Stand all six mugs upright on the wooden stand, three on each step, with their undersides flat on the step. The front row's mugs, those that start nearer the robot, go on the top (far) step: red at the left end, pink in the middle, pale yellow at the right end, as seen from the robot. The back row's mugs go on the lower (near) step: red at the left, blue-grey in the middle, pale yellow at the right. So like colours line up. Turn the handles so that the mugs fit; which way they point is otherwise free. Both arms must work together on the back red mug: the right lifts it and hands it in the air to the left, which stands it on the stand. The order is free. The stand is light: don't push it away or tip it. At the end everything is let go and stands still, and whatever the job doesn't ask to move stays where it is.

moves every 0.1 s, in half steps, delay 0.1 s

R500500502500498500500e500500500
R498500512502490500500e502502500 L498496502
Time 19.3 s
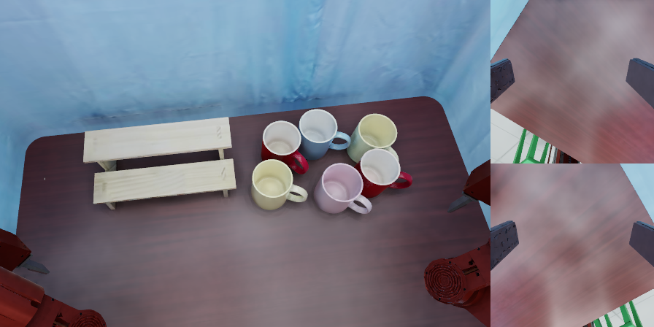C568 R607664288501600499583499445094e577639260 L405662256502600496563502577094e443634242

R492502521506480501500e504506499 L498496502
R487504528510470502500e507508497
R482504536512462502500e509510495
R475502542514456502500e511510496
R469502543515450505500e513512496
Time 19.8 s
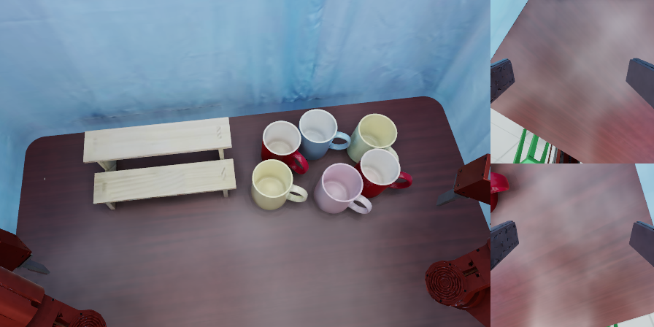C568 R603664295497600508595505468094e578640259 L405662256502600496563502577094e443634242

R460504544517444505500e515514494
R454502543519442505500e515516494
R447500540519438505500e515514494
R442498535519436507500e515514494
R437498526521436508500e515514492
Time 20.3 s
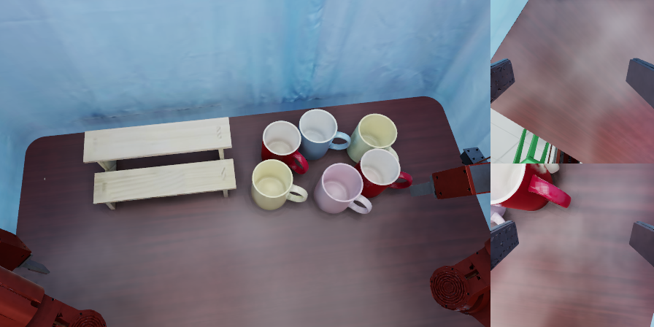C568 R591665306484597520597511523094e581644258 L405662257502600496563502577094e443634242

R436496520523438508500e516516490
R433492511521440509500e515514492
R434490505521442509500e515512494
R439490498521446509500e515512492
R444490493518452511500e515512492
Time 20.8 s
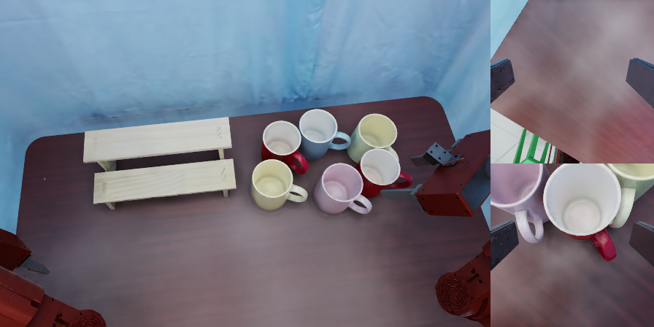C568 R573662309463589525568508573094e585647256 L405662257502600496563502577094e443634242

R451490490516458511500e513510494
R459492489515464509500e511508496
R467492489511470506500e509506497
R477494490507478505500e506504499
R487498496504488503500e504502499
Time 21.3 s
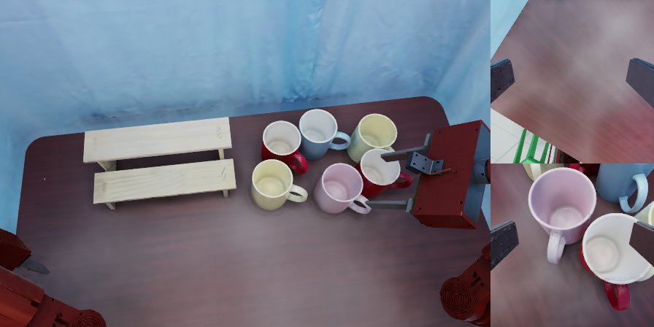C568 R562659306447582521539501592094e588650254 L405662257502600496563502577094e443634242

R496500499e502502498
hold
hold
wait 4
R502502500500500500460
R504504503500500500460
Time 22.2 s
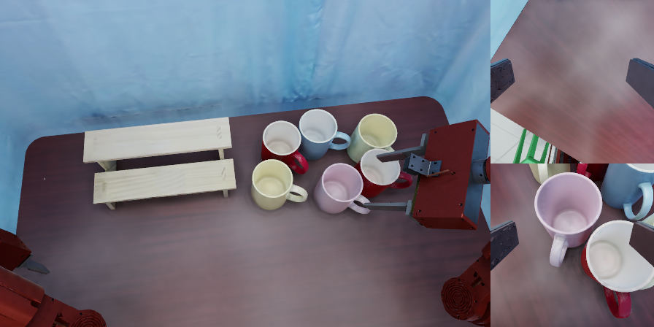C568 R561659306446582520535500594086e589650254 L405662257502600496563502577094e443634242

R509510506500500500460
R515514507500500500470
R517514507500500500485e531514497
R517514509e533514497
R515518509
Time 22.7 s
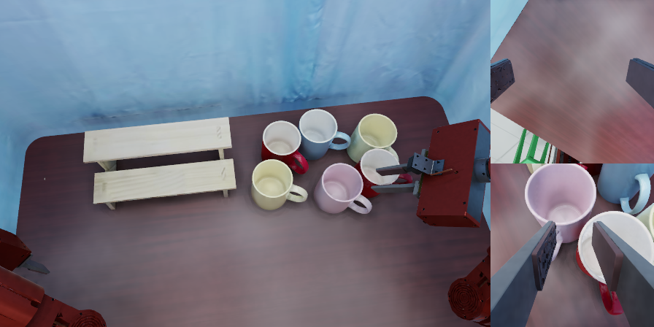C568 R564662308446582520535500594029e592652254 L405662257502600496563502577094e443634242

R511520508
R503524505
R495528503
R493522503
R494522501
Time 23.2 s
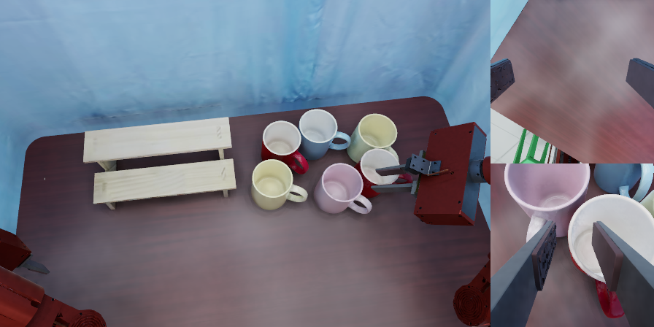C568 R565668309446582520535500594029e595654251 L405662257502600496563502577094e443634242

R491524503
R492522501
R496516501e510510487
R496514501e512508490
R500508502500502500471
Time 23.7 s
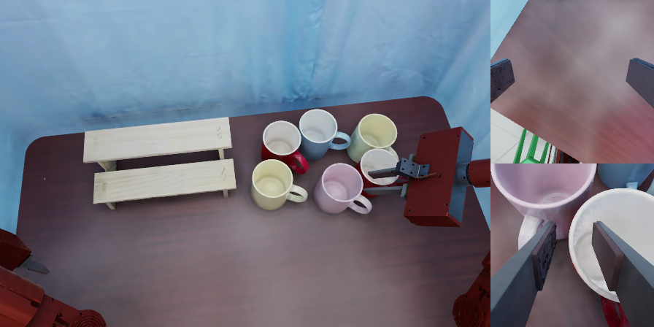C568 R563673310446582520535500594029e595656248 L405662257502600496563502577094e443634242

R500502500500502500471
R500500500500500500487
R500500500500500500493
R500500500500500500493
R500500500500500500493
R500490500
R500480500
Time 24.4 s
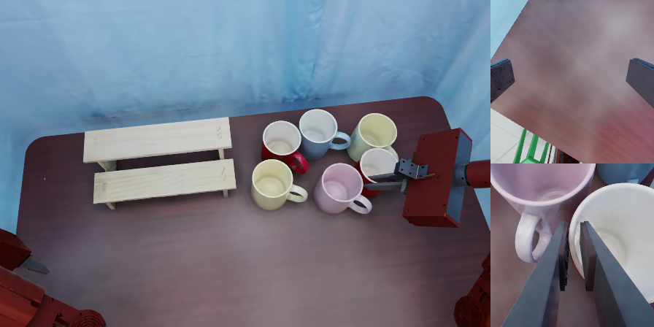C568 R563673310446582520536500593008e595656248 L405662257502600496563502577094e443634242

R500458500
R500440500
R500430502
R500424502
R499416504
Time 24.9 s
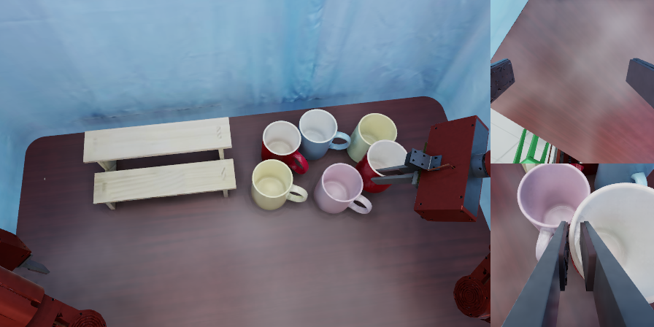C568 R563660309446582520536501593008e594651256 L405662257502600496563502577094e443634242

R499412504
R500434502
R500456502e512474528
R500480502e514490514
R502494502
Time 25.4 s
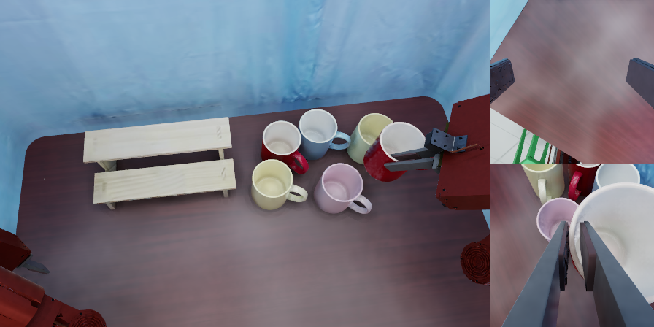C568 R563644310446582520536501593008e594641267 L405662257502600496563502577094e443634242

hold
hold
hold
L503488509500500500460
L508474515500500500460
L518446529500500500460
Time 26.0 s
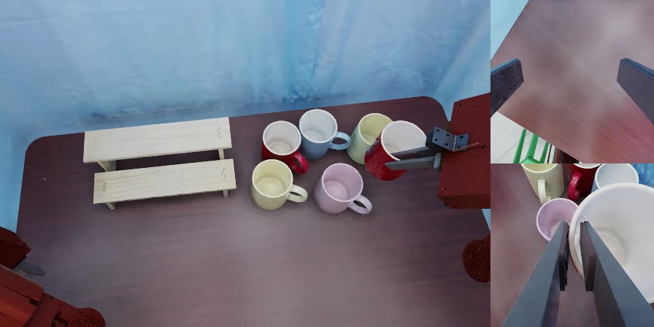C568 R563644310446582520536501593008e594641267 L405660258502600496563502577069e443632243

L523424542500500500470
L526412549502500500485
L528410551
L520434538
L513458522
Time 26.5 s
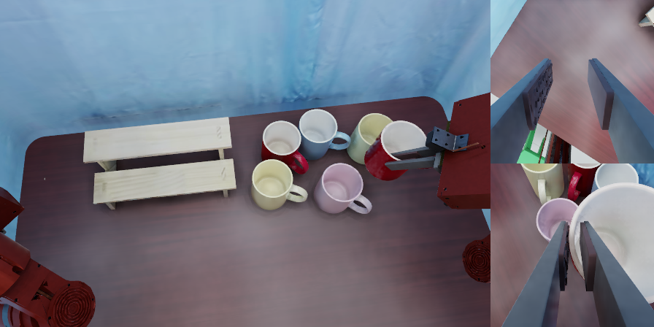C568 R563644310446582520536501593008e594641267 L411641269501600496563502577029e444617251

L507480509
L502494502
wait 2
L500500502e500498500
L495500505498504502500e498496502
L492500511496508501500e495494503
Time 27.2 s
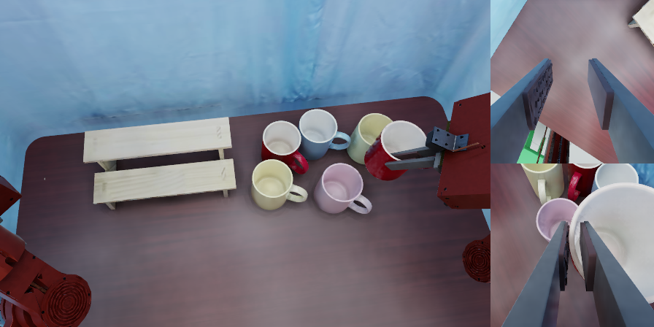C568 R563644310446582520536501593008e594641267 L412637271501600496564502577029e445612253

L487500518496510501500e495490505
L484500524498514502500e493486505
L483500528495518503500e493484507
L480502533493520503500e491482507
L479504539495524503500e489478508
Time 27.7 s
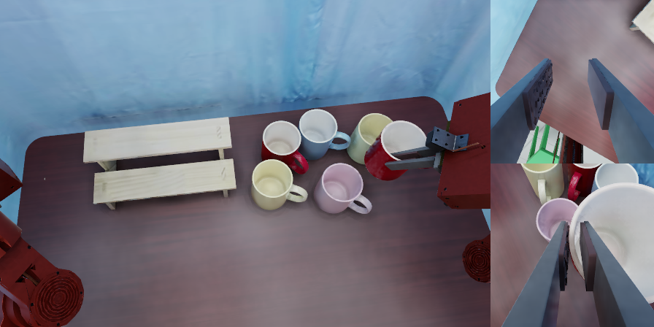C568 R563644310446582520536501593008e594641267 L409637276498600492573507568029e443609254

L480504545496528501500e489476508
L484506550494530501500e486472510
L487508555496534501500e487470508
L493510558496536499500e487470508
L498512561496538499500e485466508
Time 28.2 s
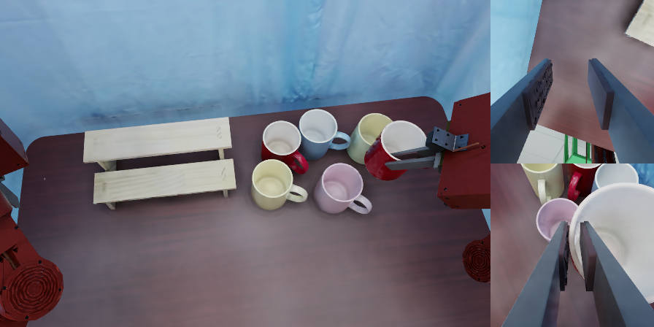C568 R563644310446582520536501593008e594641267 L404639289494599488589511545029e440602256

L506514564498542498500e483466507
L516516565499544496500e483464507
L524516565499546496500e483462505
L534514564501550494500e483460505
L547514562503550492500e483460503
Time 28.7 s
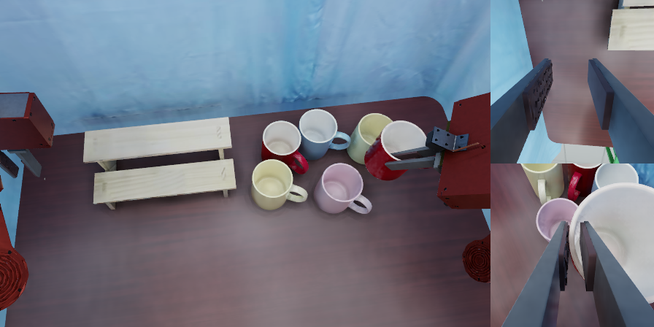C568 R563644310446582520536501593008e594641267 L408644306492599489600508505029e435593258

L559514558506550491500e484462501
L571510552506552489500e482460501
L580508545506552489500e480458501
L589504539508552489500e480458499
L596500530508552487500e484460497
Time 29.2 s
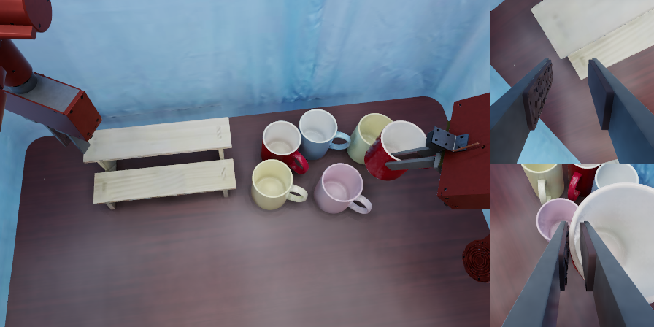C568 R563644310446582520536501593008e594641267 L427647320498600496591500458029e431582258

L604496519510552486500e482456497
L608490508510552486500e485452495
L606486495508550487500e495462493
L609484488510548486500e497468493
L609482477510546486500e483464493
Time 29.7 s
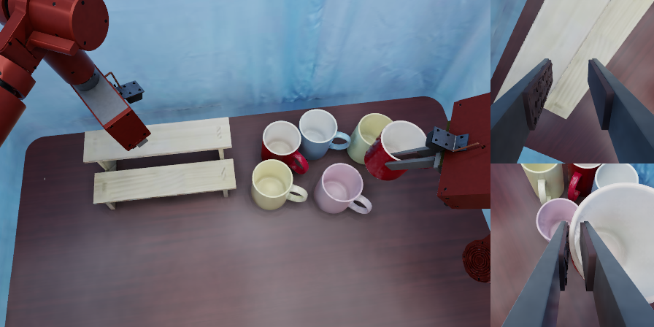C568 R563644310446582520536501593008e594641267 L455646322511599503561495421029e426572257

L600478472510544486500e485468491
L595478463510542487500e487470492
L588476458510538487500e487470492
L580476454510536489500e487474492
L573478453508532489500e491478492
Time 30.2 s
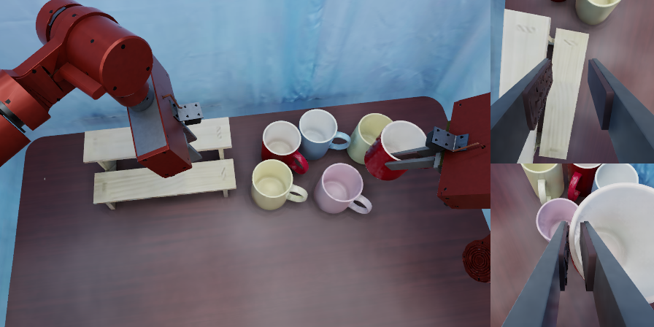C568 R563644310446582520536501593008e594641267 L480640313525597505525498403029e423564255

L562480453508528491500e491480492
L552482458507524493500e493482493
L543486462505522493500e495484493
L531488469503516494500e495488495
L522492477503510496500e496492497
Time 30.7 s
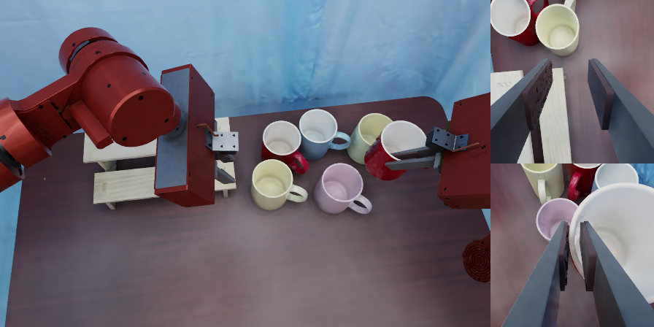C568 R563644310446582520536501593008e594641267 L495636302533594504502503400029e421559253

L512496488502506498500e498496498
L505498495e498498500
hold
hold
hold
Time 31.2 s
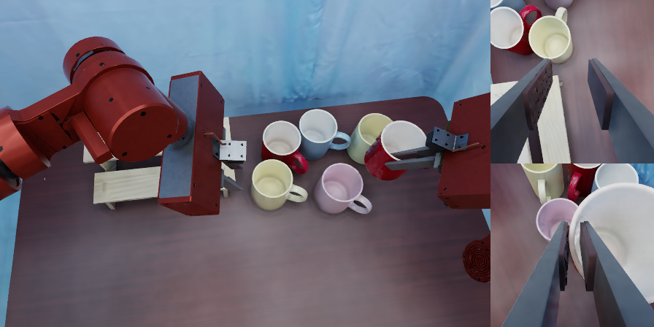C568 R563644310446582520536501593008e594641267 L497635299535594503498504400029e420559253

hold
R486502500502498500493e497502495
R445504503506492501493e486508488
R391506498512484504493e471514477
R342508484515478509493e461520467
R308508458512472514493e454522460
R293504428507470517493e453520456
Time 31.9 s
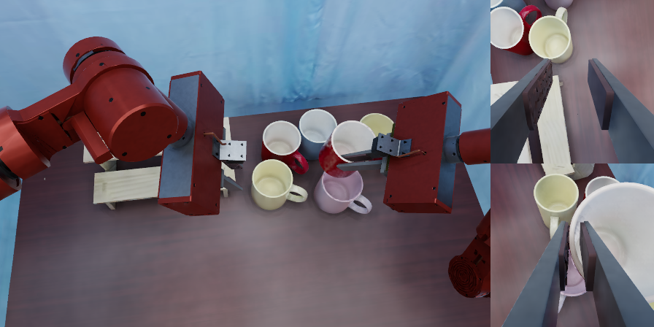C568 R537645308440577520524493597008e588644262 L497635299535594503498504400029e420559253

R297500402503472521493e456518456
R321498392498474522493e464516460
R364496403497478520493e473512467
R419496436496488512493e483508479
R470498475497496504493e493502491
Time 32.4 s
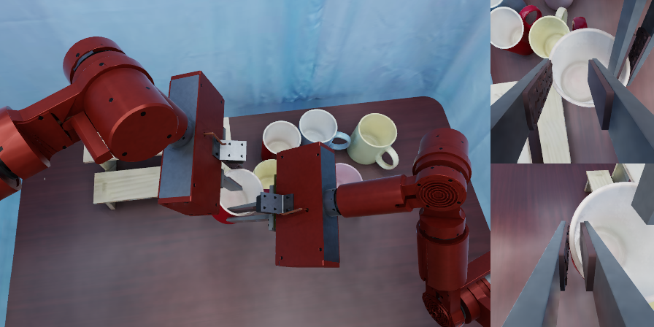C568 R493645285425565506503495600008e579648252 L497635299535594503498504400029e420559253

R495500495
hold
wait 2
R499494496
R499488494
R501478492e512490524
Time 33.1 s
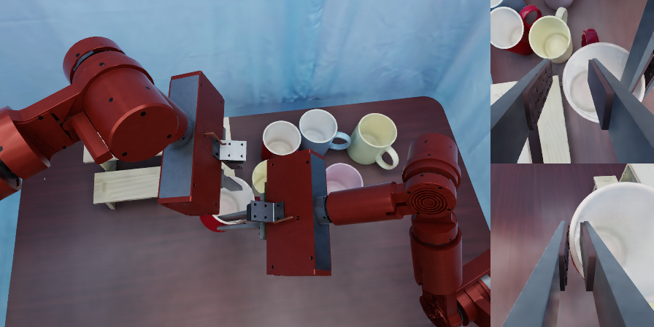C568 R491644282424565504502496600008e578648252 L497635299535594503498504400029e420559253

R504470490e517484533
R505468493
R507468495
R506476499
R504484501e517488523
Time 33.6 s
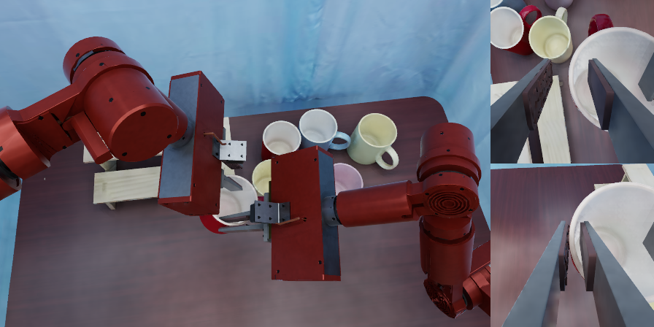C568 R492637281424565504502496600008e579644258 L497635299535594503498504400029e420559253

R500494500e519494519
hold
hold
hold
L500500500500500500472
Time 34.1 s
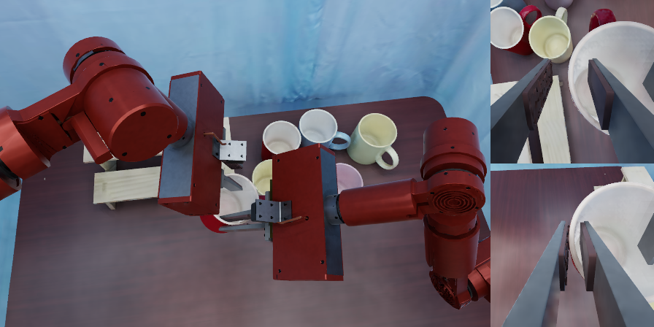C568 R492636280424565504502495600008e581643260 L497635299535594503498504400029e420559253

L500500500500500500472
L500500502500500500487
L500500502500500500493
L500500500500500500493
L500500500500500500493
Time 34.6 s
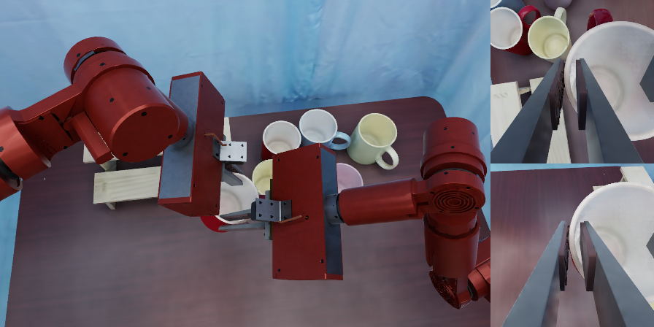C568 R492636281424565505502496600008e581643260 L497635299534594503497504400008e420559253

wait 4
R502500500500500500519
R500500500500500500519
R500500500500500500512
hold
hold
hold
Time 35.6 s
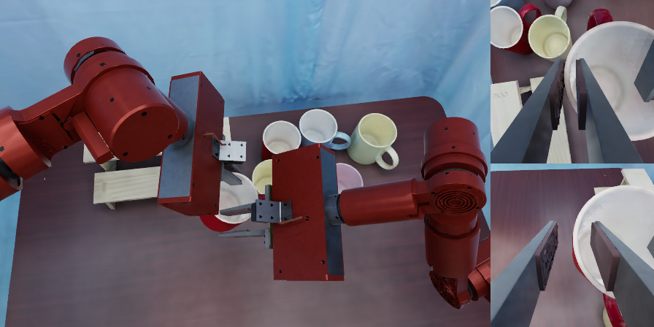C568 R492635280424565504501495600026e581642261 L497635299534594503497504400008e420559253

R510488500
R522474500
R537454498
R549440496
R543448499e513468534
R531464499e514476527
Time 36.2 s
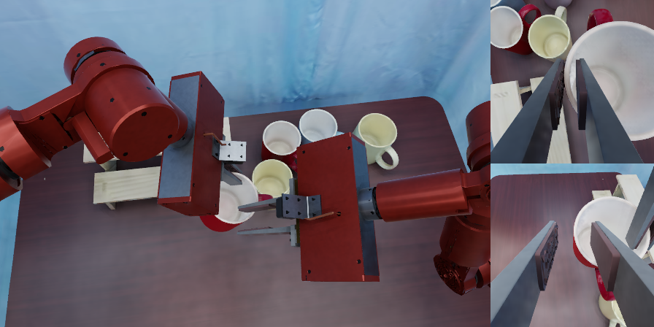C568 R500625280424564504501495600026e581638265 L497635299534594503497504400008e420559253

R514482500
R504494501
hold
hold
Le498502500
L502498500502502500493e498506502
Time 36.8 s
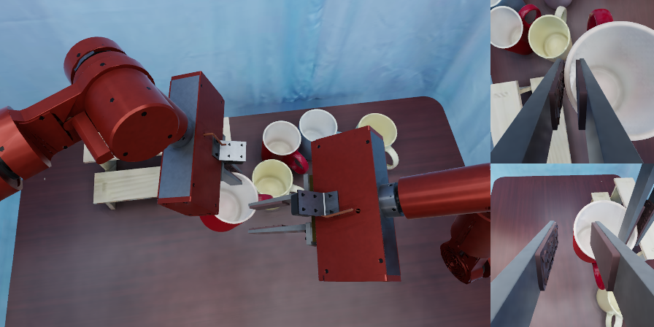C568 R503621279424564504500494600026e583635269 L497635299534594503497504400008e420559253

L506496499502504498493e495512505
L508492499504504499493e493520507
L508490501506504499493e492526509
L509486506507506497493e492532509
L508482511507504495493e490538511
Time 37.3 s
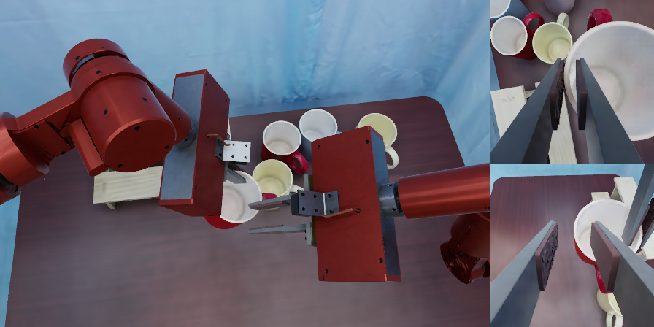C568 R503621279424564504501495600026e583635269 L499633299536593506494508401008e418564254

L507478517509500495493e490544511
L502474525511498494493e488550510
L495470534513494492493e484554510
L487466542514488490493e485558508
L475464551514484488492e485562506
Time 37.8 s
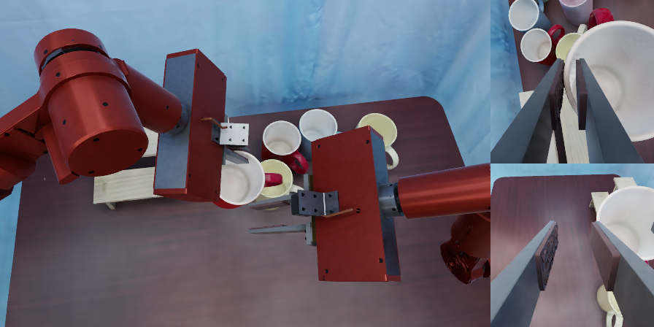C568 R503621279424564504501495600026e583635269 L499626306541590516497519402009e415576257

L464466557512478486492e485564504
L449470563510472486492e486566502
L432474566507468485492e488568498
L418482566505462485492e490570496
L404494563503458484492e489570492
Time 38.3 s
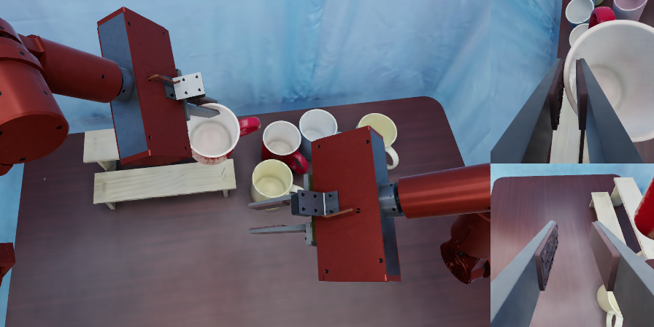C568 R503621279424564504501495600026e583635269 L486617322545582535525527407009e412593257

L393506557499456484492e489568490
L382520550495454483492e492566487
L378532539492454485492e492564485
L378542529490456486492e494558485
L382550517488458488492e497554483
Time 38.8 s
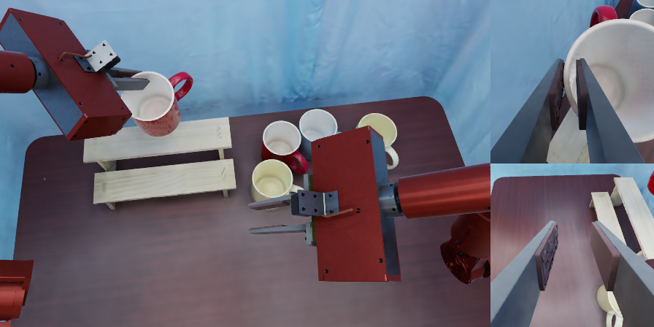C568 R503621279424564504501495600026e583635269 L456621336539577550564517425009e410610254

L390554506487460490492e499548484
L401554500487464490492e499542484
L416550494487468492492e500536486
L433544491489474494492e500528488
L453534490493482495492e500522490
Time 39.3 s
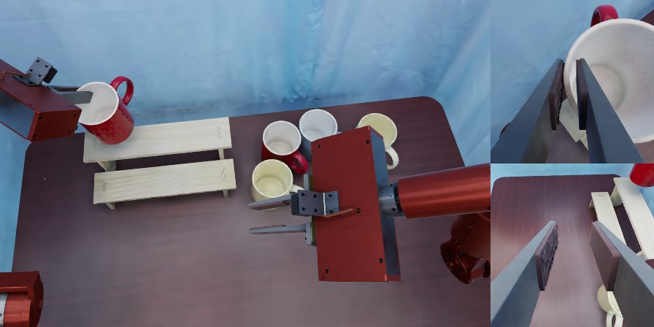C568 R503621279424564504501495600026e583635269 L429635337528580553586504449009e409621250

L475520494496490497492e499514494
L490508498e500504498
hold
hold
hold
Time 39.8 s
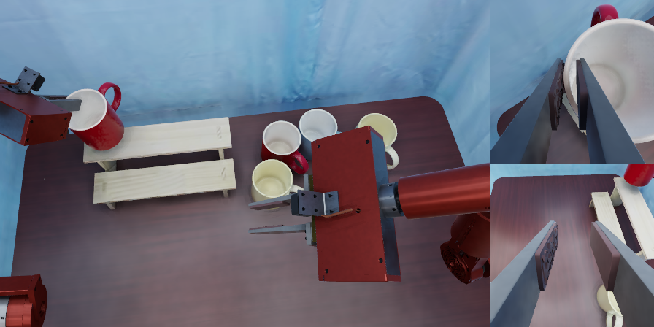C568 R503621279424564504501495600026e583635269 L424638336525581552589501455009e409624249

hold
L502506500
L500514500
L498522500
L498528500
L500524500
L500518502
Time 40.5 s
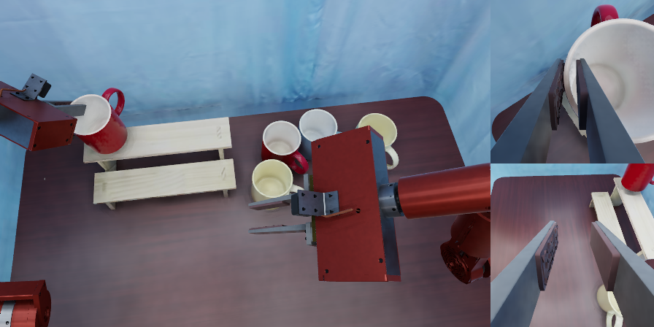C568 R503621279424564504501495600026e583635269 L425643336526581552589501455009e409627247

L500518502
L500514500
L498508498
L500502500500500500517
L500500500500500500517
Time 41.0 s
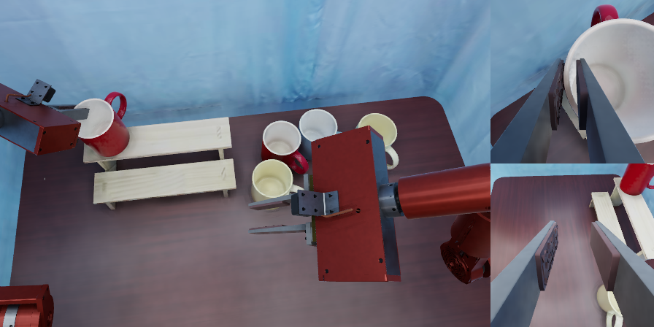C568 R503621279424564504501495600026e583635269 L424646336526581553589501455011e409629246

L500500500500500500512
hold
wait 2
L497486493
L494470487
L487446478
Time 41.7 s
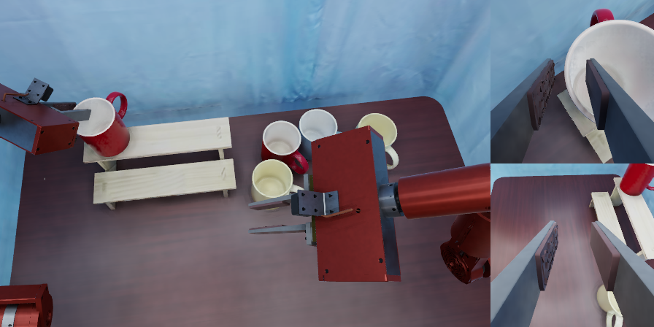C568 R503621279424564504501495600026e583635269 L424644335526581553589501455025e409628247

L485428469
L488438476
L490458484
L495480491
L498494498
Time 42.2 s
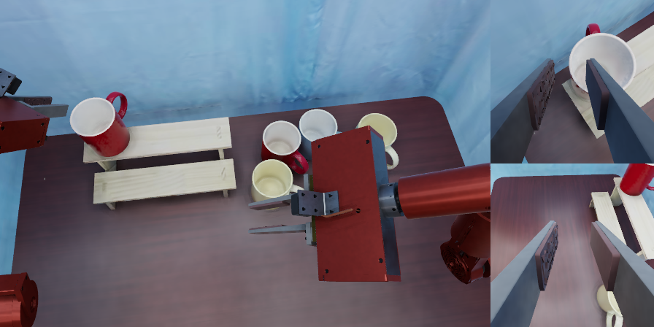C568 R503621279424564504501495600026e583635268 L421631330525581553589501455025e407622249

hold
hold
R510504514500504502500e505510495
R539516549497514506500e519528485
R579538588497526508500e535550471
R623566613495538503500e550564457
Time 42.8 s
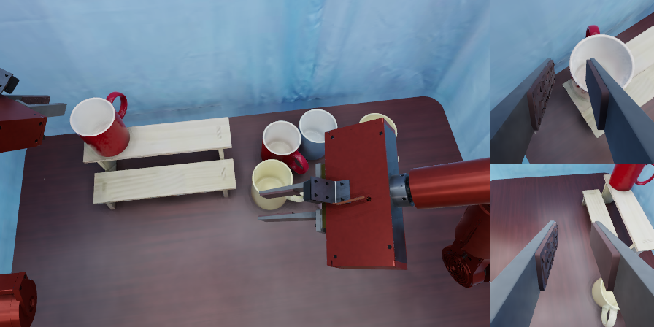C568 R509624287422562509508496600026e586639266 L421630330525581553589501455025e407621250

R661594616492546499500e559568449
R686614599491548492500e564568442
R689618570490544486500e560556441
R664602539490534486500e549542449
R605566515491520490500e532524467
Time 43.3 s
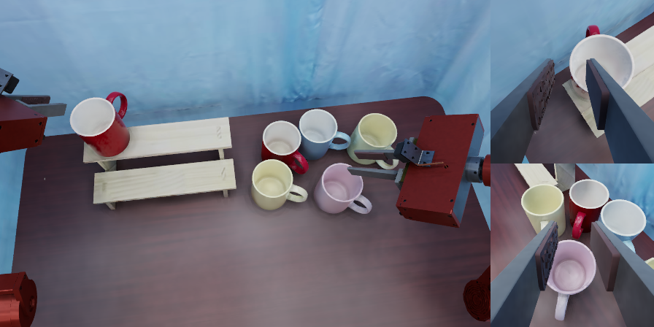C568 R552649311434568534545499589026e599654253 L421630330525581553589501455025e407621250

R542526505497508495500e512510488
R508504501
hold
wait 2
R493510505
R487518508
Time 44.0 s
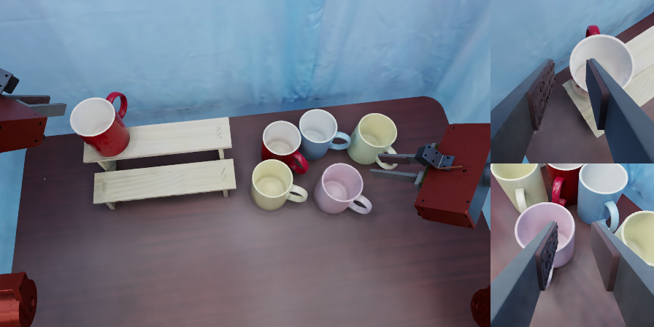C568 R561655313439570536551500586026e603657249 L421630330525581553589501455025e407621250

R485522508
R485522508
R482522509
R482522509
R483520507
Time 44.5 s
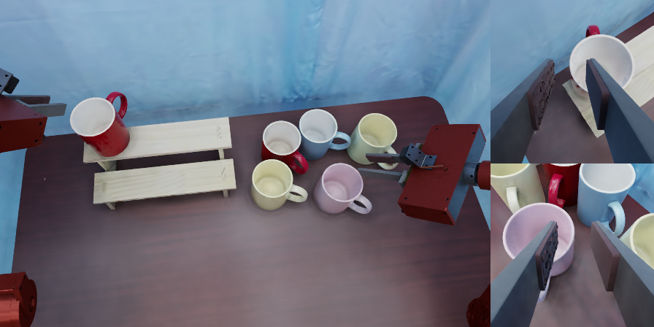C568 R557660315439570536551500586026e601659246 L421630330525581553589501455025e407621250

R491514505
R491514507
R487520508
R485524508
R485524508498502502500
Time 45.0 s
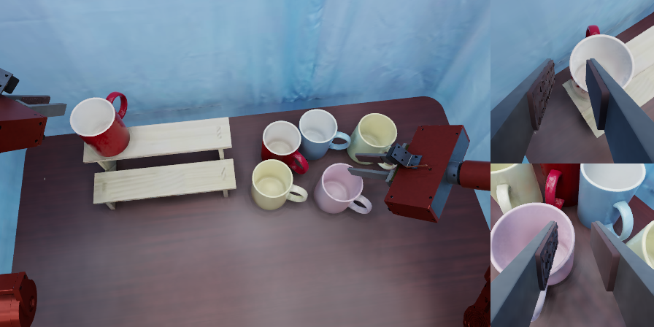C568 R554665317439570536551500586026e600660244 L421630330525581553589501455025e407621250

R489516506
R489518504
R489524506
R491522505
R493514503
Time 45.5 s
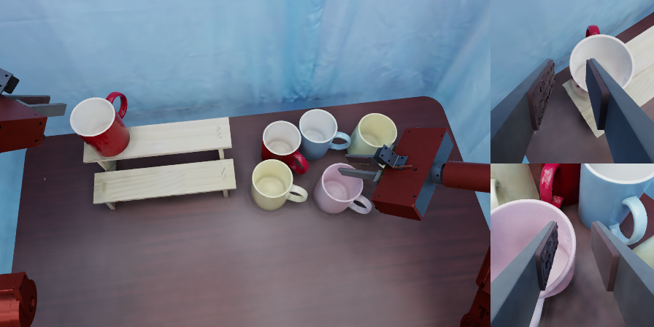C568 R551671319439570536552501586026e599661241 L421630330525581553589501455025e407621250

R496512501
R498508502500500500474
R498502500500500500474
R500500500500500500489
R500500500500500500492
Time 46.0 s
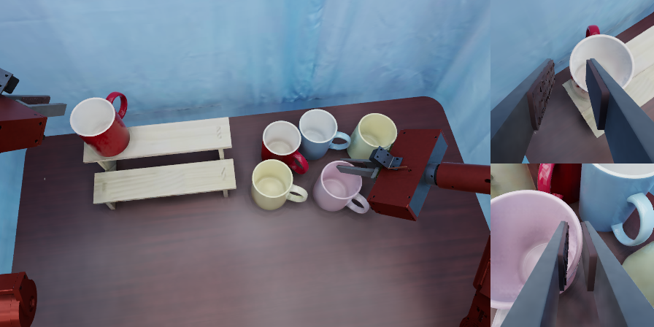C568 R550673320439570536551500586009e598661240 L421630330525581553589501455025e407621250

R500500500500500500492
R500500500500500500492
R500490500
R500478500
R500454502
R500432502
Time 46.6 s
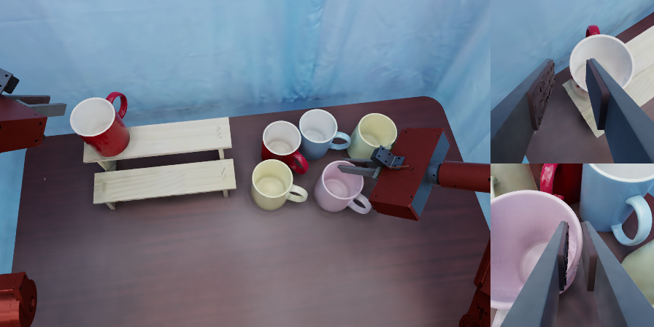C568 R550670319439571536551501586009e598660242 L421630330525581553589501455025e407621250

R490422498
R481420495
R461420488
R446420483
R456440487
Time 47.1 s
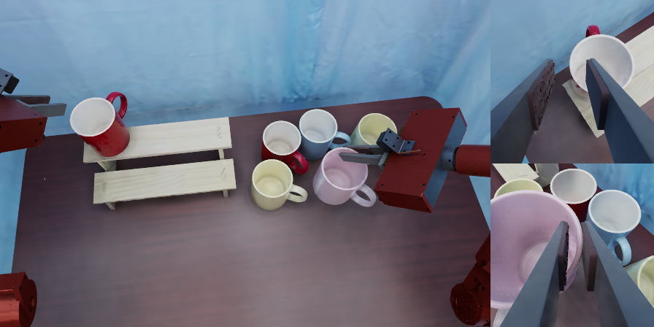C568 R544650317439571536551501586009e593652253 L421630330525581553589501455025e407621250

R471460491e492478525
R485482495e504490515
R496494499
hold
hold
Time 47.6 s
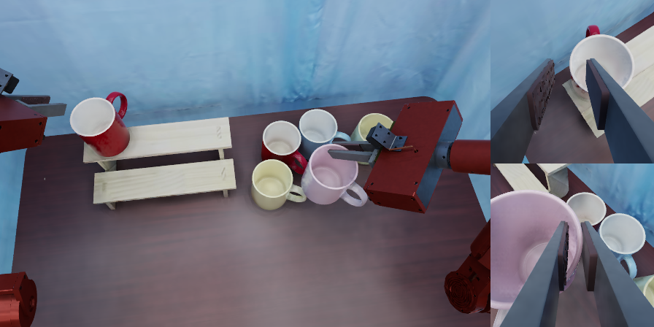C568 R539643315439571536551501586009e589648258 L421630330525581553589501455025e407621250

L520494499500506500500e504498503
L574486492504522503500e512496504
L644478477509540506500e523498506
L699480449511556508500e533498507
L731494414507570509500e541494509
L733512376502576511500e543494507
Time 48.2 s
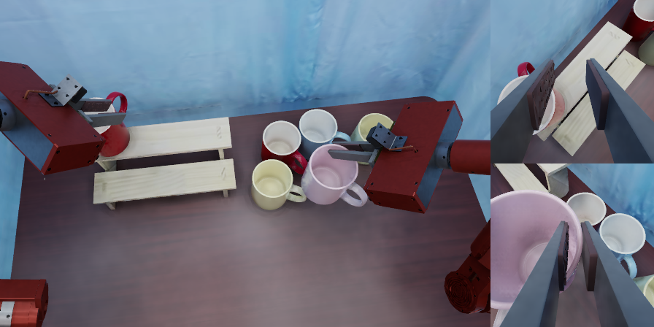C568 R539643315439571536551501586009e589648258 L454626321539579547569508428025e412620251

L709528348498574512500e544494505
L668540339494566513500e540496504
L616540361492552511500e532496503
L563526411495532507500e518498501
L522510465497512504500e508500501
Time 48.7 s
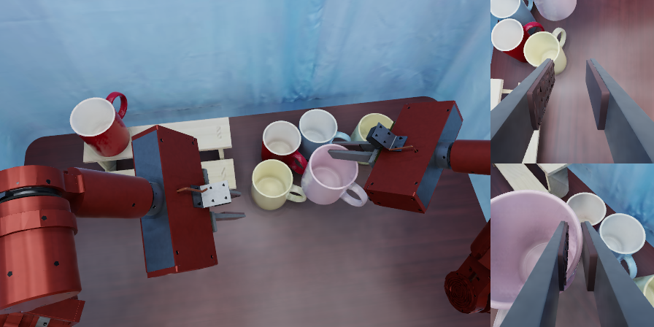C568 R539643315439571536551501586009e589648258 L498633285550585517517510402025e422619252

L503502492
hold
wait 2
R488500500502494500492e498498502
R452500494504478501492e491496503
R411498485507460505492e483492503
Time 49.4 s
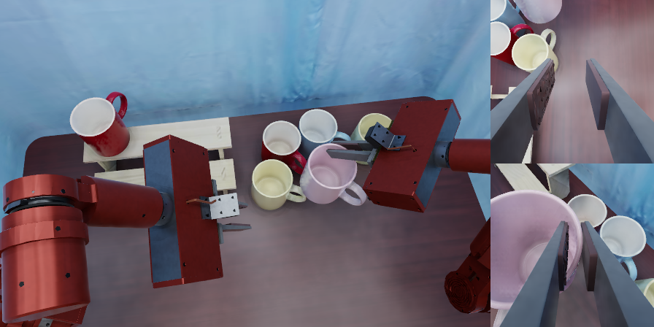C568 R536643315437570534547500588009e589648258 L500634283550585515515509402025e422619252

R379498474510448512492e477490502
R360498461510444516492e473488502
R360496453509446518492e471486501
R370496450509450520492e473486502
R388498455507460519492e477486502
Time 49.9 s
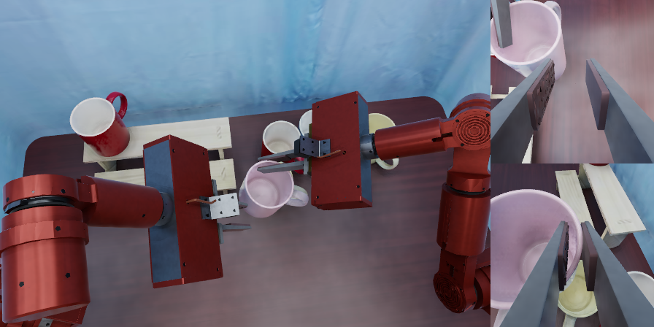C568 R504643306420559505502494600009e583645258 L500634283550585515515509402025e422619252

R417498464503472517492e482490501
R451498478500484510492e488492500
R481498491499494504492e494496501
R496498499
hold
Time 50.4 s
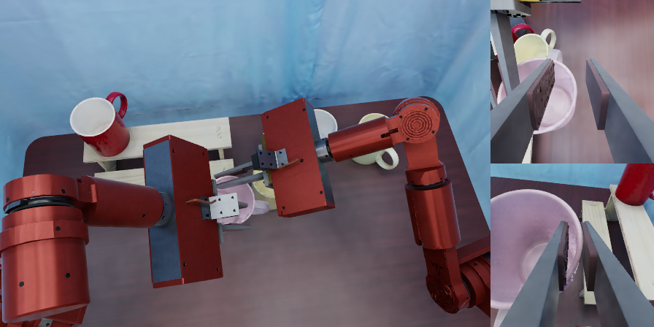C568 R489643300414551492485491598009e579643259 L500634283550585515515509402025e422619252

hold
hold
R498490498
R498482498
R500468498
R502458498e510482524
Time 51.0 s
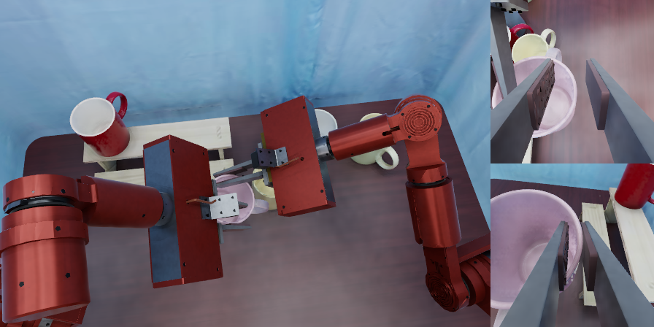C568 R489640300414551491485491598009e579642260 L500634283550585515515509402025e422619252

R505456497e514482527
R510462500
R508472499
R504482499
R502492500
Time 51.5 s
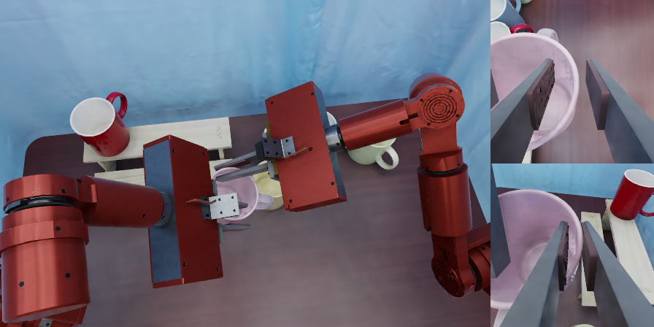C568 R490631299414551491485491598009e580638264 L500634283550585515515509402025e422619252

Re509498508
Re509500506
hold
L500500500500500500475
L500500502500500500475
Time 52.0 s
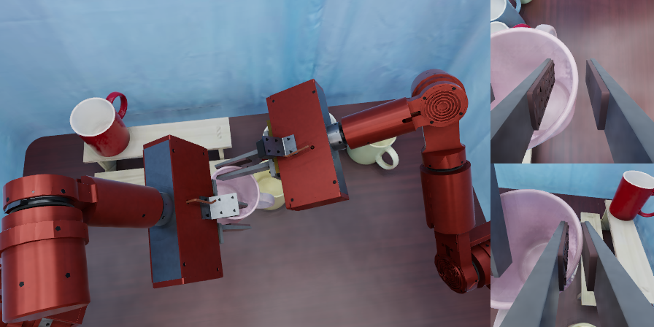C568 R490630299414551491485491598009e581637265 L500634283550585515515509402018e422619252

L500500502500500500490
L500500498500502500491
L500500498500502500491
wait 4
R500500500500500500518
R500500498500500500518
R500500500500500500512
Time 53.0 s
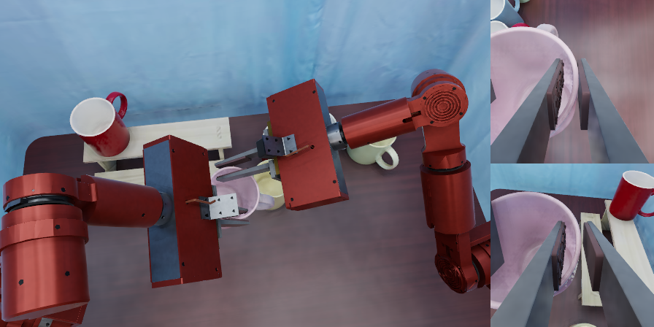C568 R490630299414551492485492599020e581637265 L500635283549586514514508401010e422619252

hold
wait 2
R512488500
R522474500
R536454502
R550440502
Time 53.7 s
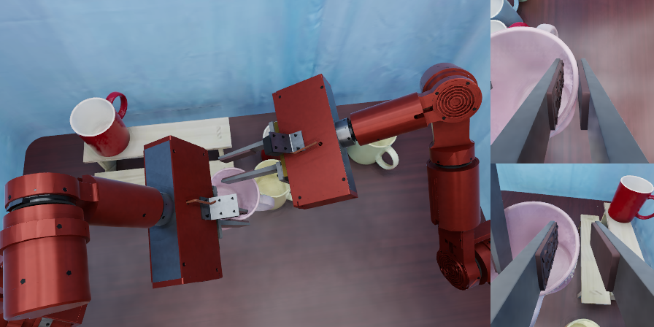C568 R493626299414551491485491598026e582636267 L500635283549586514514508401010e422619252

R542448503
R530464503
R514484500
R504496501
hold
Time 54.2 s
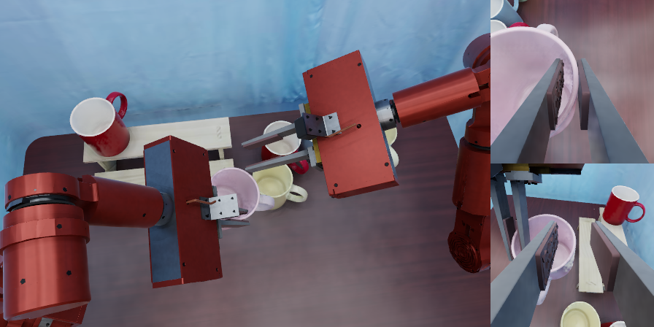C568 R501616300414550492485491598026e584631272 L500635283549586514514508401010e422619252

hold
L498502514500492498491e496504497
L486504548499472494491e490508496
L467508590499448492491e483512493
L446512621500430488491e475514492
L422514639501420484491e469518489
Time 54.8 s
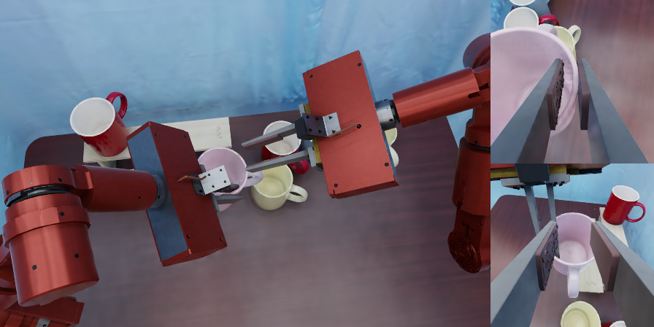C568 R501616300414550492485491598026e584631272 L495636296548583528542506409010e420621251

L401514644505418485491e468518487
L393510632509422485491e470518487
L395506608510434486491e474516488
L412504581510450489491e477512490
L444502547507470495491e487506494
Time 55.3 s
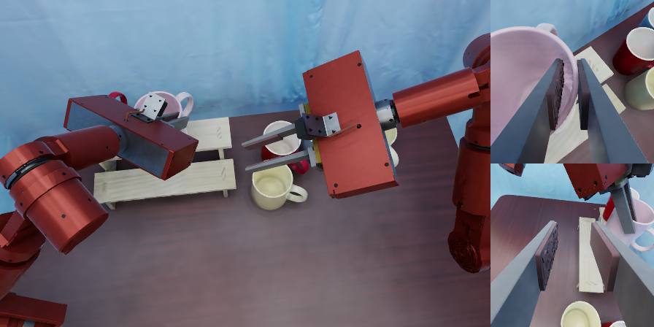C568 R501616300414550492485491598026e584631272 L470638329529575560590499457010e413625248

L479500517502488498491e496502497
L495500503
hold
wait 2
L500506500
L500514502
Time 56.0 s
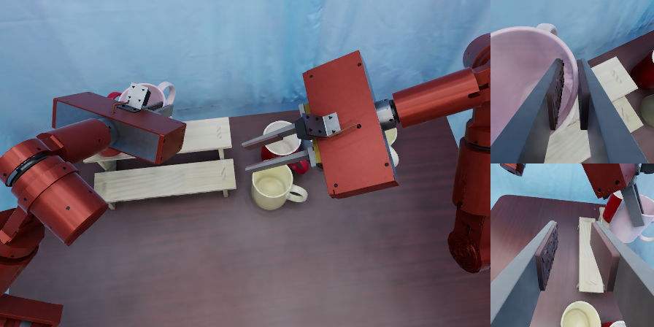C568 R501616300414550492485491598026e584631272 L465639333524573563594499466010e411626248

L498522502
L498528502
L498522502
L498518502
L498518502
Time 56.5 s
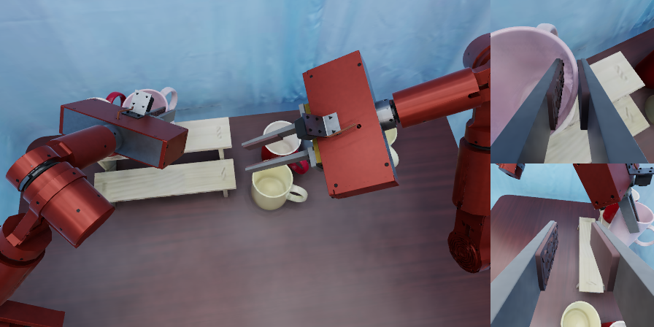C568 R501616300414550492485491598026e584631272 L465644334524573563594499465010e411629246

L500514500
L500508500
L500504500500500500516
L500500500500500500516
L498500500500500500511
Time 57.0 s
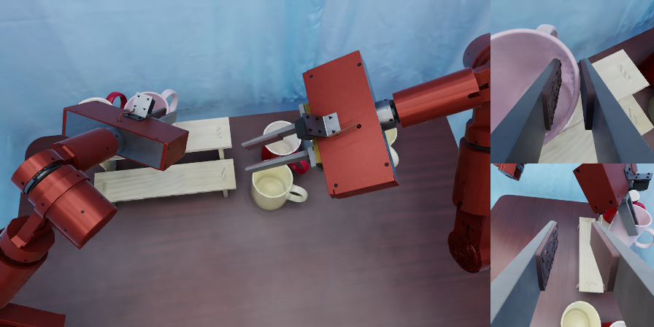C568 R501616300414550492485491598026e584631272 L465646334525573564594499465020e410630245

hold
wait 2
L497486491
L495472483
L490448472
L486432463
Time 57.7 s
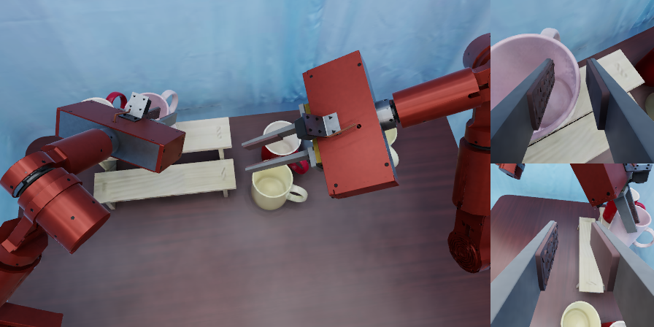C568 R501616300414550492485491598026e584631272 L464642331524573564594499465025e410629246

L487442469
L491460478
L496480489
L498494498
hold
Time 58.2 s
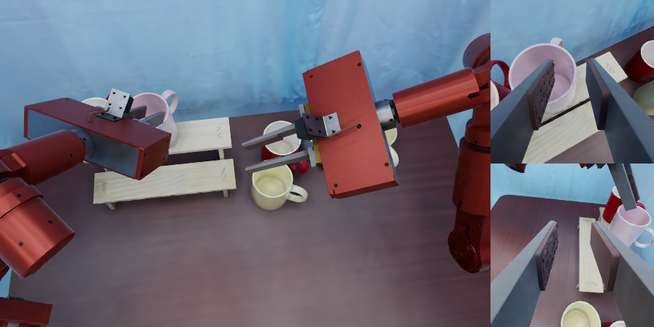C568 R501616300414550492485491598026e585631272 L462631326525573564594499465025e408624248

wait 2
R507504505500502498500e502500500
R527514521502512490500e504502501
R554528541501524482500e508502501
R582536558500534476500e512504502
R608542568498544473500e514504502
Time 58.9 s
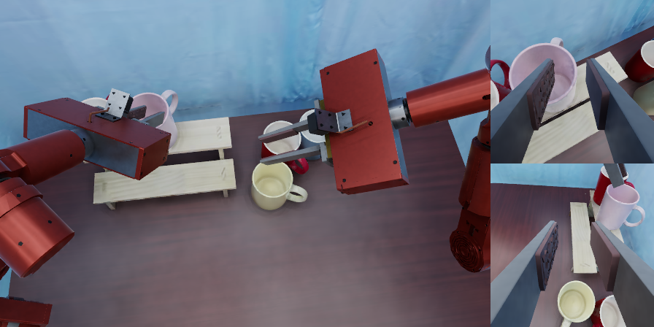C568 R509620305419559502496491600026e586632272 L462631326525573564594499465025e408624248

R628540570494552473500e516506501
R642538562490558474500e518504503
R644534548485560477500e518504503
R637530533485558483500e516504503
R619524517486552490500e514504500
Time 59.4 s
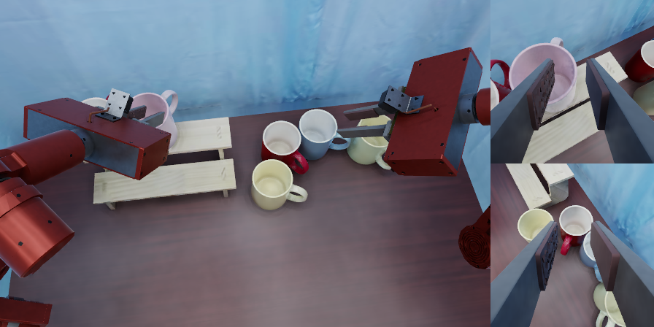C568 R544630321444577531544496590026e590633272 L462631326525573564594499465025e408624248

R592518507487540494500e510504500
R555510501490524496500e506500501
R520504501496510499500e502500500
hold
hold
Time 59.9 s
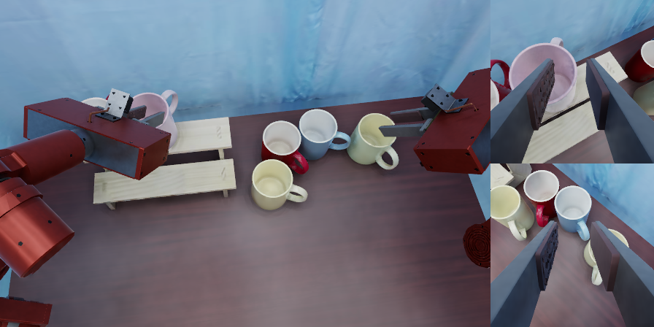C568 R560633323456582537564500576026e592633273 L462631326525573564594499465025e408624248

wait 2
L511504498500506502500e500498500
L540512492499520506500e501492504
L576522482498536510500e503484509
L602534468496548512500e504476511
L615544454494556511500e504470513
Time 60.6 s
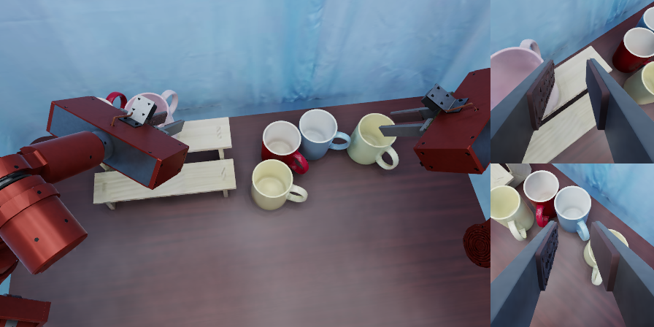C568 R560633323456582537565500576026e592633273 L473634323532575558585503448025e408622249

L617550442492560511500e506466515
L608554435492558509500e506466515
L594552432491552505500e506468513
L577546438489546502500e506470511
L559538449492536501500e507474509
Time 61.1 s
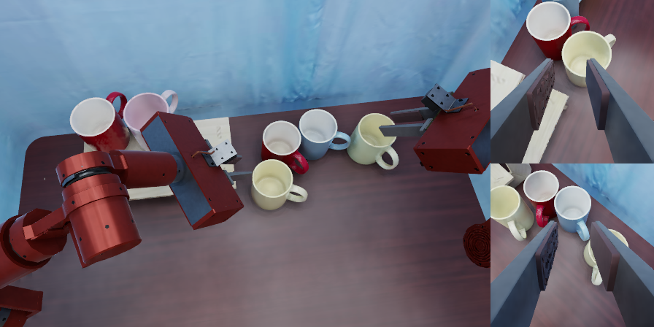C568 R560633323456582537565500576026e592633273 L501648307550581530547503412025e410614252

L541528462494524499500e503480507
L522516479496514497500e499488504
L507506493e498496502
hold
hold
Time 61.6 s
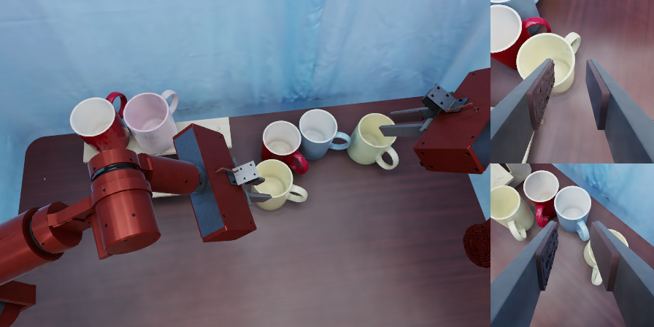C568 R560633323456582537565500576026e592633273 L509653300555582518533499405025e411610254

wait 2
L506510501
L512520504
L513524504
L515524505
L515524505
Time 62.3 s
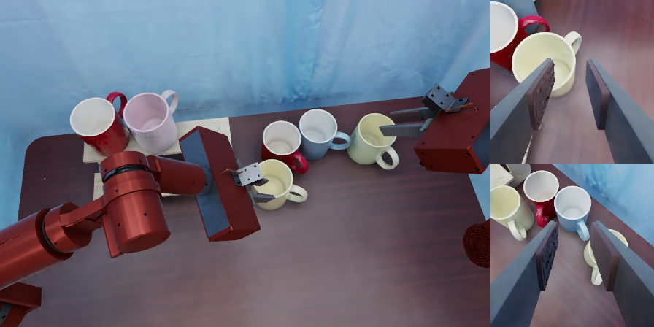C568 R560633323456582537565500576026e592633273 L511657301555582518533499405025e412611254

L515524505
L516524503
L512518502
L510518504
L512522504500498502500
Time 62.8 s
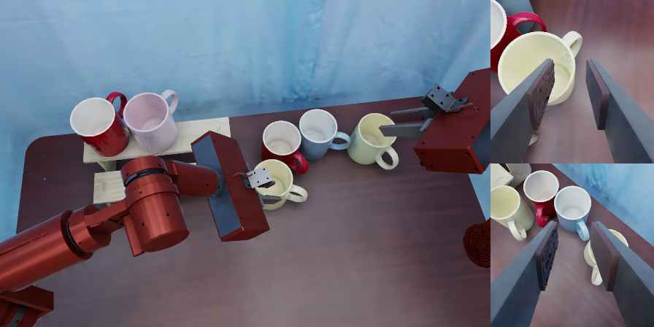C568 R560633323456582537565500576026e592633273 L514662302555582518533499405025e416614253

L513524504
L513524504
L510520504
L510520502
L510524502
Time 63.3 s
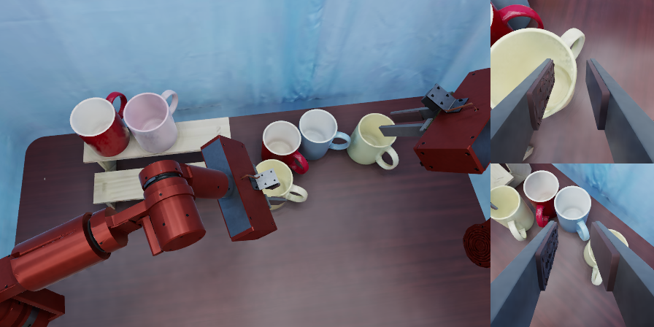C568 R560633323456582537565500576026e592633273 L517668303554582518534499406025e419616253

L510524502
L506518503
L506514503e500496502
L504508501502500500475e497492504
L500500500502500500475
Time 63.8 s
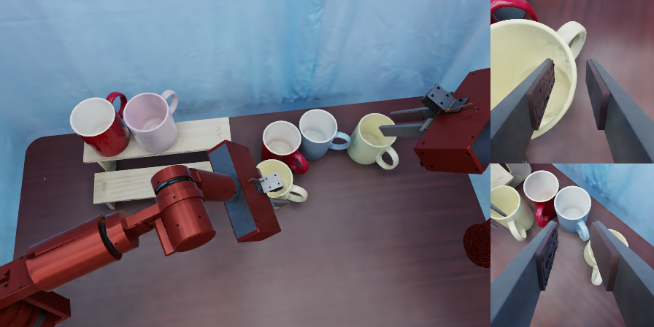C568 R560633323456582537565500576026e592633273 L519673303554582519533499406018e421617252

L500500500500502500490
L500500500500500500493
L500500500500500500493
L500500500500500500493
L498488500
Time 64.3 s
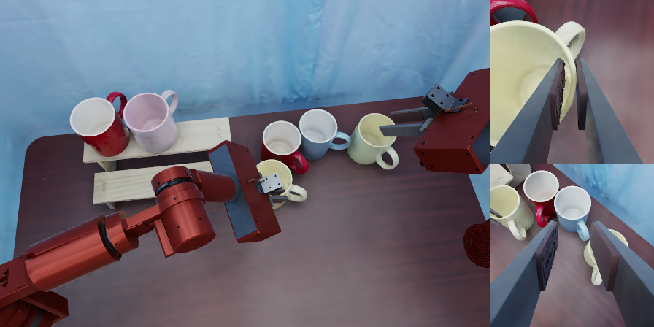C568 R560633323456582537565500576026e592633273 L519673303554582519533500406008e421616253

L496478499
L478454498
L464436498
L447422499
L438416498
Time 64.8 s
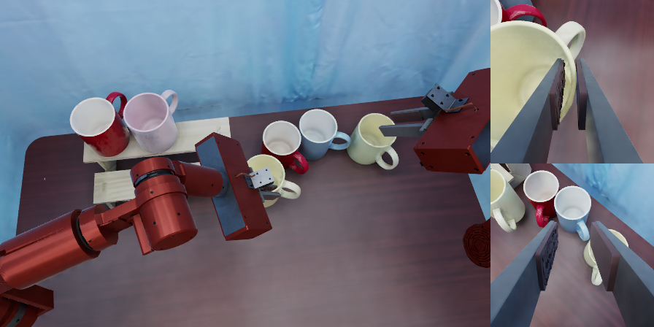C568 R560633323456582537565500576026e592633273 L513663302553583518533499406008e415612254

L436418498
L440424496
L458444499
L472462499
L486480500
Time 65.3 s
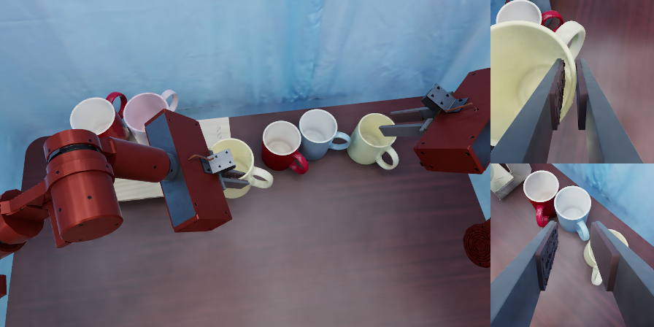C568 R560633323456582537565500576026e592633273 L499645302553583519534500406008e404603254

L496494501
hold
hold
L497496518500494500493e506496503
L485488564500476500493e515486507
L470480611500456500493e527474510
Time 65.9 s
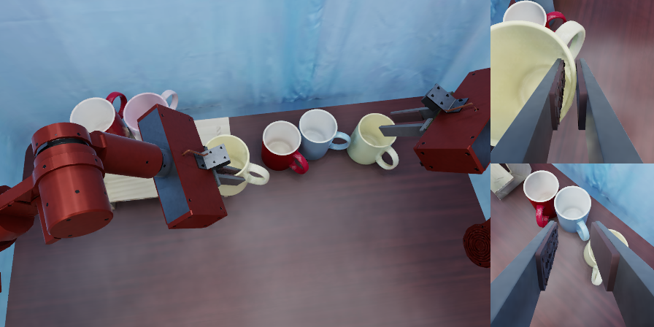C568 R560633323456582537565500576026e592633273 L497644305553583521538499407008e404602254

L457472627500446500493e532468513
L455472614502450500493e533470511
L468480574502468500493e523478508
L489490529502488500493e510490504
L499496506
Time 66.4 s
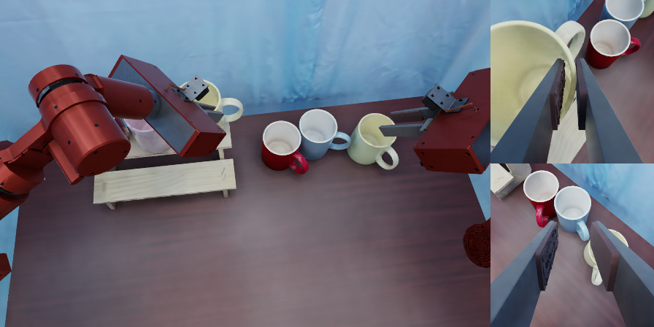C568 R560633323456582537565500576026e592633273 L488638330541583539569499428008e410596256

hold
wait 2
L500506500
L500514500
L498522502
L498528502
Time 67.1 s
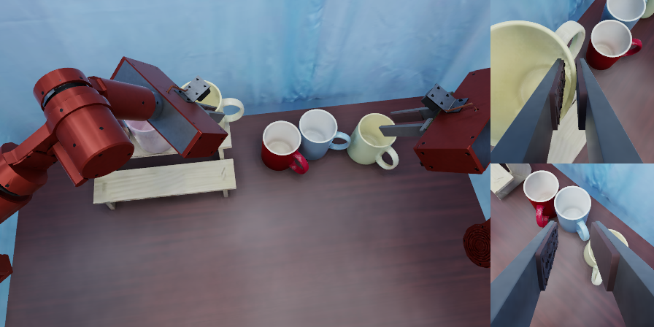C568 R560633323456582537565500576026e592633273 L488640330541582539570500428008e410597256

L498522502
L500518500
L500518500
L500512500
L500506500
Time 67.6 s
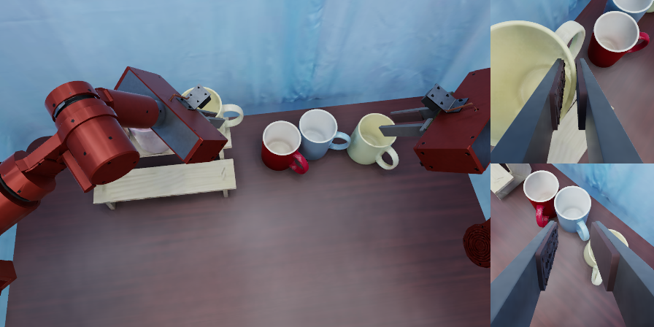C568 R560633323456582537565500576026e592633273 L488645331541582539570500428008e409600256

L500504500500500500518
L498502500500500500518
L500500500500500500512
hold
hold
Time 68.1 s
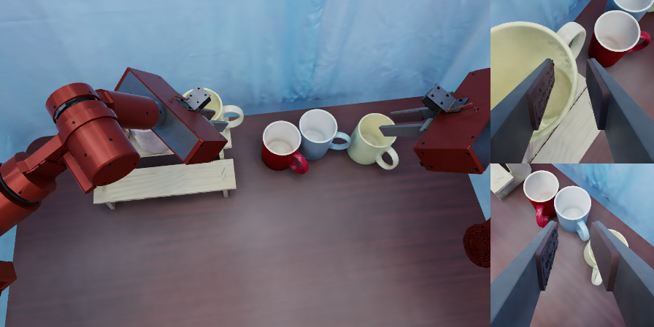C568 R560633323456582537565500576026e592633273 L488646331541582539570500428026e409600256

hold
L495486495
L489470490
L481446483
L475428478
L481438483
L486456488
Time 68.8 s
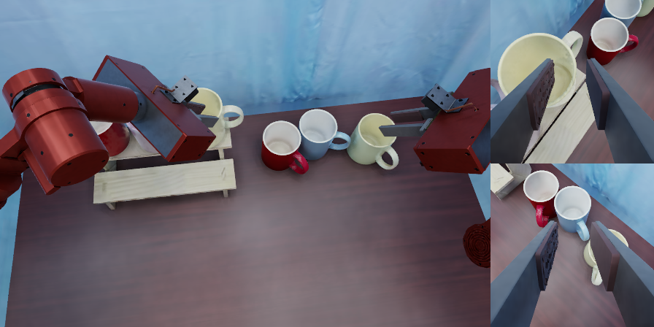C568 R560633323456582537565500576026e592633273 L484633327541582540569500428026e405595256

L493478495
L498494498
hold
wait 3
R492504501502494498500e500502500
R472516508503478496500e504504499
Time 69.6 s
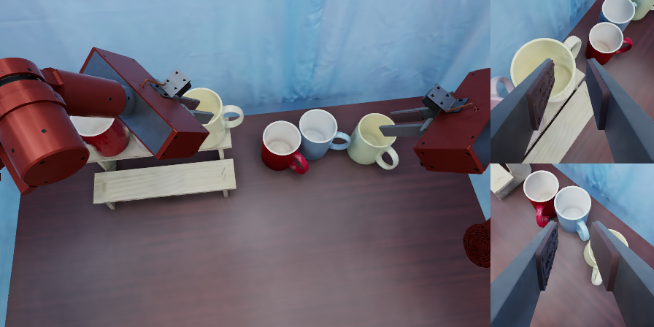C568 R560633323456582537564500577026e592633272 L483629326541582540569500428026e404592255

R447532514505460497500e511508498
R427546514504446501500e515512496
R414556508503440507500e517512497
R413562502502444514500e517514495
R419562497499452518500e517516495
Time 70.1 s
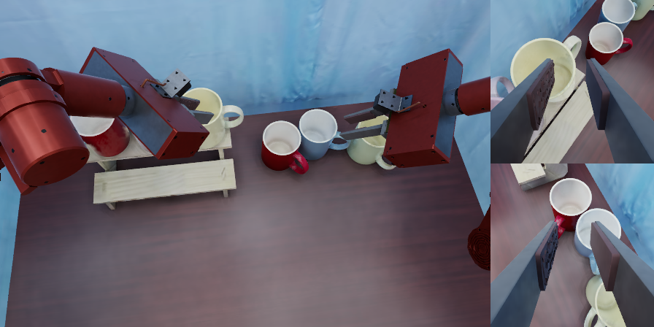C568 R543644325442579518526497596026e595636272 L483629326541582540569500428026e404592255

R432556495497464520500e517512495
R450544496497476518500e513510496
R472528497498486510500e509506497
R490510498499494504500e504502501
hold
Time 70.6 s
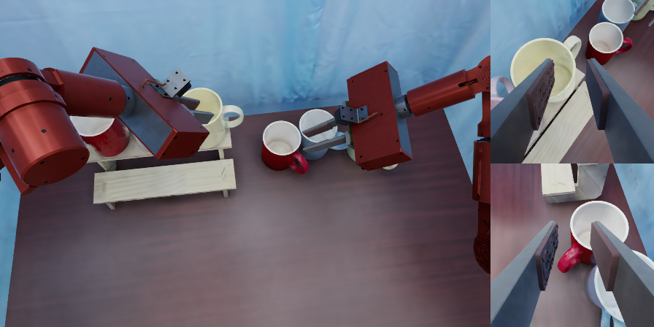C568 R529655324429571500501500600026e598638271 L483629326541582540569500428026e404592255

hold
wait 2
R492508501
R484518501
R482522501
R482522501
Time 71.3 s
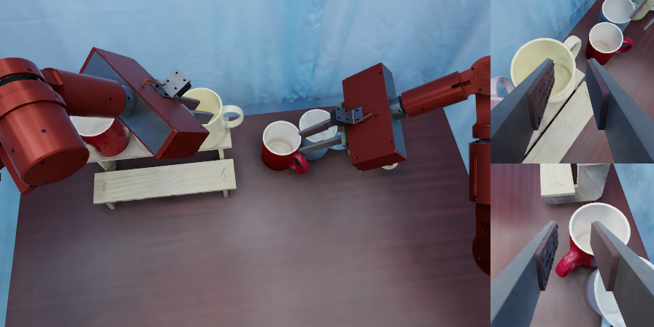C568 R527657325429570500501500600026e597639270 L483629326541582540569500428026e404592255

R480522501
R480522499
R482520499
R488514500
R488514500
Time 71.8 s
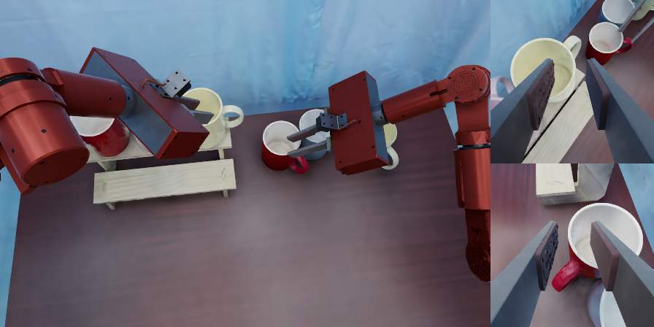C568 R522662325429570500501500600026e595640269 L483629326541582540569500428026e404592255

R486520502
R482522501500502500500
R482522499
R488518498
R490520500
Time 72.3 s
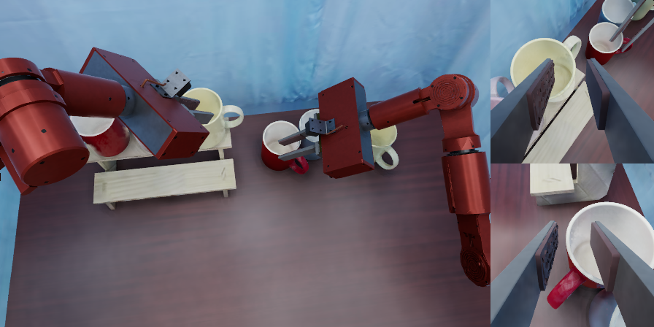C568 R518667325429570501502500600026e593641267 L483629326541582540569500428026e404592255

R488524500
R488520500
R492514499
R494512499
R498508500500500500474
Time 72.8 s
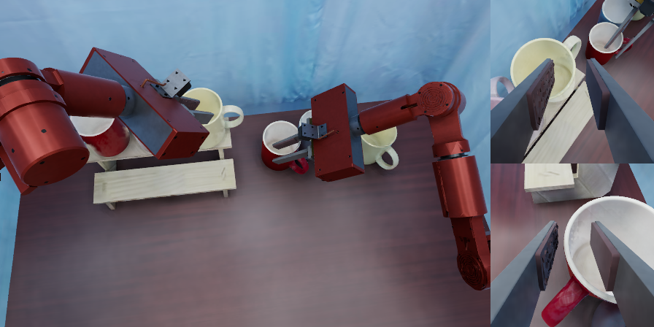C568 R516672325429570501502500600026e592642266 L483629326541582540569500428026e404592255

R500502500500500500474
R500502500500500500489
R500500500500500500491
R500500500500500498491
R500500500500500500491
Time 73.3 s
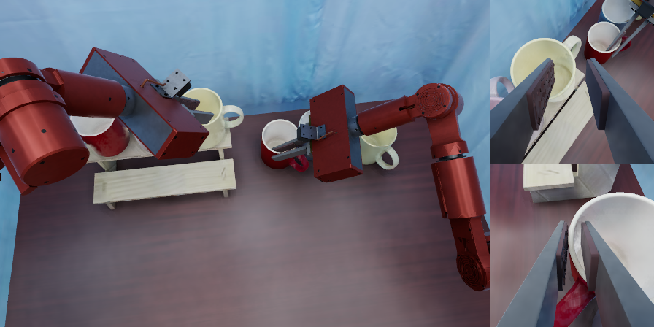C568 R516673325428570501502500600010e592642265 L483629326541582540569500428026e404592255

R499492496
R497484493500502500491
R488466476500508498491
R479450456502512500491
R472444437502518500491
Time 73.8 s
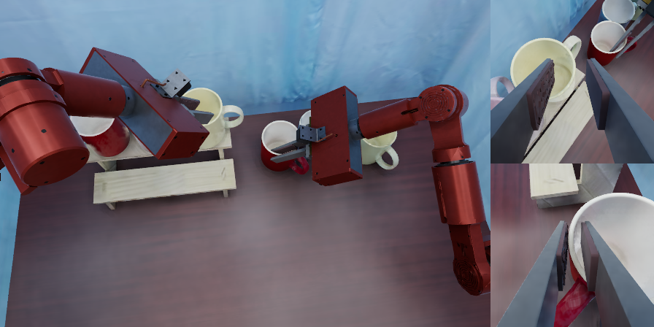C568 R514668322429571504506500600010e590644263 L483629326541582540569500428026e404592255

R467444428500522500491
R464442423500522500491
R464442423502522500491
R466444425502520500491
R467446430502518500491e479498491
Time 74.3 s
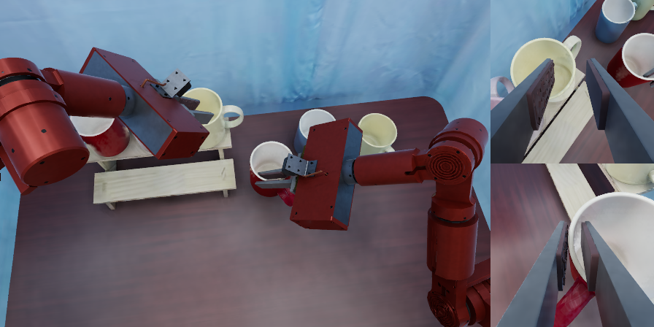C568 R506653303432571519527501596010e581649252 L483629326541582540569500428026e404592255

R476460449502514500491e499494508
R487474469502508500491
R494488487
R496496497
hold
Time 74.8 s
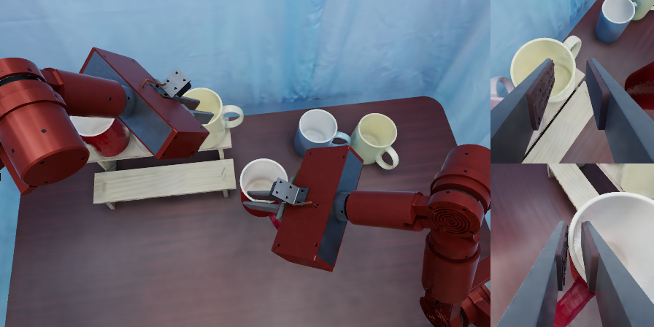C568 R502646293434571525536500593010e578648251 L483629326541582540569500428026e405592256

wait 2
L550508470500516500500e517502505
L637524405500544500500e545506509
L651528385500550500500e551506510
L573516437498526500500e526504504
L512504488
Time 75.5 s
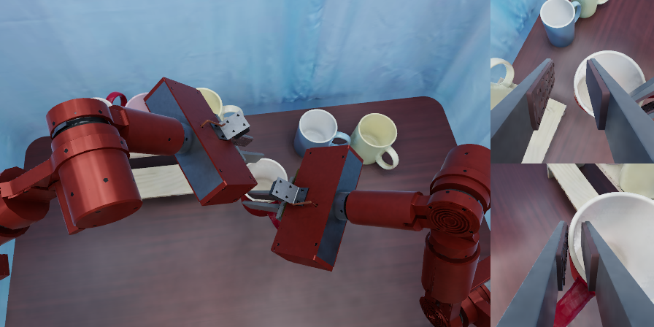C568 R502646293434571525536500593010e578648251 L505633310550582528549500413026e411593257

hold
hold
hold
R500492498
R500482498
R500468498e508478536
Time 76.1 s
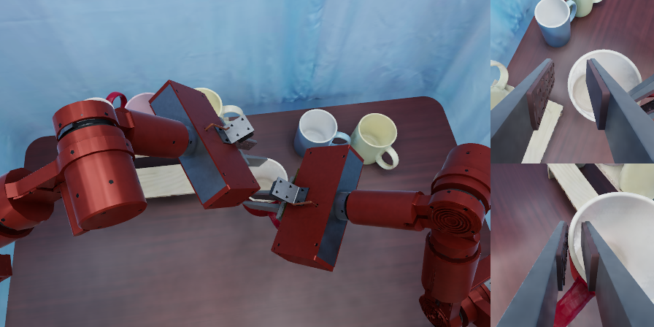C568 R502644293434571525536500593010e578647252 L505633309550582527548500412026e412593257

R499460496e509470546
R500458498
R500458500
R500468502
R500480500e508480526
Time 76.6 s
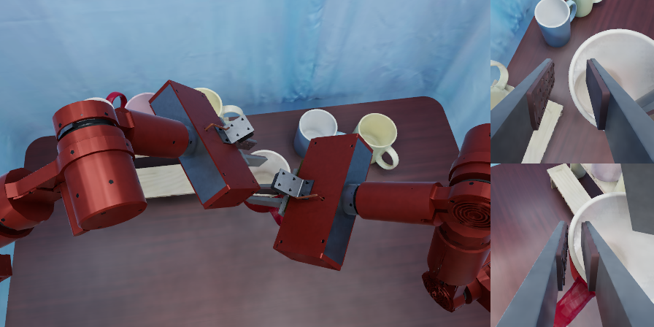C568 R502635292434571525536500593010e577641260 L505633309550582527548500412026e412593257

R500492500e513490518
hold
hold
hold
L500500500500500500475
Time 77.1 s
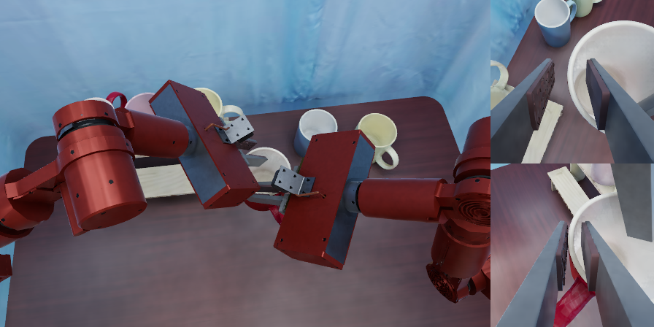C568 R502633292434571525536500593010e578639262 L505633309550582527548500412026e412593257

L500500500500500500475
L502500498500500500490
L500500502502500500492
L500500502500500500492
L500500500500500500492
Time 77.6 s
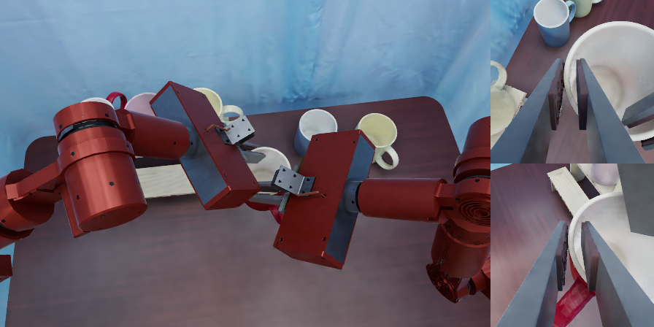C568 R502633293434571525536500593010e578639262 L505633309550582527548499413009e412593257

hold
hold
hold
hold
R500500500500500500517
R500500500500500500517
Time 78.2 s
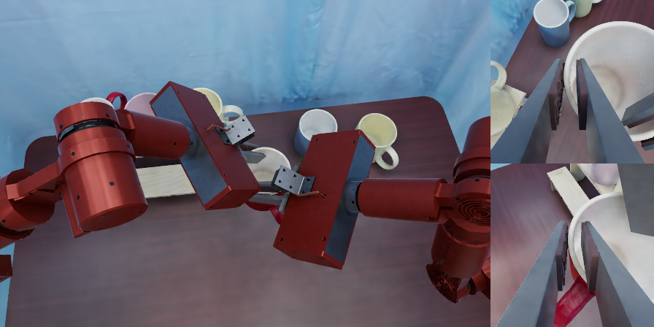C568 R502633293434571525536500593012e578639262 L505633309550582527548499413009e412593257

R500500500498500500511
hold
hold
hold
R511486496
R519472493
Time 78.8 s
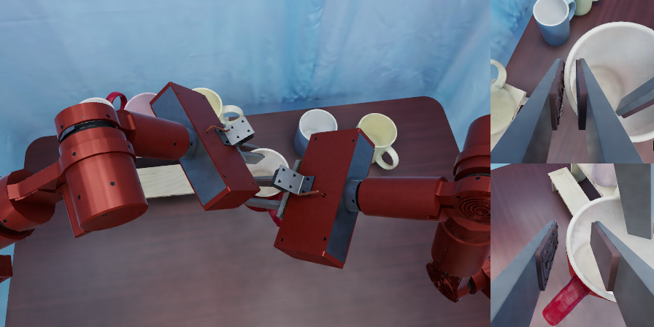C568 R502632292434571525535500594026e578638263 L505634309550582527548500412009e412593257

R533452487
R543436483
R534446487
R524462492e506468525
R513482496e507484517
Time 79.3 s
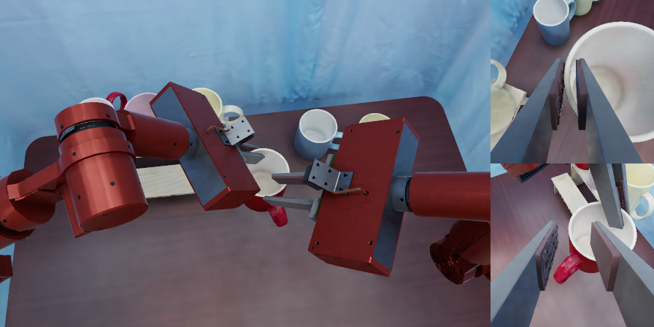C568 R510620289434571525535500594026e577630268 L505634309550582527548500412009e412593257

R504494501
hold
hold
L498498500e498504500
L496492499504504499492e498512500
L492486499508506499492e498526498
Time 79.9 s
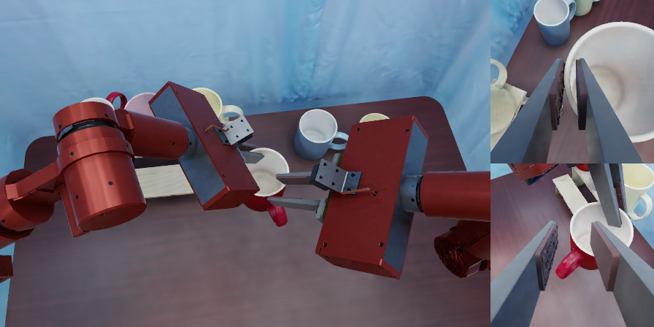C568 R511618289434571525535500594026e578628270 L505633309550582527548500412009e412594257

L484482501510506500492e501536496
L473478506510506500492e501546494
L460474510512504500492e501554492
L445476515514500498492e500564488
L428480521512496498493e501570484
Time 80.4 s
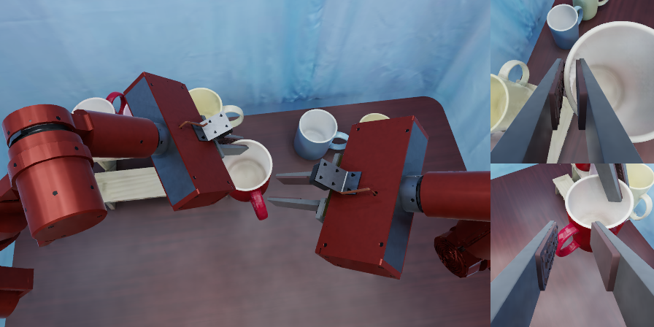C568 R511618289434571525535500594026e578628270 L497627311552579534544509411008e411605255

L407492523511490498493e504572478
L391504523507484497493e504576474
L376522516500480498493e507574471
L367538507496476499493e507570469
L365554496492474499493e508568465
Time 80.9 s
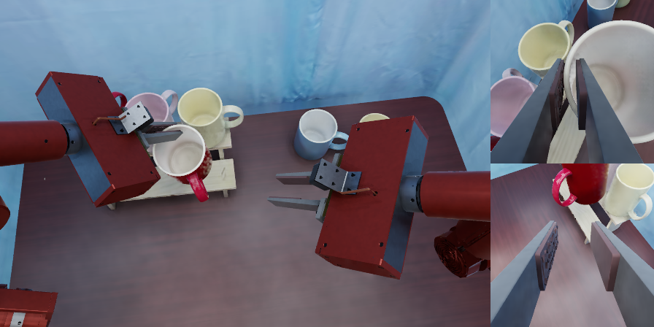C568 R511618289434571525535500594026e578628270 L469628316548575545555514418008e412624249

L369566483486474498493e510562465
L381572470484476497493e509554467
L399570463484478497493e509546469
L419564462484482497493e508536473
L442548468486486498493e507526481
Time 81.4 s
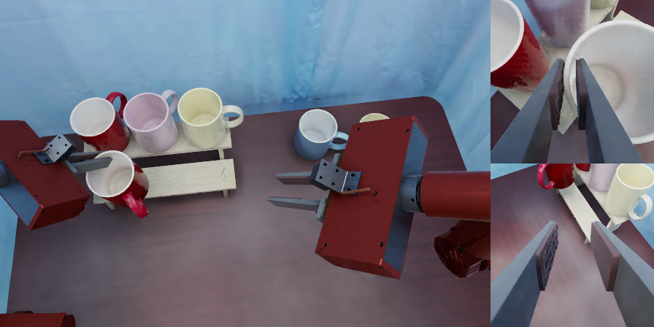C568 R511618289434571525535500594026e578628270 L438645310539580545572504431008e414639240

L467528478492492499493e504514488
L489512492e501506494
L498502498
hold
hold
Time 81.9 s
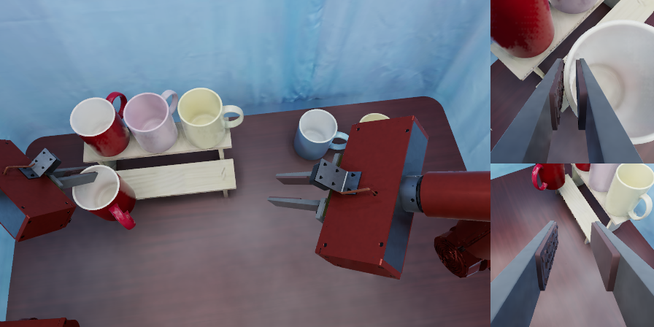C568 R511618289434571525535500594026e578628270 L432650306537582543576500435008e415642238

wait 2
L499506508
L496512513
L493516517
L491518519
L491518521
L493516517
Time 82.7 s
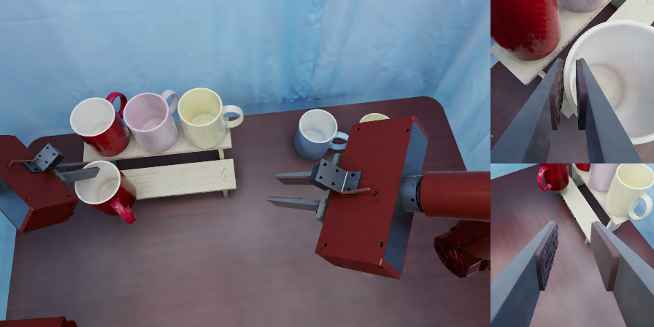C568 R511618289434571525535500594026e578628270 L431653310538582543575499434008e414642237

L493516515
L493518517
L493520519
L494514513
L497514506500500502493
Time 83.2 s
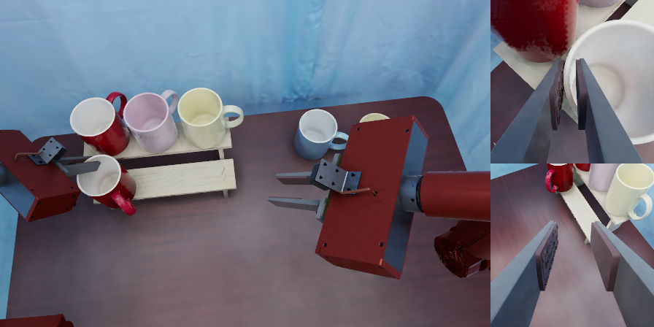C568 R511618289434571525535500594026e578628270 L429658315538582543576499435008e413643237

L497518504
L498514502e489506492
L500508502e489504494
L500504500500500500518
L500502500500500500518
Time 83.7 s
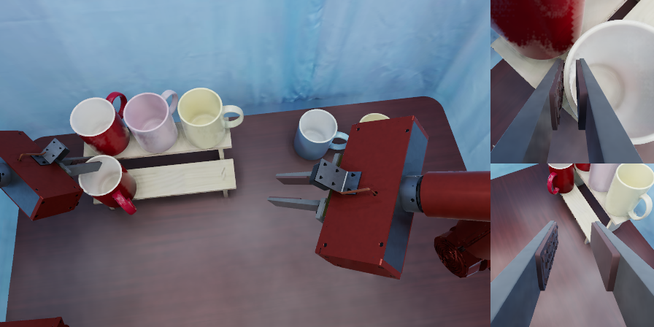C568 R511618289434571525535500594026e578628270 L428661316537582543576500435011e411643236

L500500500500500500512
hold
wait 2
L495486493
L492472489
L485444479
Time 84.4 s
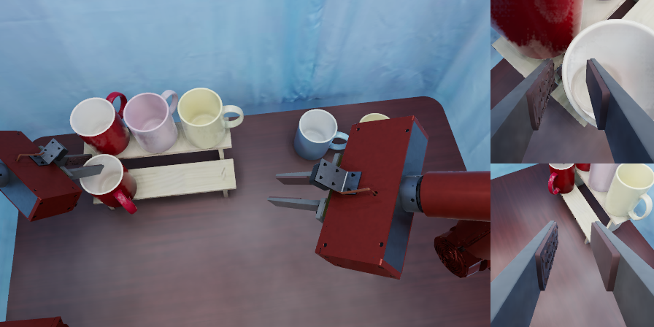C568 R511618289434571525535500594026e578628270 L428659315537582543576500435026e411642236

L481422470
L488412460
L500412449
L505434458
L505456470
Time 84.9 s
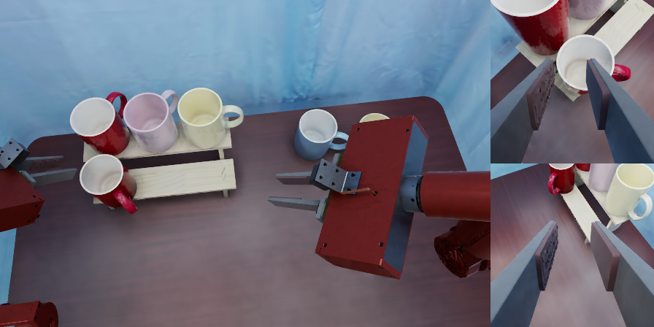C568 R511618289434571525535500594026e578628270 L425639305537582543576500435026e409635242

L502480486
L500494498
hold
hold
R500500502e500502498
R503504509500498500500e504504499
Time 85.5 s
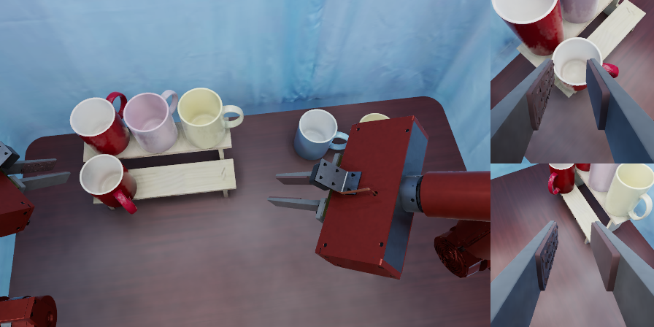C568 R511618289434571525535500594026e578629270 L426635302537582543576500435026e409632244

R503510517498494502500e510510500
R506516527496490501500e514512498
R508522536496486501500e518514499
R511526542495484503500e523518498
R517532547495484507500e525520496
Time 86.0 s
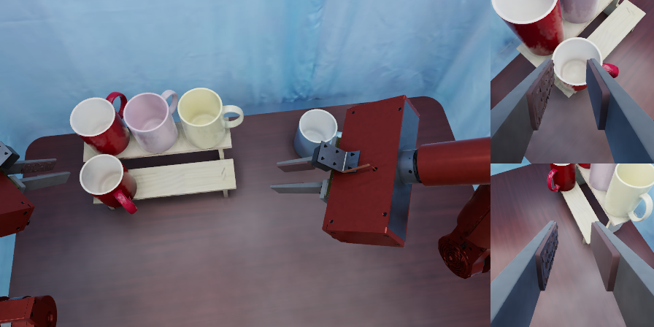C568 R512622295431570517526502596026e581631270 L426635302537582543576500435026e409632244

R520538552494484509500e527524494
R523544555496484510500e529522495
R525548555498484512500e531522495
R529550555497486516500e534524493
R534554554499488518500e534524491
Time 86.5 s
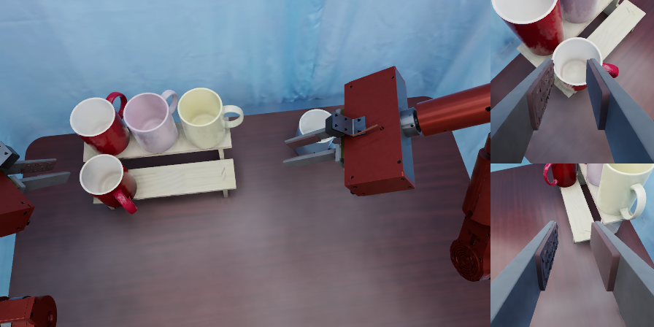C568 R518633309423564504510506599026e588637269 L426635302537582543576500435026e409632244

R536556553501490518500e532522491
R539558549501494516500e532520491
R540556543503496517500e532520491
R538554539505496517500e530518491
R535550532504498515500e526516490
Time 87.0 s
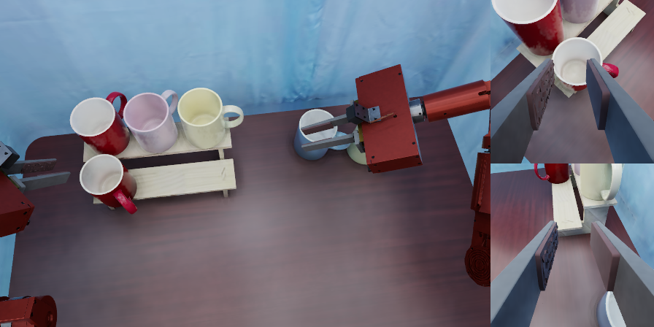C568 R527647322414550499501504600026e597643266 L426635302537582543576500435026e409632244

R530542525504502511500e522514491
R525534520505502509500e520512491
R520526515503500509500e515508494
R513516508e509504497
R504506503e502502498
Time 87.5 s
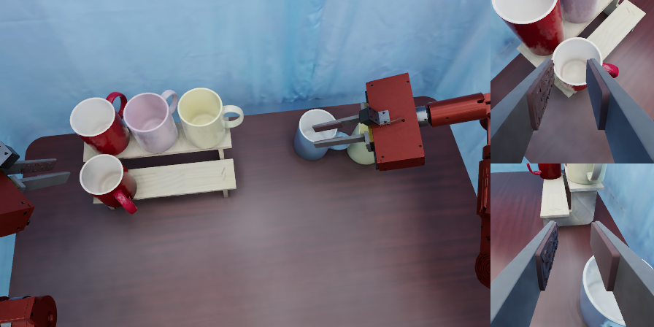C568 R534656328409542500501500600026e602645265 L426635302537582543576500435026e409632244

hold
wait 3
R505506505
R511512510
R510518512
R508522511
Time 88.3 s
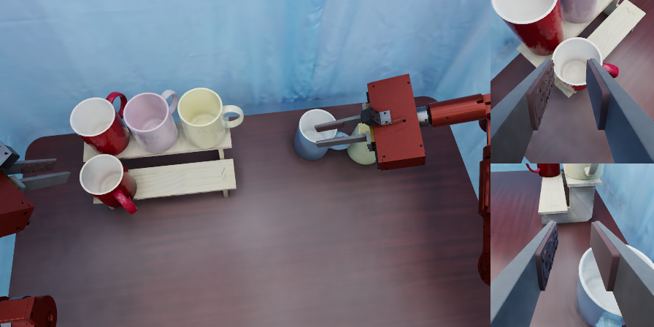C568 R535659329409541500500500600026e603645265 L426635302537582543576500435026e409632244

R508524511502502500500
R507518509
R499518506
R491522505
R489526504
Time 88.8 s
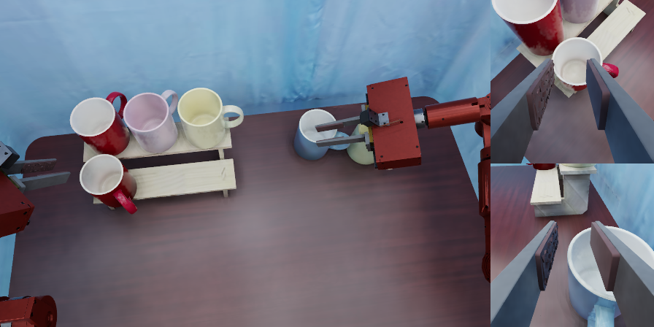C568 R536664332409541502502499600026e604645265 L426635302537582543576500435026e409632244

R493516503
R492514501
R486520500
R488516500
R492510499
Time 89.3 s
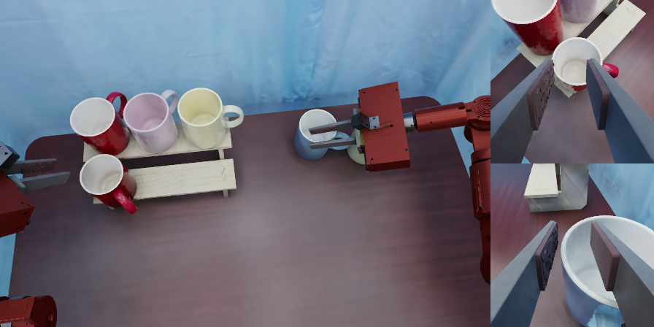C568 R534669333409541502502499600026e604645265 L426635302537582543576500435026e409632244

R494508499
R496506499500500500474
R498502500500500500474
R500500502500500500487
R500500500500500500487
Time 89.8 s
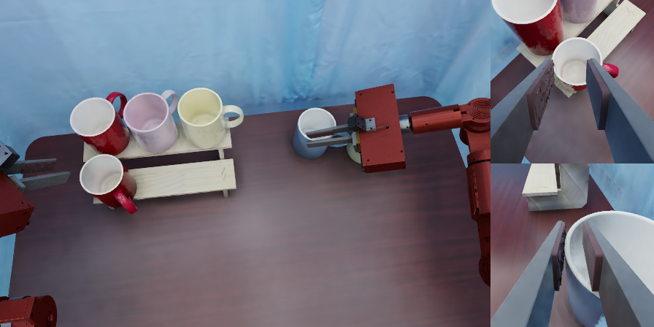C568 R533670333409541502502499600013e603646265 L426635302537582543576500435026e409632244

R500500500500500500487
R498492498
R499482496
R490460484
R482438473
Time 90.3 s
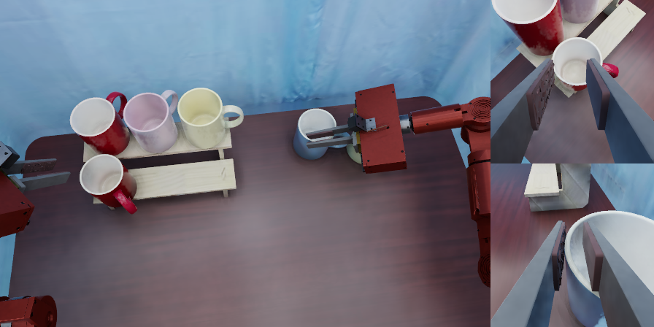C568 R533668332409542502502500600013e602646264 L426635302537582543576500435026e409632244

R475428457
R472426449
R469424444
R467422444
R466422446
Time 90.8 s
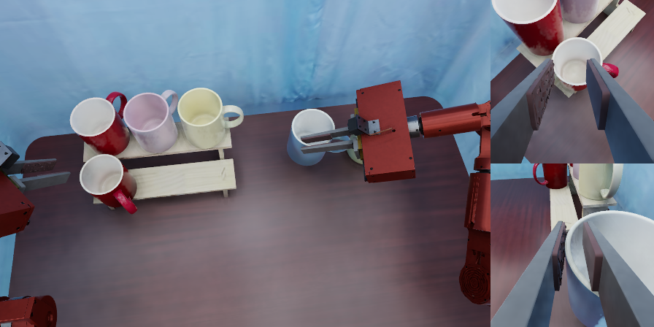C568 R526649320409542502502501600013e595648260 L426635302537582543576500435026e409632244

R468424448
R470426448
R470426450
R478448464
R487468478e503494509
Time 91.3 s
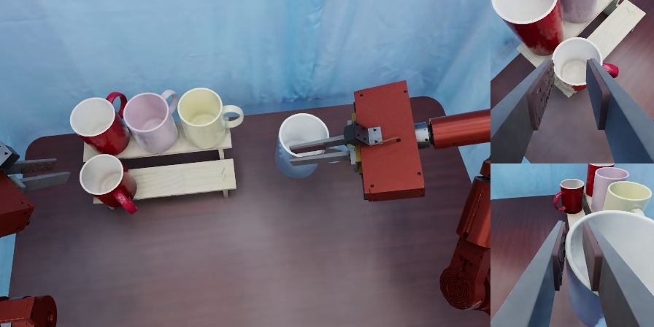C568 R518631306409542501502501600013e586646259 L426635302537582543576500435026e409632244

R493486491e513500508
R498494500
hold
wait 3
R496500501e500498502
R483502503498502498490e497498504
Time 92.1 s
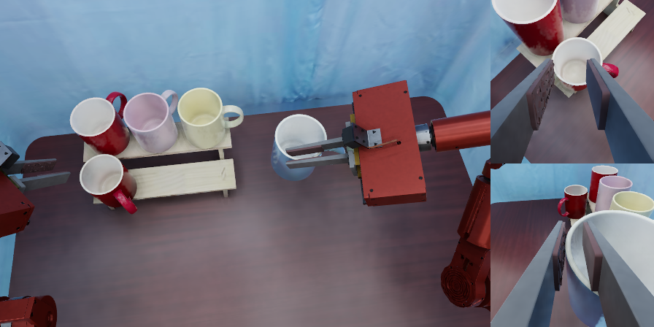C568 R517628304409542501502500600013e587645260 L426635302537582543576500435026e409632244

R467504505495508493490e495496505
R450504508493512491490e493494505
R436506510495514491490e493492507
R426510508495516491490e491492507
R418514507495518491490e490490509
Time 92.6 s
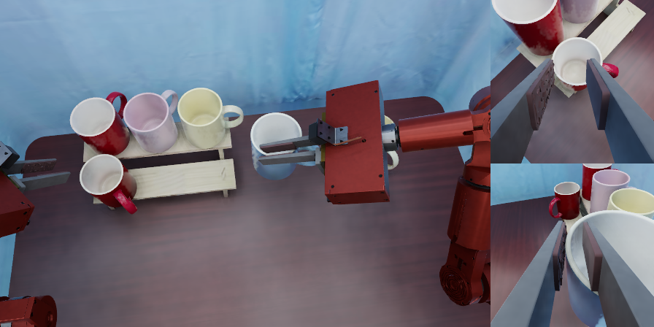C568 R505629307413548508512505599013e586644261 L426635302537582543576500435026e409632244

R410518506497520491490e490488511
R408520503499520494490e490488511
R409522499503520494490e490488511
R412526496505520497490e492486511
R414528492506518501490e494488511
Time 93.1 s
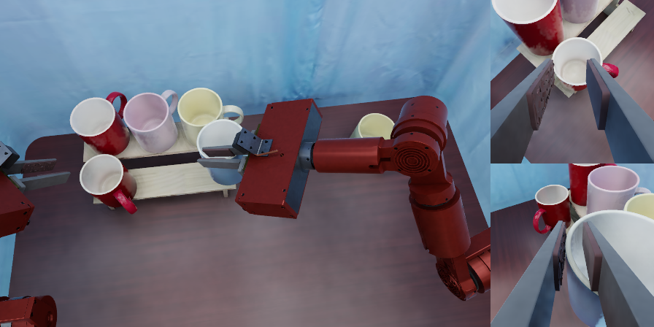C568 R481635307419554523531506595013e583641263 L426635302537582543576500435026e409632244

R421530489508516503490e494488511
R428530484509512506490e496486512
R434530481509510508490e496486512
R444530481509506508490e496486512
R455528480509502506490e498488512
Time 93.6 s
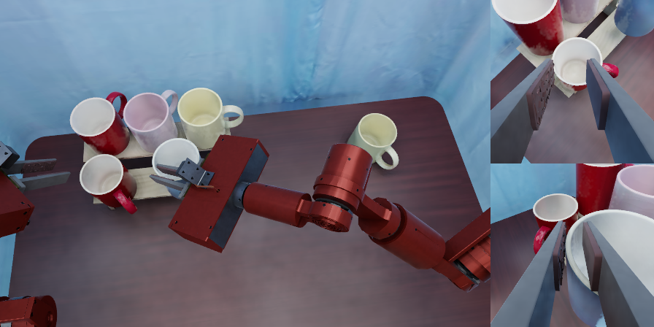C568 R461643303420548536543503590013e582638266 L426635302537582543576500435026e409632244

R462526482507500505490e496488510
R470522483505500507490e499490508
R480518487e499494506
R489510494e499496504
R496502497e500498502
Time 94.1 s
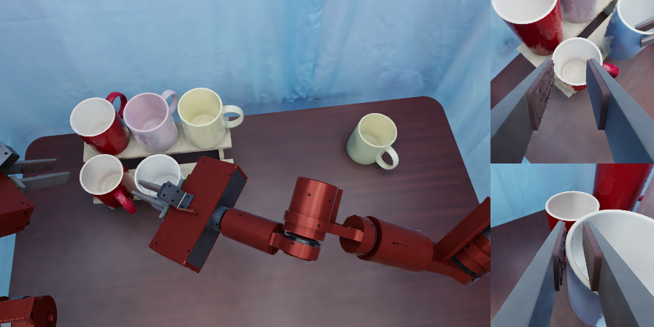C568 R454649299419543539544501590013e581635268 L426635302537582543576500435026e409632244

hold
hold
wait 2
R495506507
R491512515
R491514519e489520478
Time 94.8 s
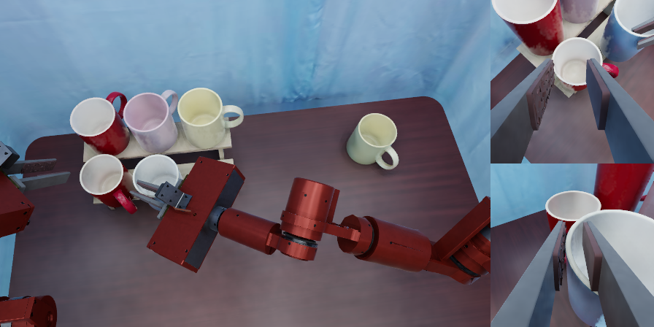C568 R453650300419543539544501590013e581635268 L426635302537582543576500435026e409632244

R489516518e487526469
R489518516
R491514515
R494516511e491518478
R495520507e490524472
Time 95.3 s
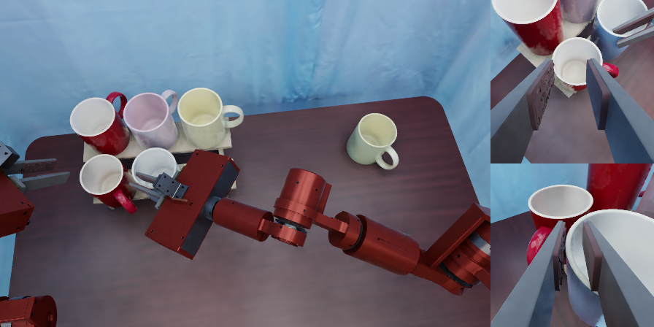C568 R450654305419543539544501590013e578638265 L426635302537582543576500435026e409632244

R498518502
R500510500
R500504500502500500514
R500502500502500500513
R500500500500500500510
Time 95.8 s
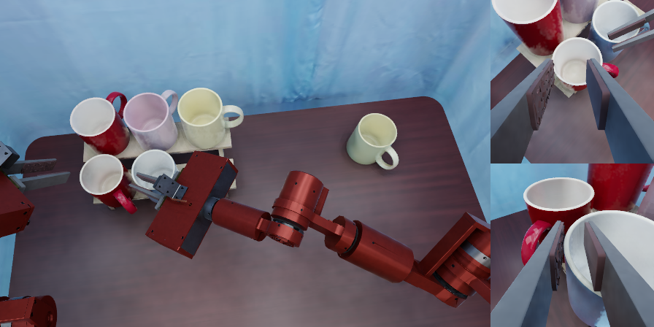C568 R450657305418542539543501590020e577641261 L426635302537582543576500435026e409632244

hold
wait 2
R509488495
R518474491
R533452487
R544436481e520510501
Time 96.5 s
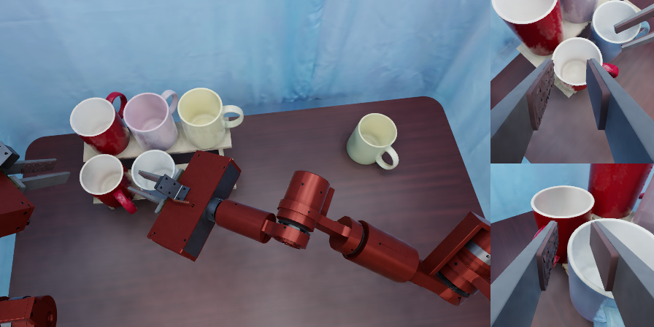C568 R452652303418542539543500590025e578641262 L426635302537582543576500435026e409632244

R537448486e512510498
R526466490
R513484496
R502496498
hold
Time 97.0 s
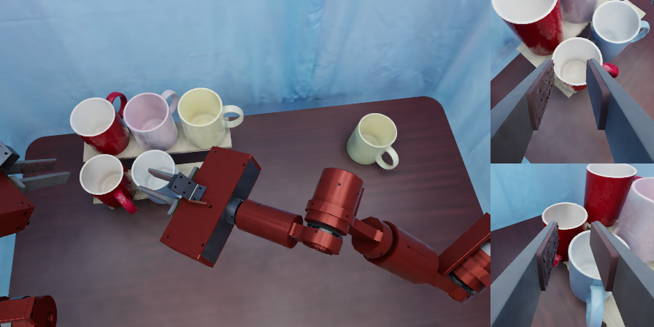C568 R459642300418542539543500590025e581642262 L426635302537582543576500435026e409632244

hold
R509500506e504504499
R531496519500508498500e507510493
R564494541499518494500e510518486
R601494561497528491500e515526480
R639498578496538489500e521532473
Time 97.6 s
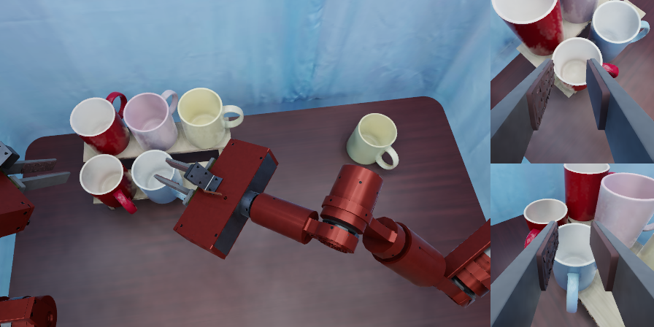C568 R469641307423545546551499586025e583644260 L426635302537582543576500435026e409632244

R678506588492548487500e523534469
R711518585488558488500e526534468
R736532571484564489500e528534464
R744542546477564490500e526532466
R732548518475560492500e523526469
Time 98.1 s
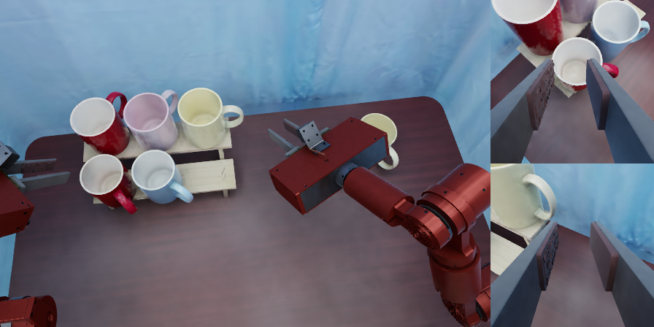C568 R521645327459558570586499551025e589653252 L426635302537582543576500435026e409632244

R702546495477554494500e521522473
R653538482480542497500e516516478
R590524484488524498500e510510487
R534510493496510499500e505504495
R506502499
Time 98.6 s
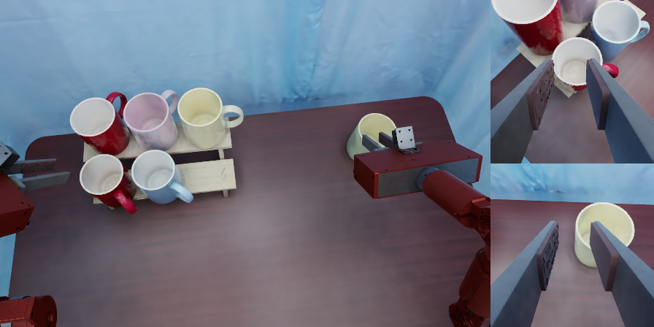C568 R561654326488571570599501517025e593657247 L426635302537582543576500435026e409632244

hold
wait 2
R501510508
R499518516
R499522518
R499522518
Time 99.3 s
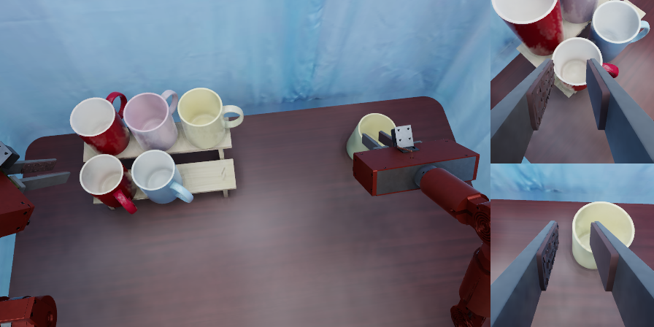C568 R561657328488570570599500516025e594658246 L426635302537582543576500435026e409632244

R501522516
R499522518
R499522518
R500516512e514502502
R500516512e514502502
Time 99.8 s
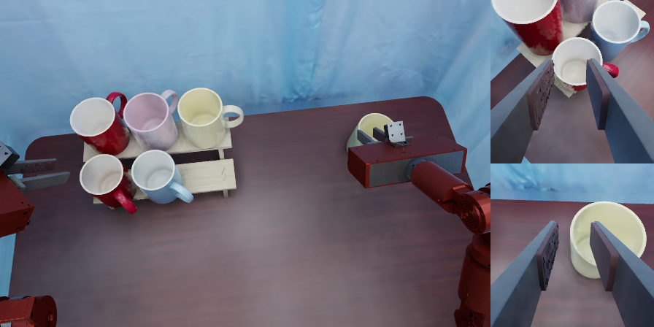C568 R561662333488571570599500516025e596659245 L426635302537582543576500435026e409632244

R500520514
R499522516
R499524516
R500520514
R498522512
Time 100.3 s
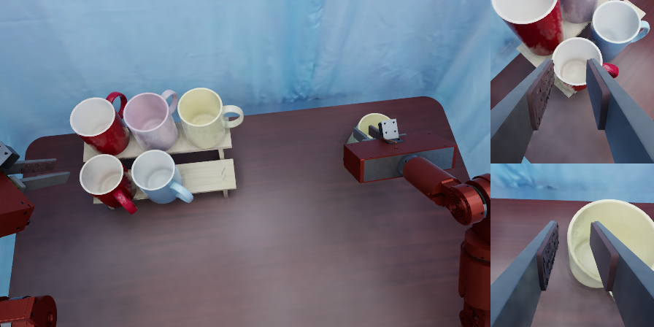C568 R561667337488571570599500516025e599660244 L426635302537582543576500435026e409632244

R498524512
R498522510
R499514508
R499512506
R500508502500498500475
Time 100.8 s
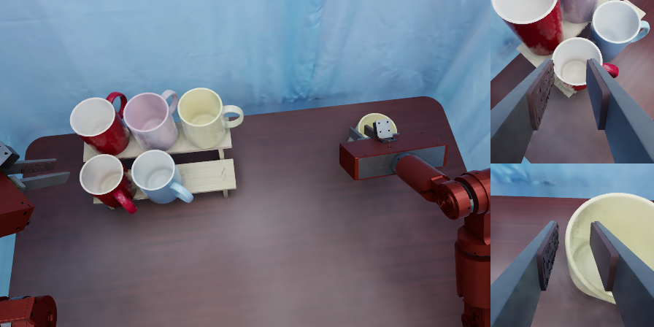C568 R561672340488571570599500516025e600660243 L426635302537582543576500435026e409632244

R500502500500498500475
R500500500500500500490
R500500500500500500490
R500500500500500500490
R500500500500500500491
R498490500
R494478499
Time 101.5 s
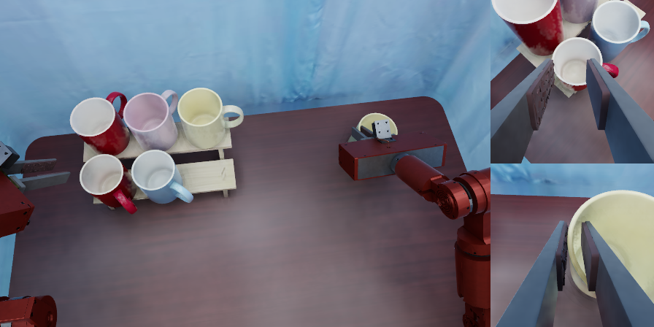C568 R561673340488571570599501517010e599660244 L426635302537582543576500435026e409632244

R479454494
R463434492
R445420487
R436414483
R436416483
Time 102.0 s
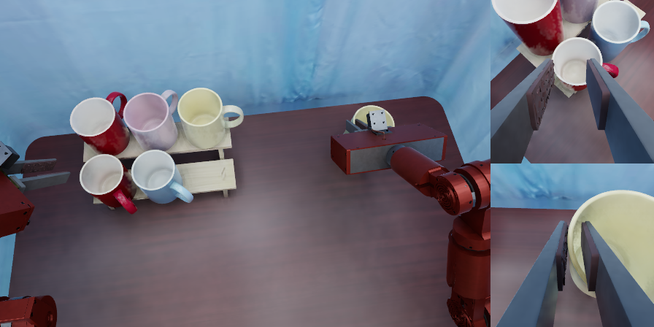C568 R552659337488571569599501516010e591654251 L426635302537582543576500435026e409632244

R439422486
R455442491e477456543
R471460493e496466538
R490480498
R496492499
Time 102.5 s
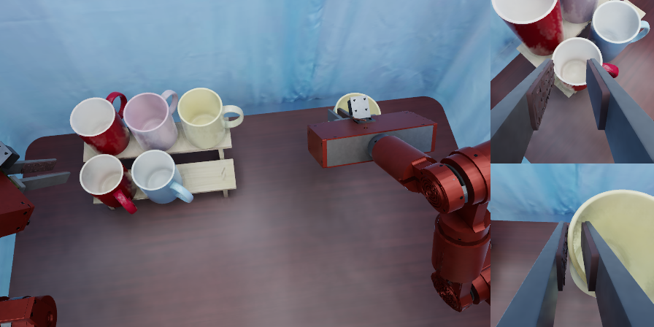C568 R541644334488571569599501516010e582644259 L426635302537582543576500435026e409632244

hold
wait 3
R492502499498496498491e498498500
R474510496497484495491e496498499
R447520487495468493491e494498499
R425528478491456490491e490496498
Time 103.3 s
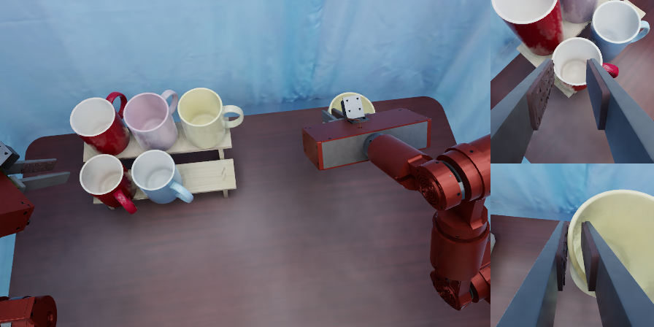C568 R537645333484572567597499525010e581643260 L426635302537582543576500435026e409632244

R406530466489446490491e486492498
R394530456491438492491e484492497
R387528445493432495491e485494495
R387522435494430499491e485494495
R390514427495430505491e485494495
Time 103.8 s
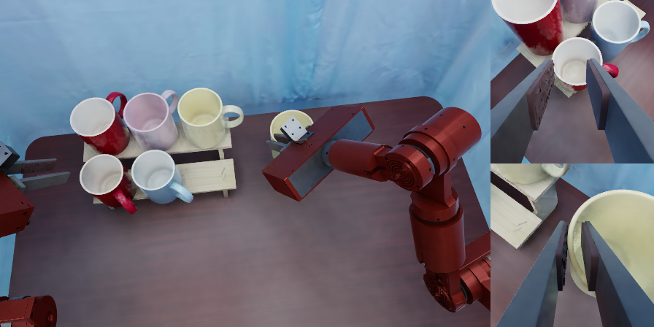C568 R510653322458579545568495573010e578642259 L426635302537582543576500435026e409632244

R397506426496434510491e485494495
R408496428498442512491e487494496
R422490434500450514491e488494496
R438488445500460514491e490498496
R456490458500472512491e492498497
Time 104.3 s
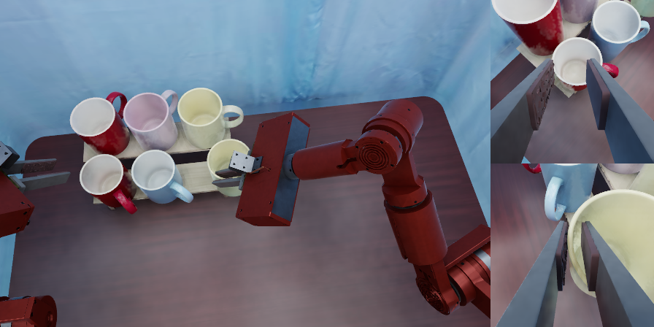C568 R486653303434574513520500598010e574640258 L426635302537582543576500435026e409632244

R476492476501484508491e496500497
R491496492499494504491e498500498
hold
hold
hold
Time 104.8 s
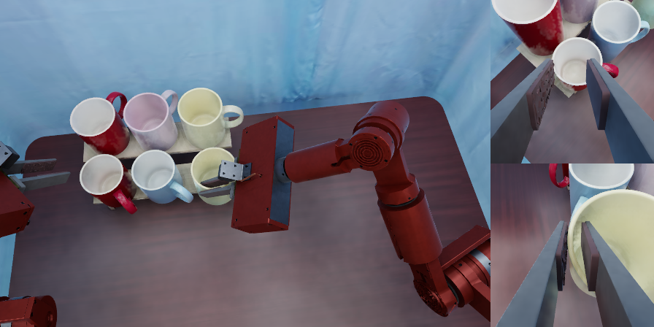C568 R482652299430571506510501599010e573639258 L426635302537582543576500435026e409632244

hold
R495506505
R492512513
R489516516
R489518518e514494516
R489518518e515494519
R493514517
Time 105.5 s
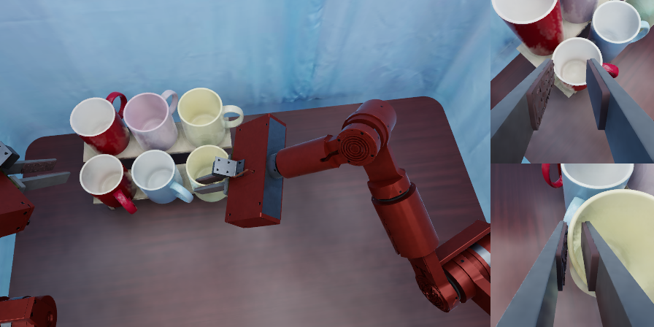C568 R479655303429571506510501599010e574639259 L426635302537582543576500435026e409632244

R494516509
R495520507
R497516504
R500510500e515502509
R500504500500500500516e513500510
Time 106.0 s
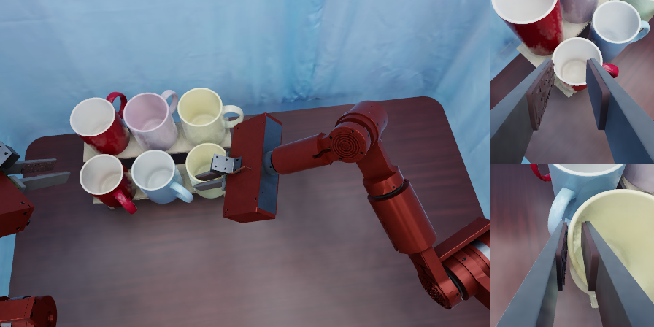C568 R478660305429571506510501599010e575639260 L426635302537582543576500435026e409632244

R500500502502500500516
R500500500500500500511
hold
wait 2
R508488499
R516474499
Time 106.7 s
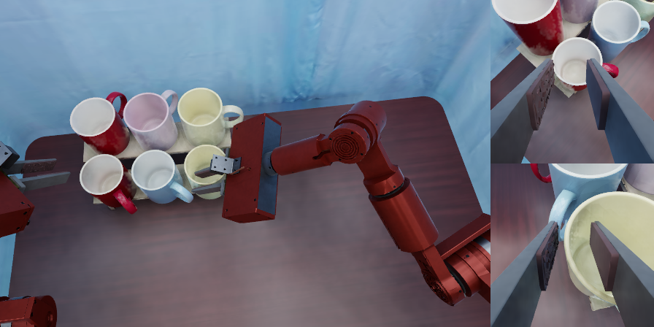C568 R478659305429570506510501600025e576638262 L426635302537582543576500435026e409632244

R531446495
R544426491
R544418477
R541418462
R530438466502500500540e509482520
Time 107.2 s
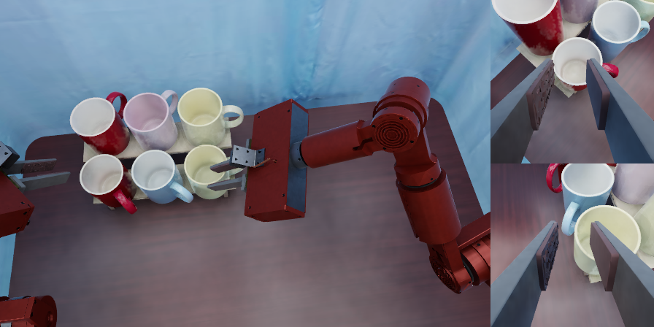C568 R487642301429570506510501600025e579635266 L426635302537582543576500435026e409632244

R518458477502500500540e507484517
R510480489500500498540
R502494498500500498534
R500500500500500500519
R500500500500500500505
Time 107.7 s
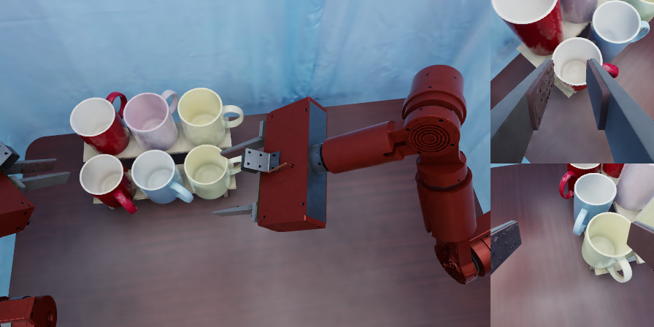C568 R491635297429570507509500600092e579633268 L426635302537582543576500435026e409632244

hold
hold
hold
hold
hold
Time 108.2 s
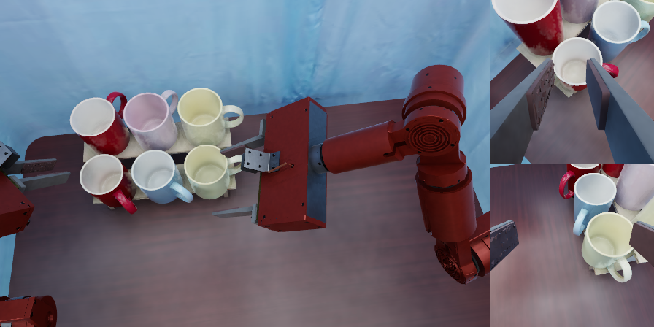C568 R491635297429570507509500600094e579633268 L426635302537582543576500435026e409632244

hold
hold
hold
hold
hold
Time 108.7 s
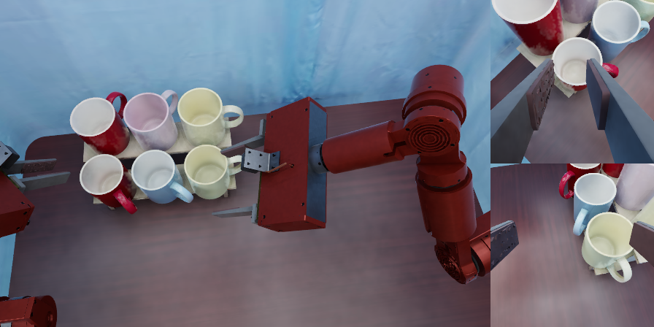C568 R491635297429570507509500600094e579633268 L426635302537582543576500435026e409632244

hold
hold
hold
hold
hold
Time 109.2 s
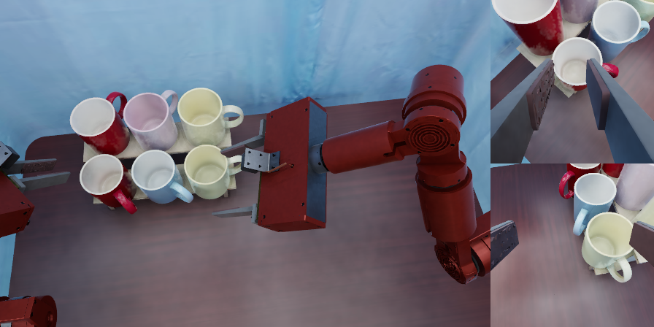C568 R491635297429570507509500600094e579633268 L426635302537582543576500435026e409632244

done
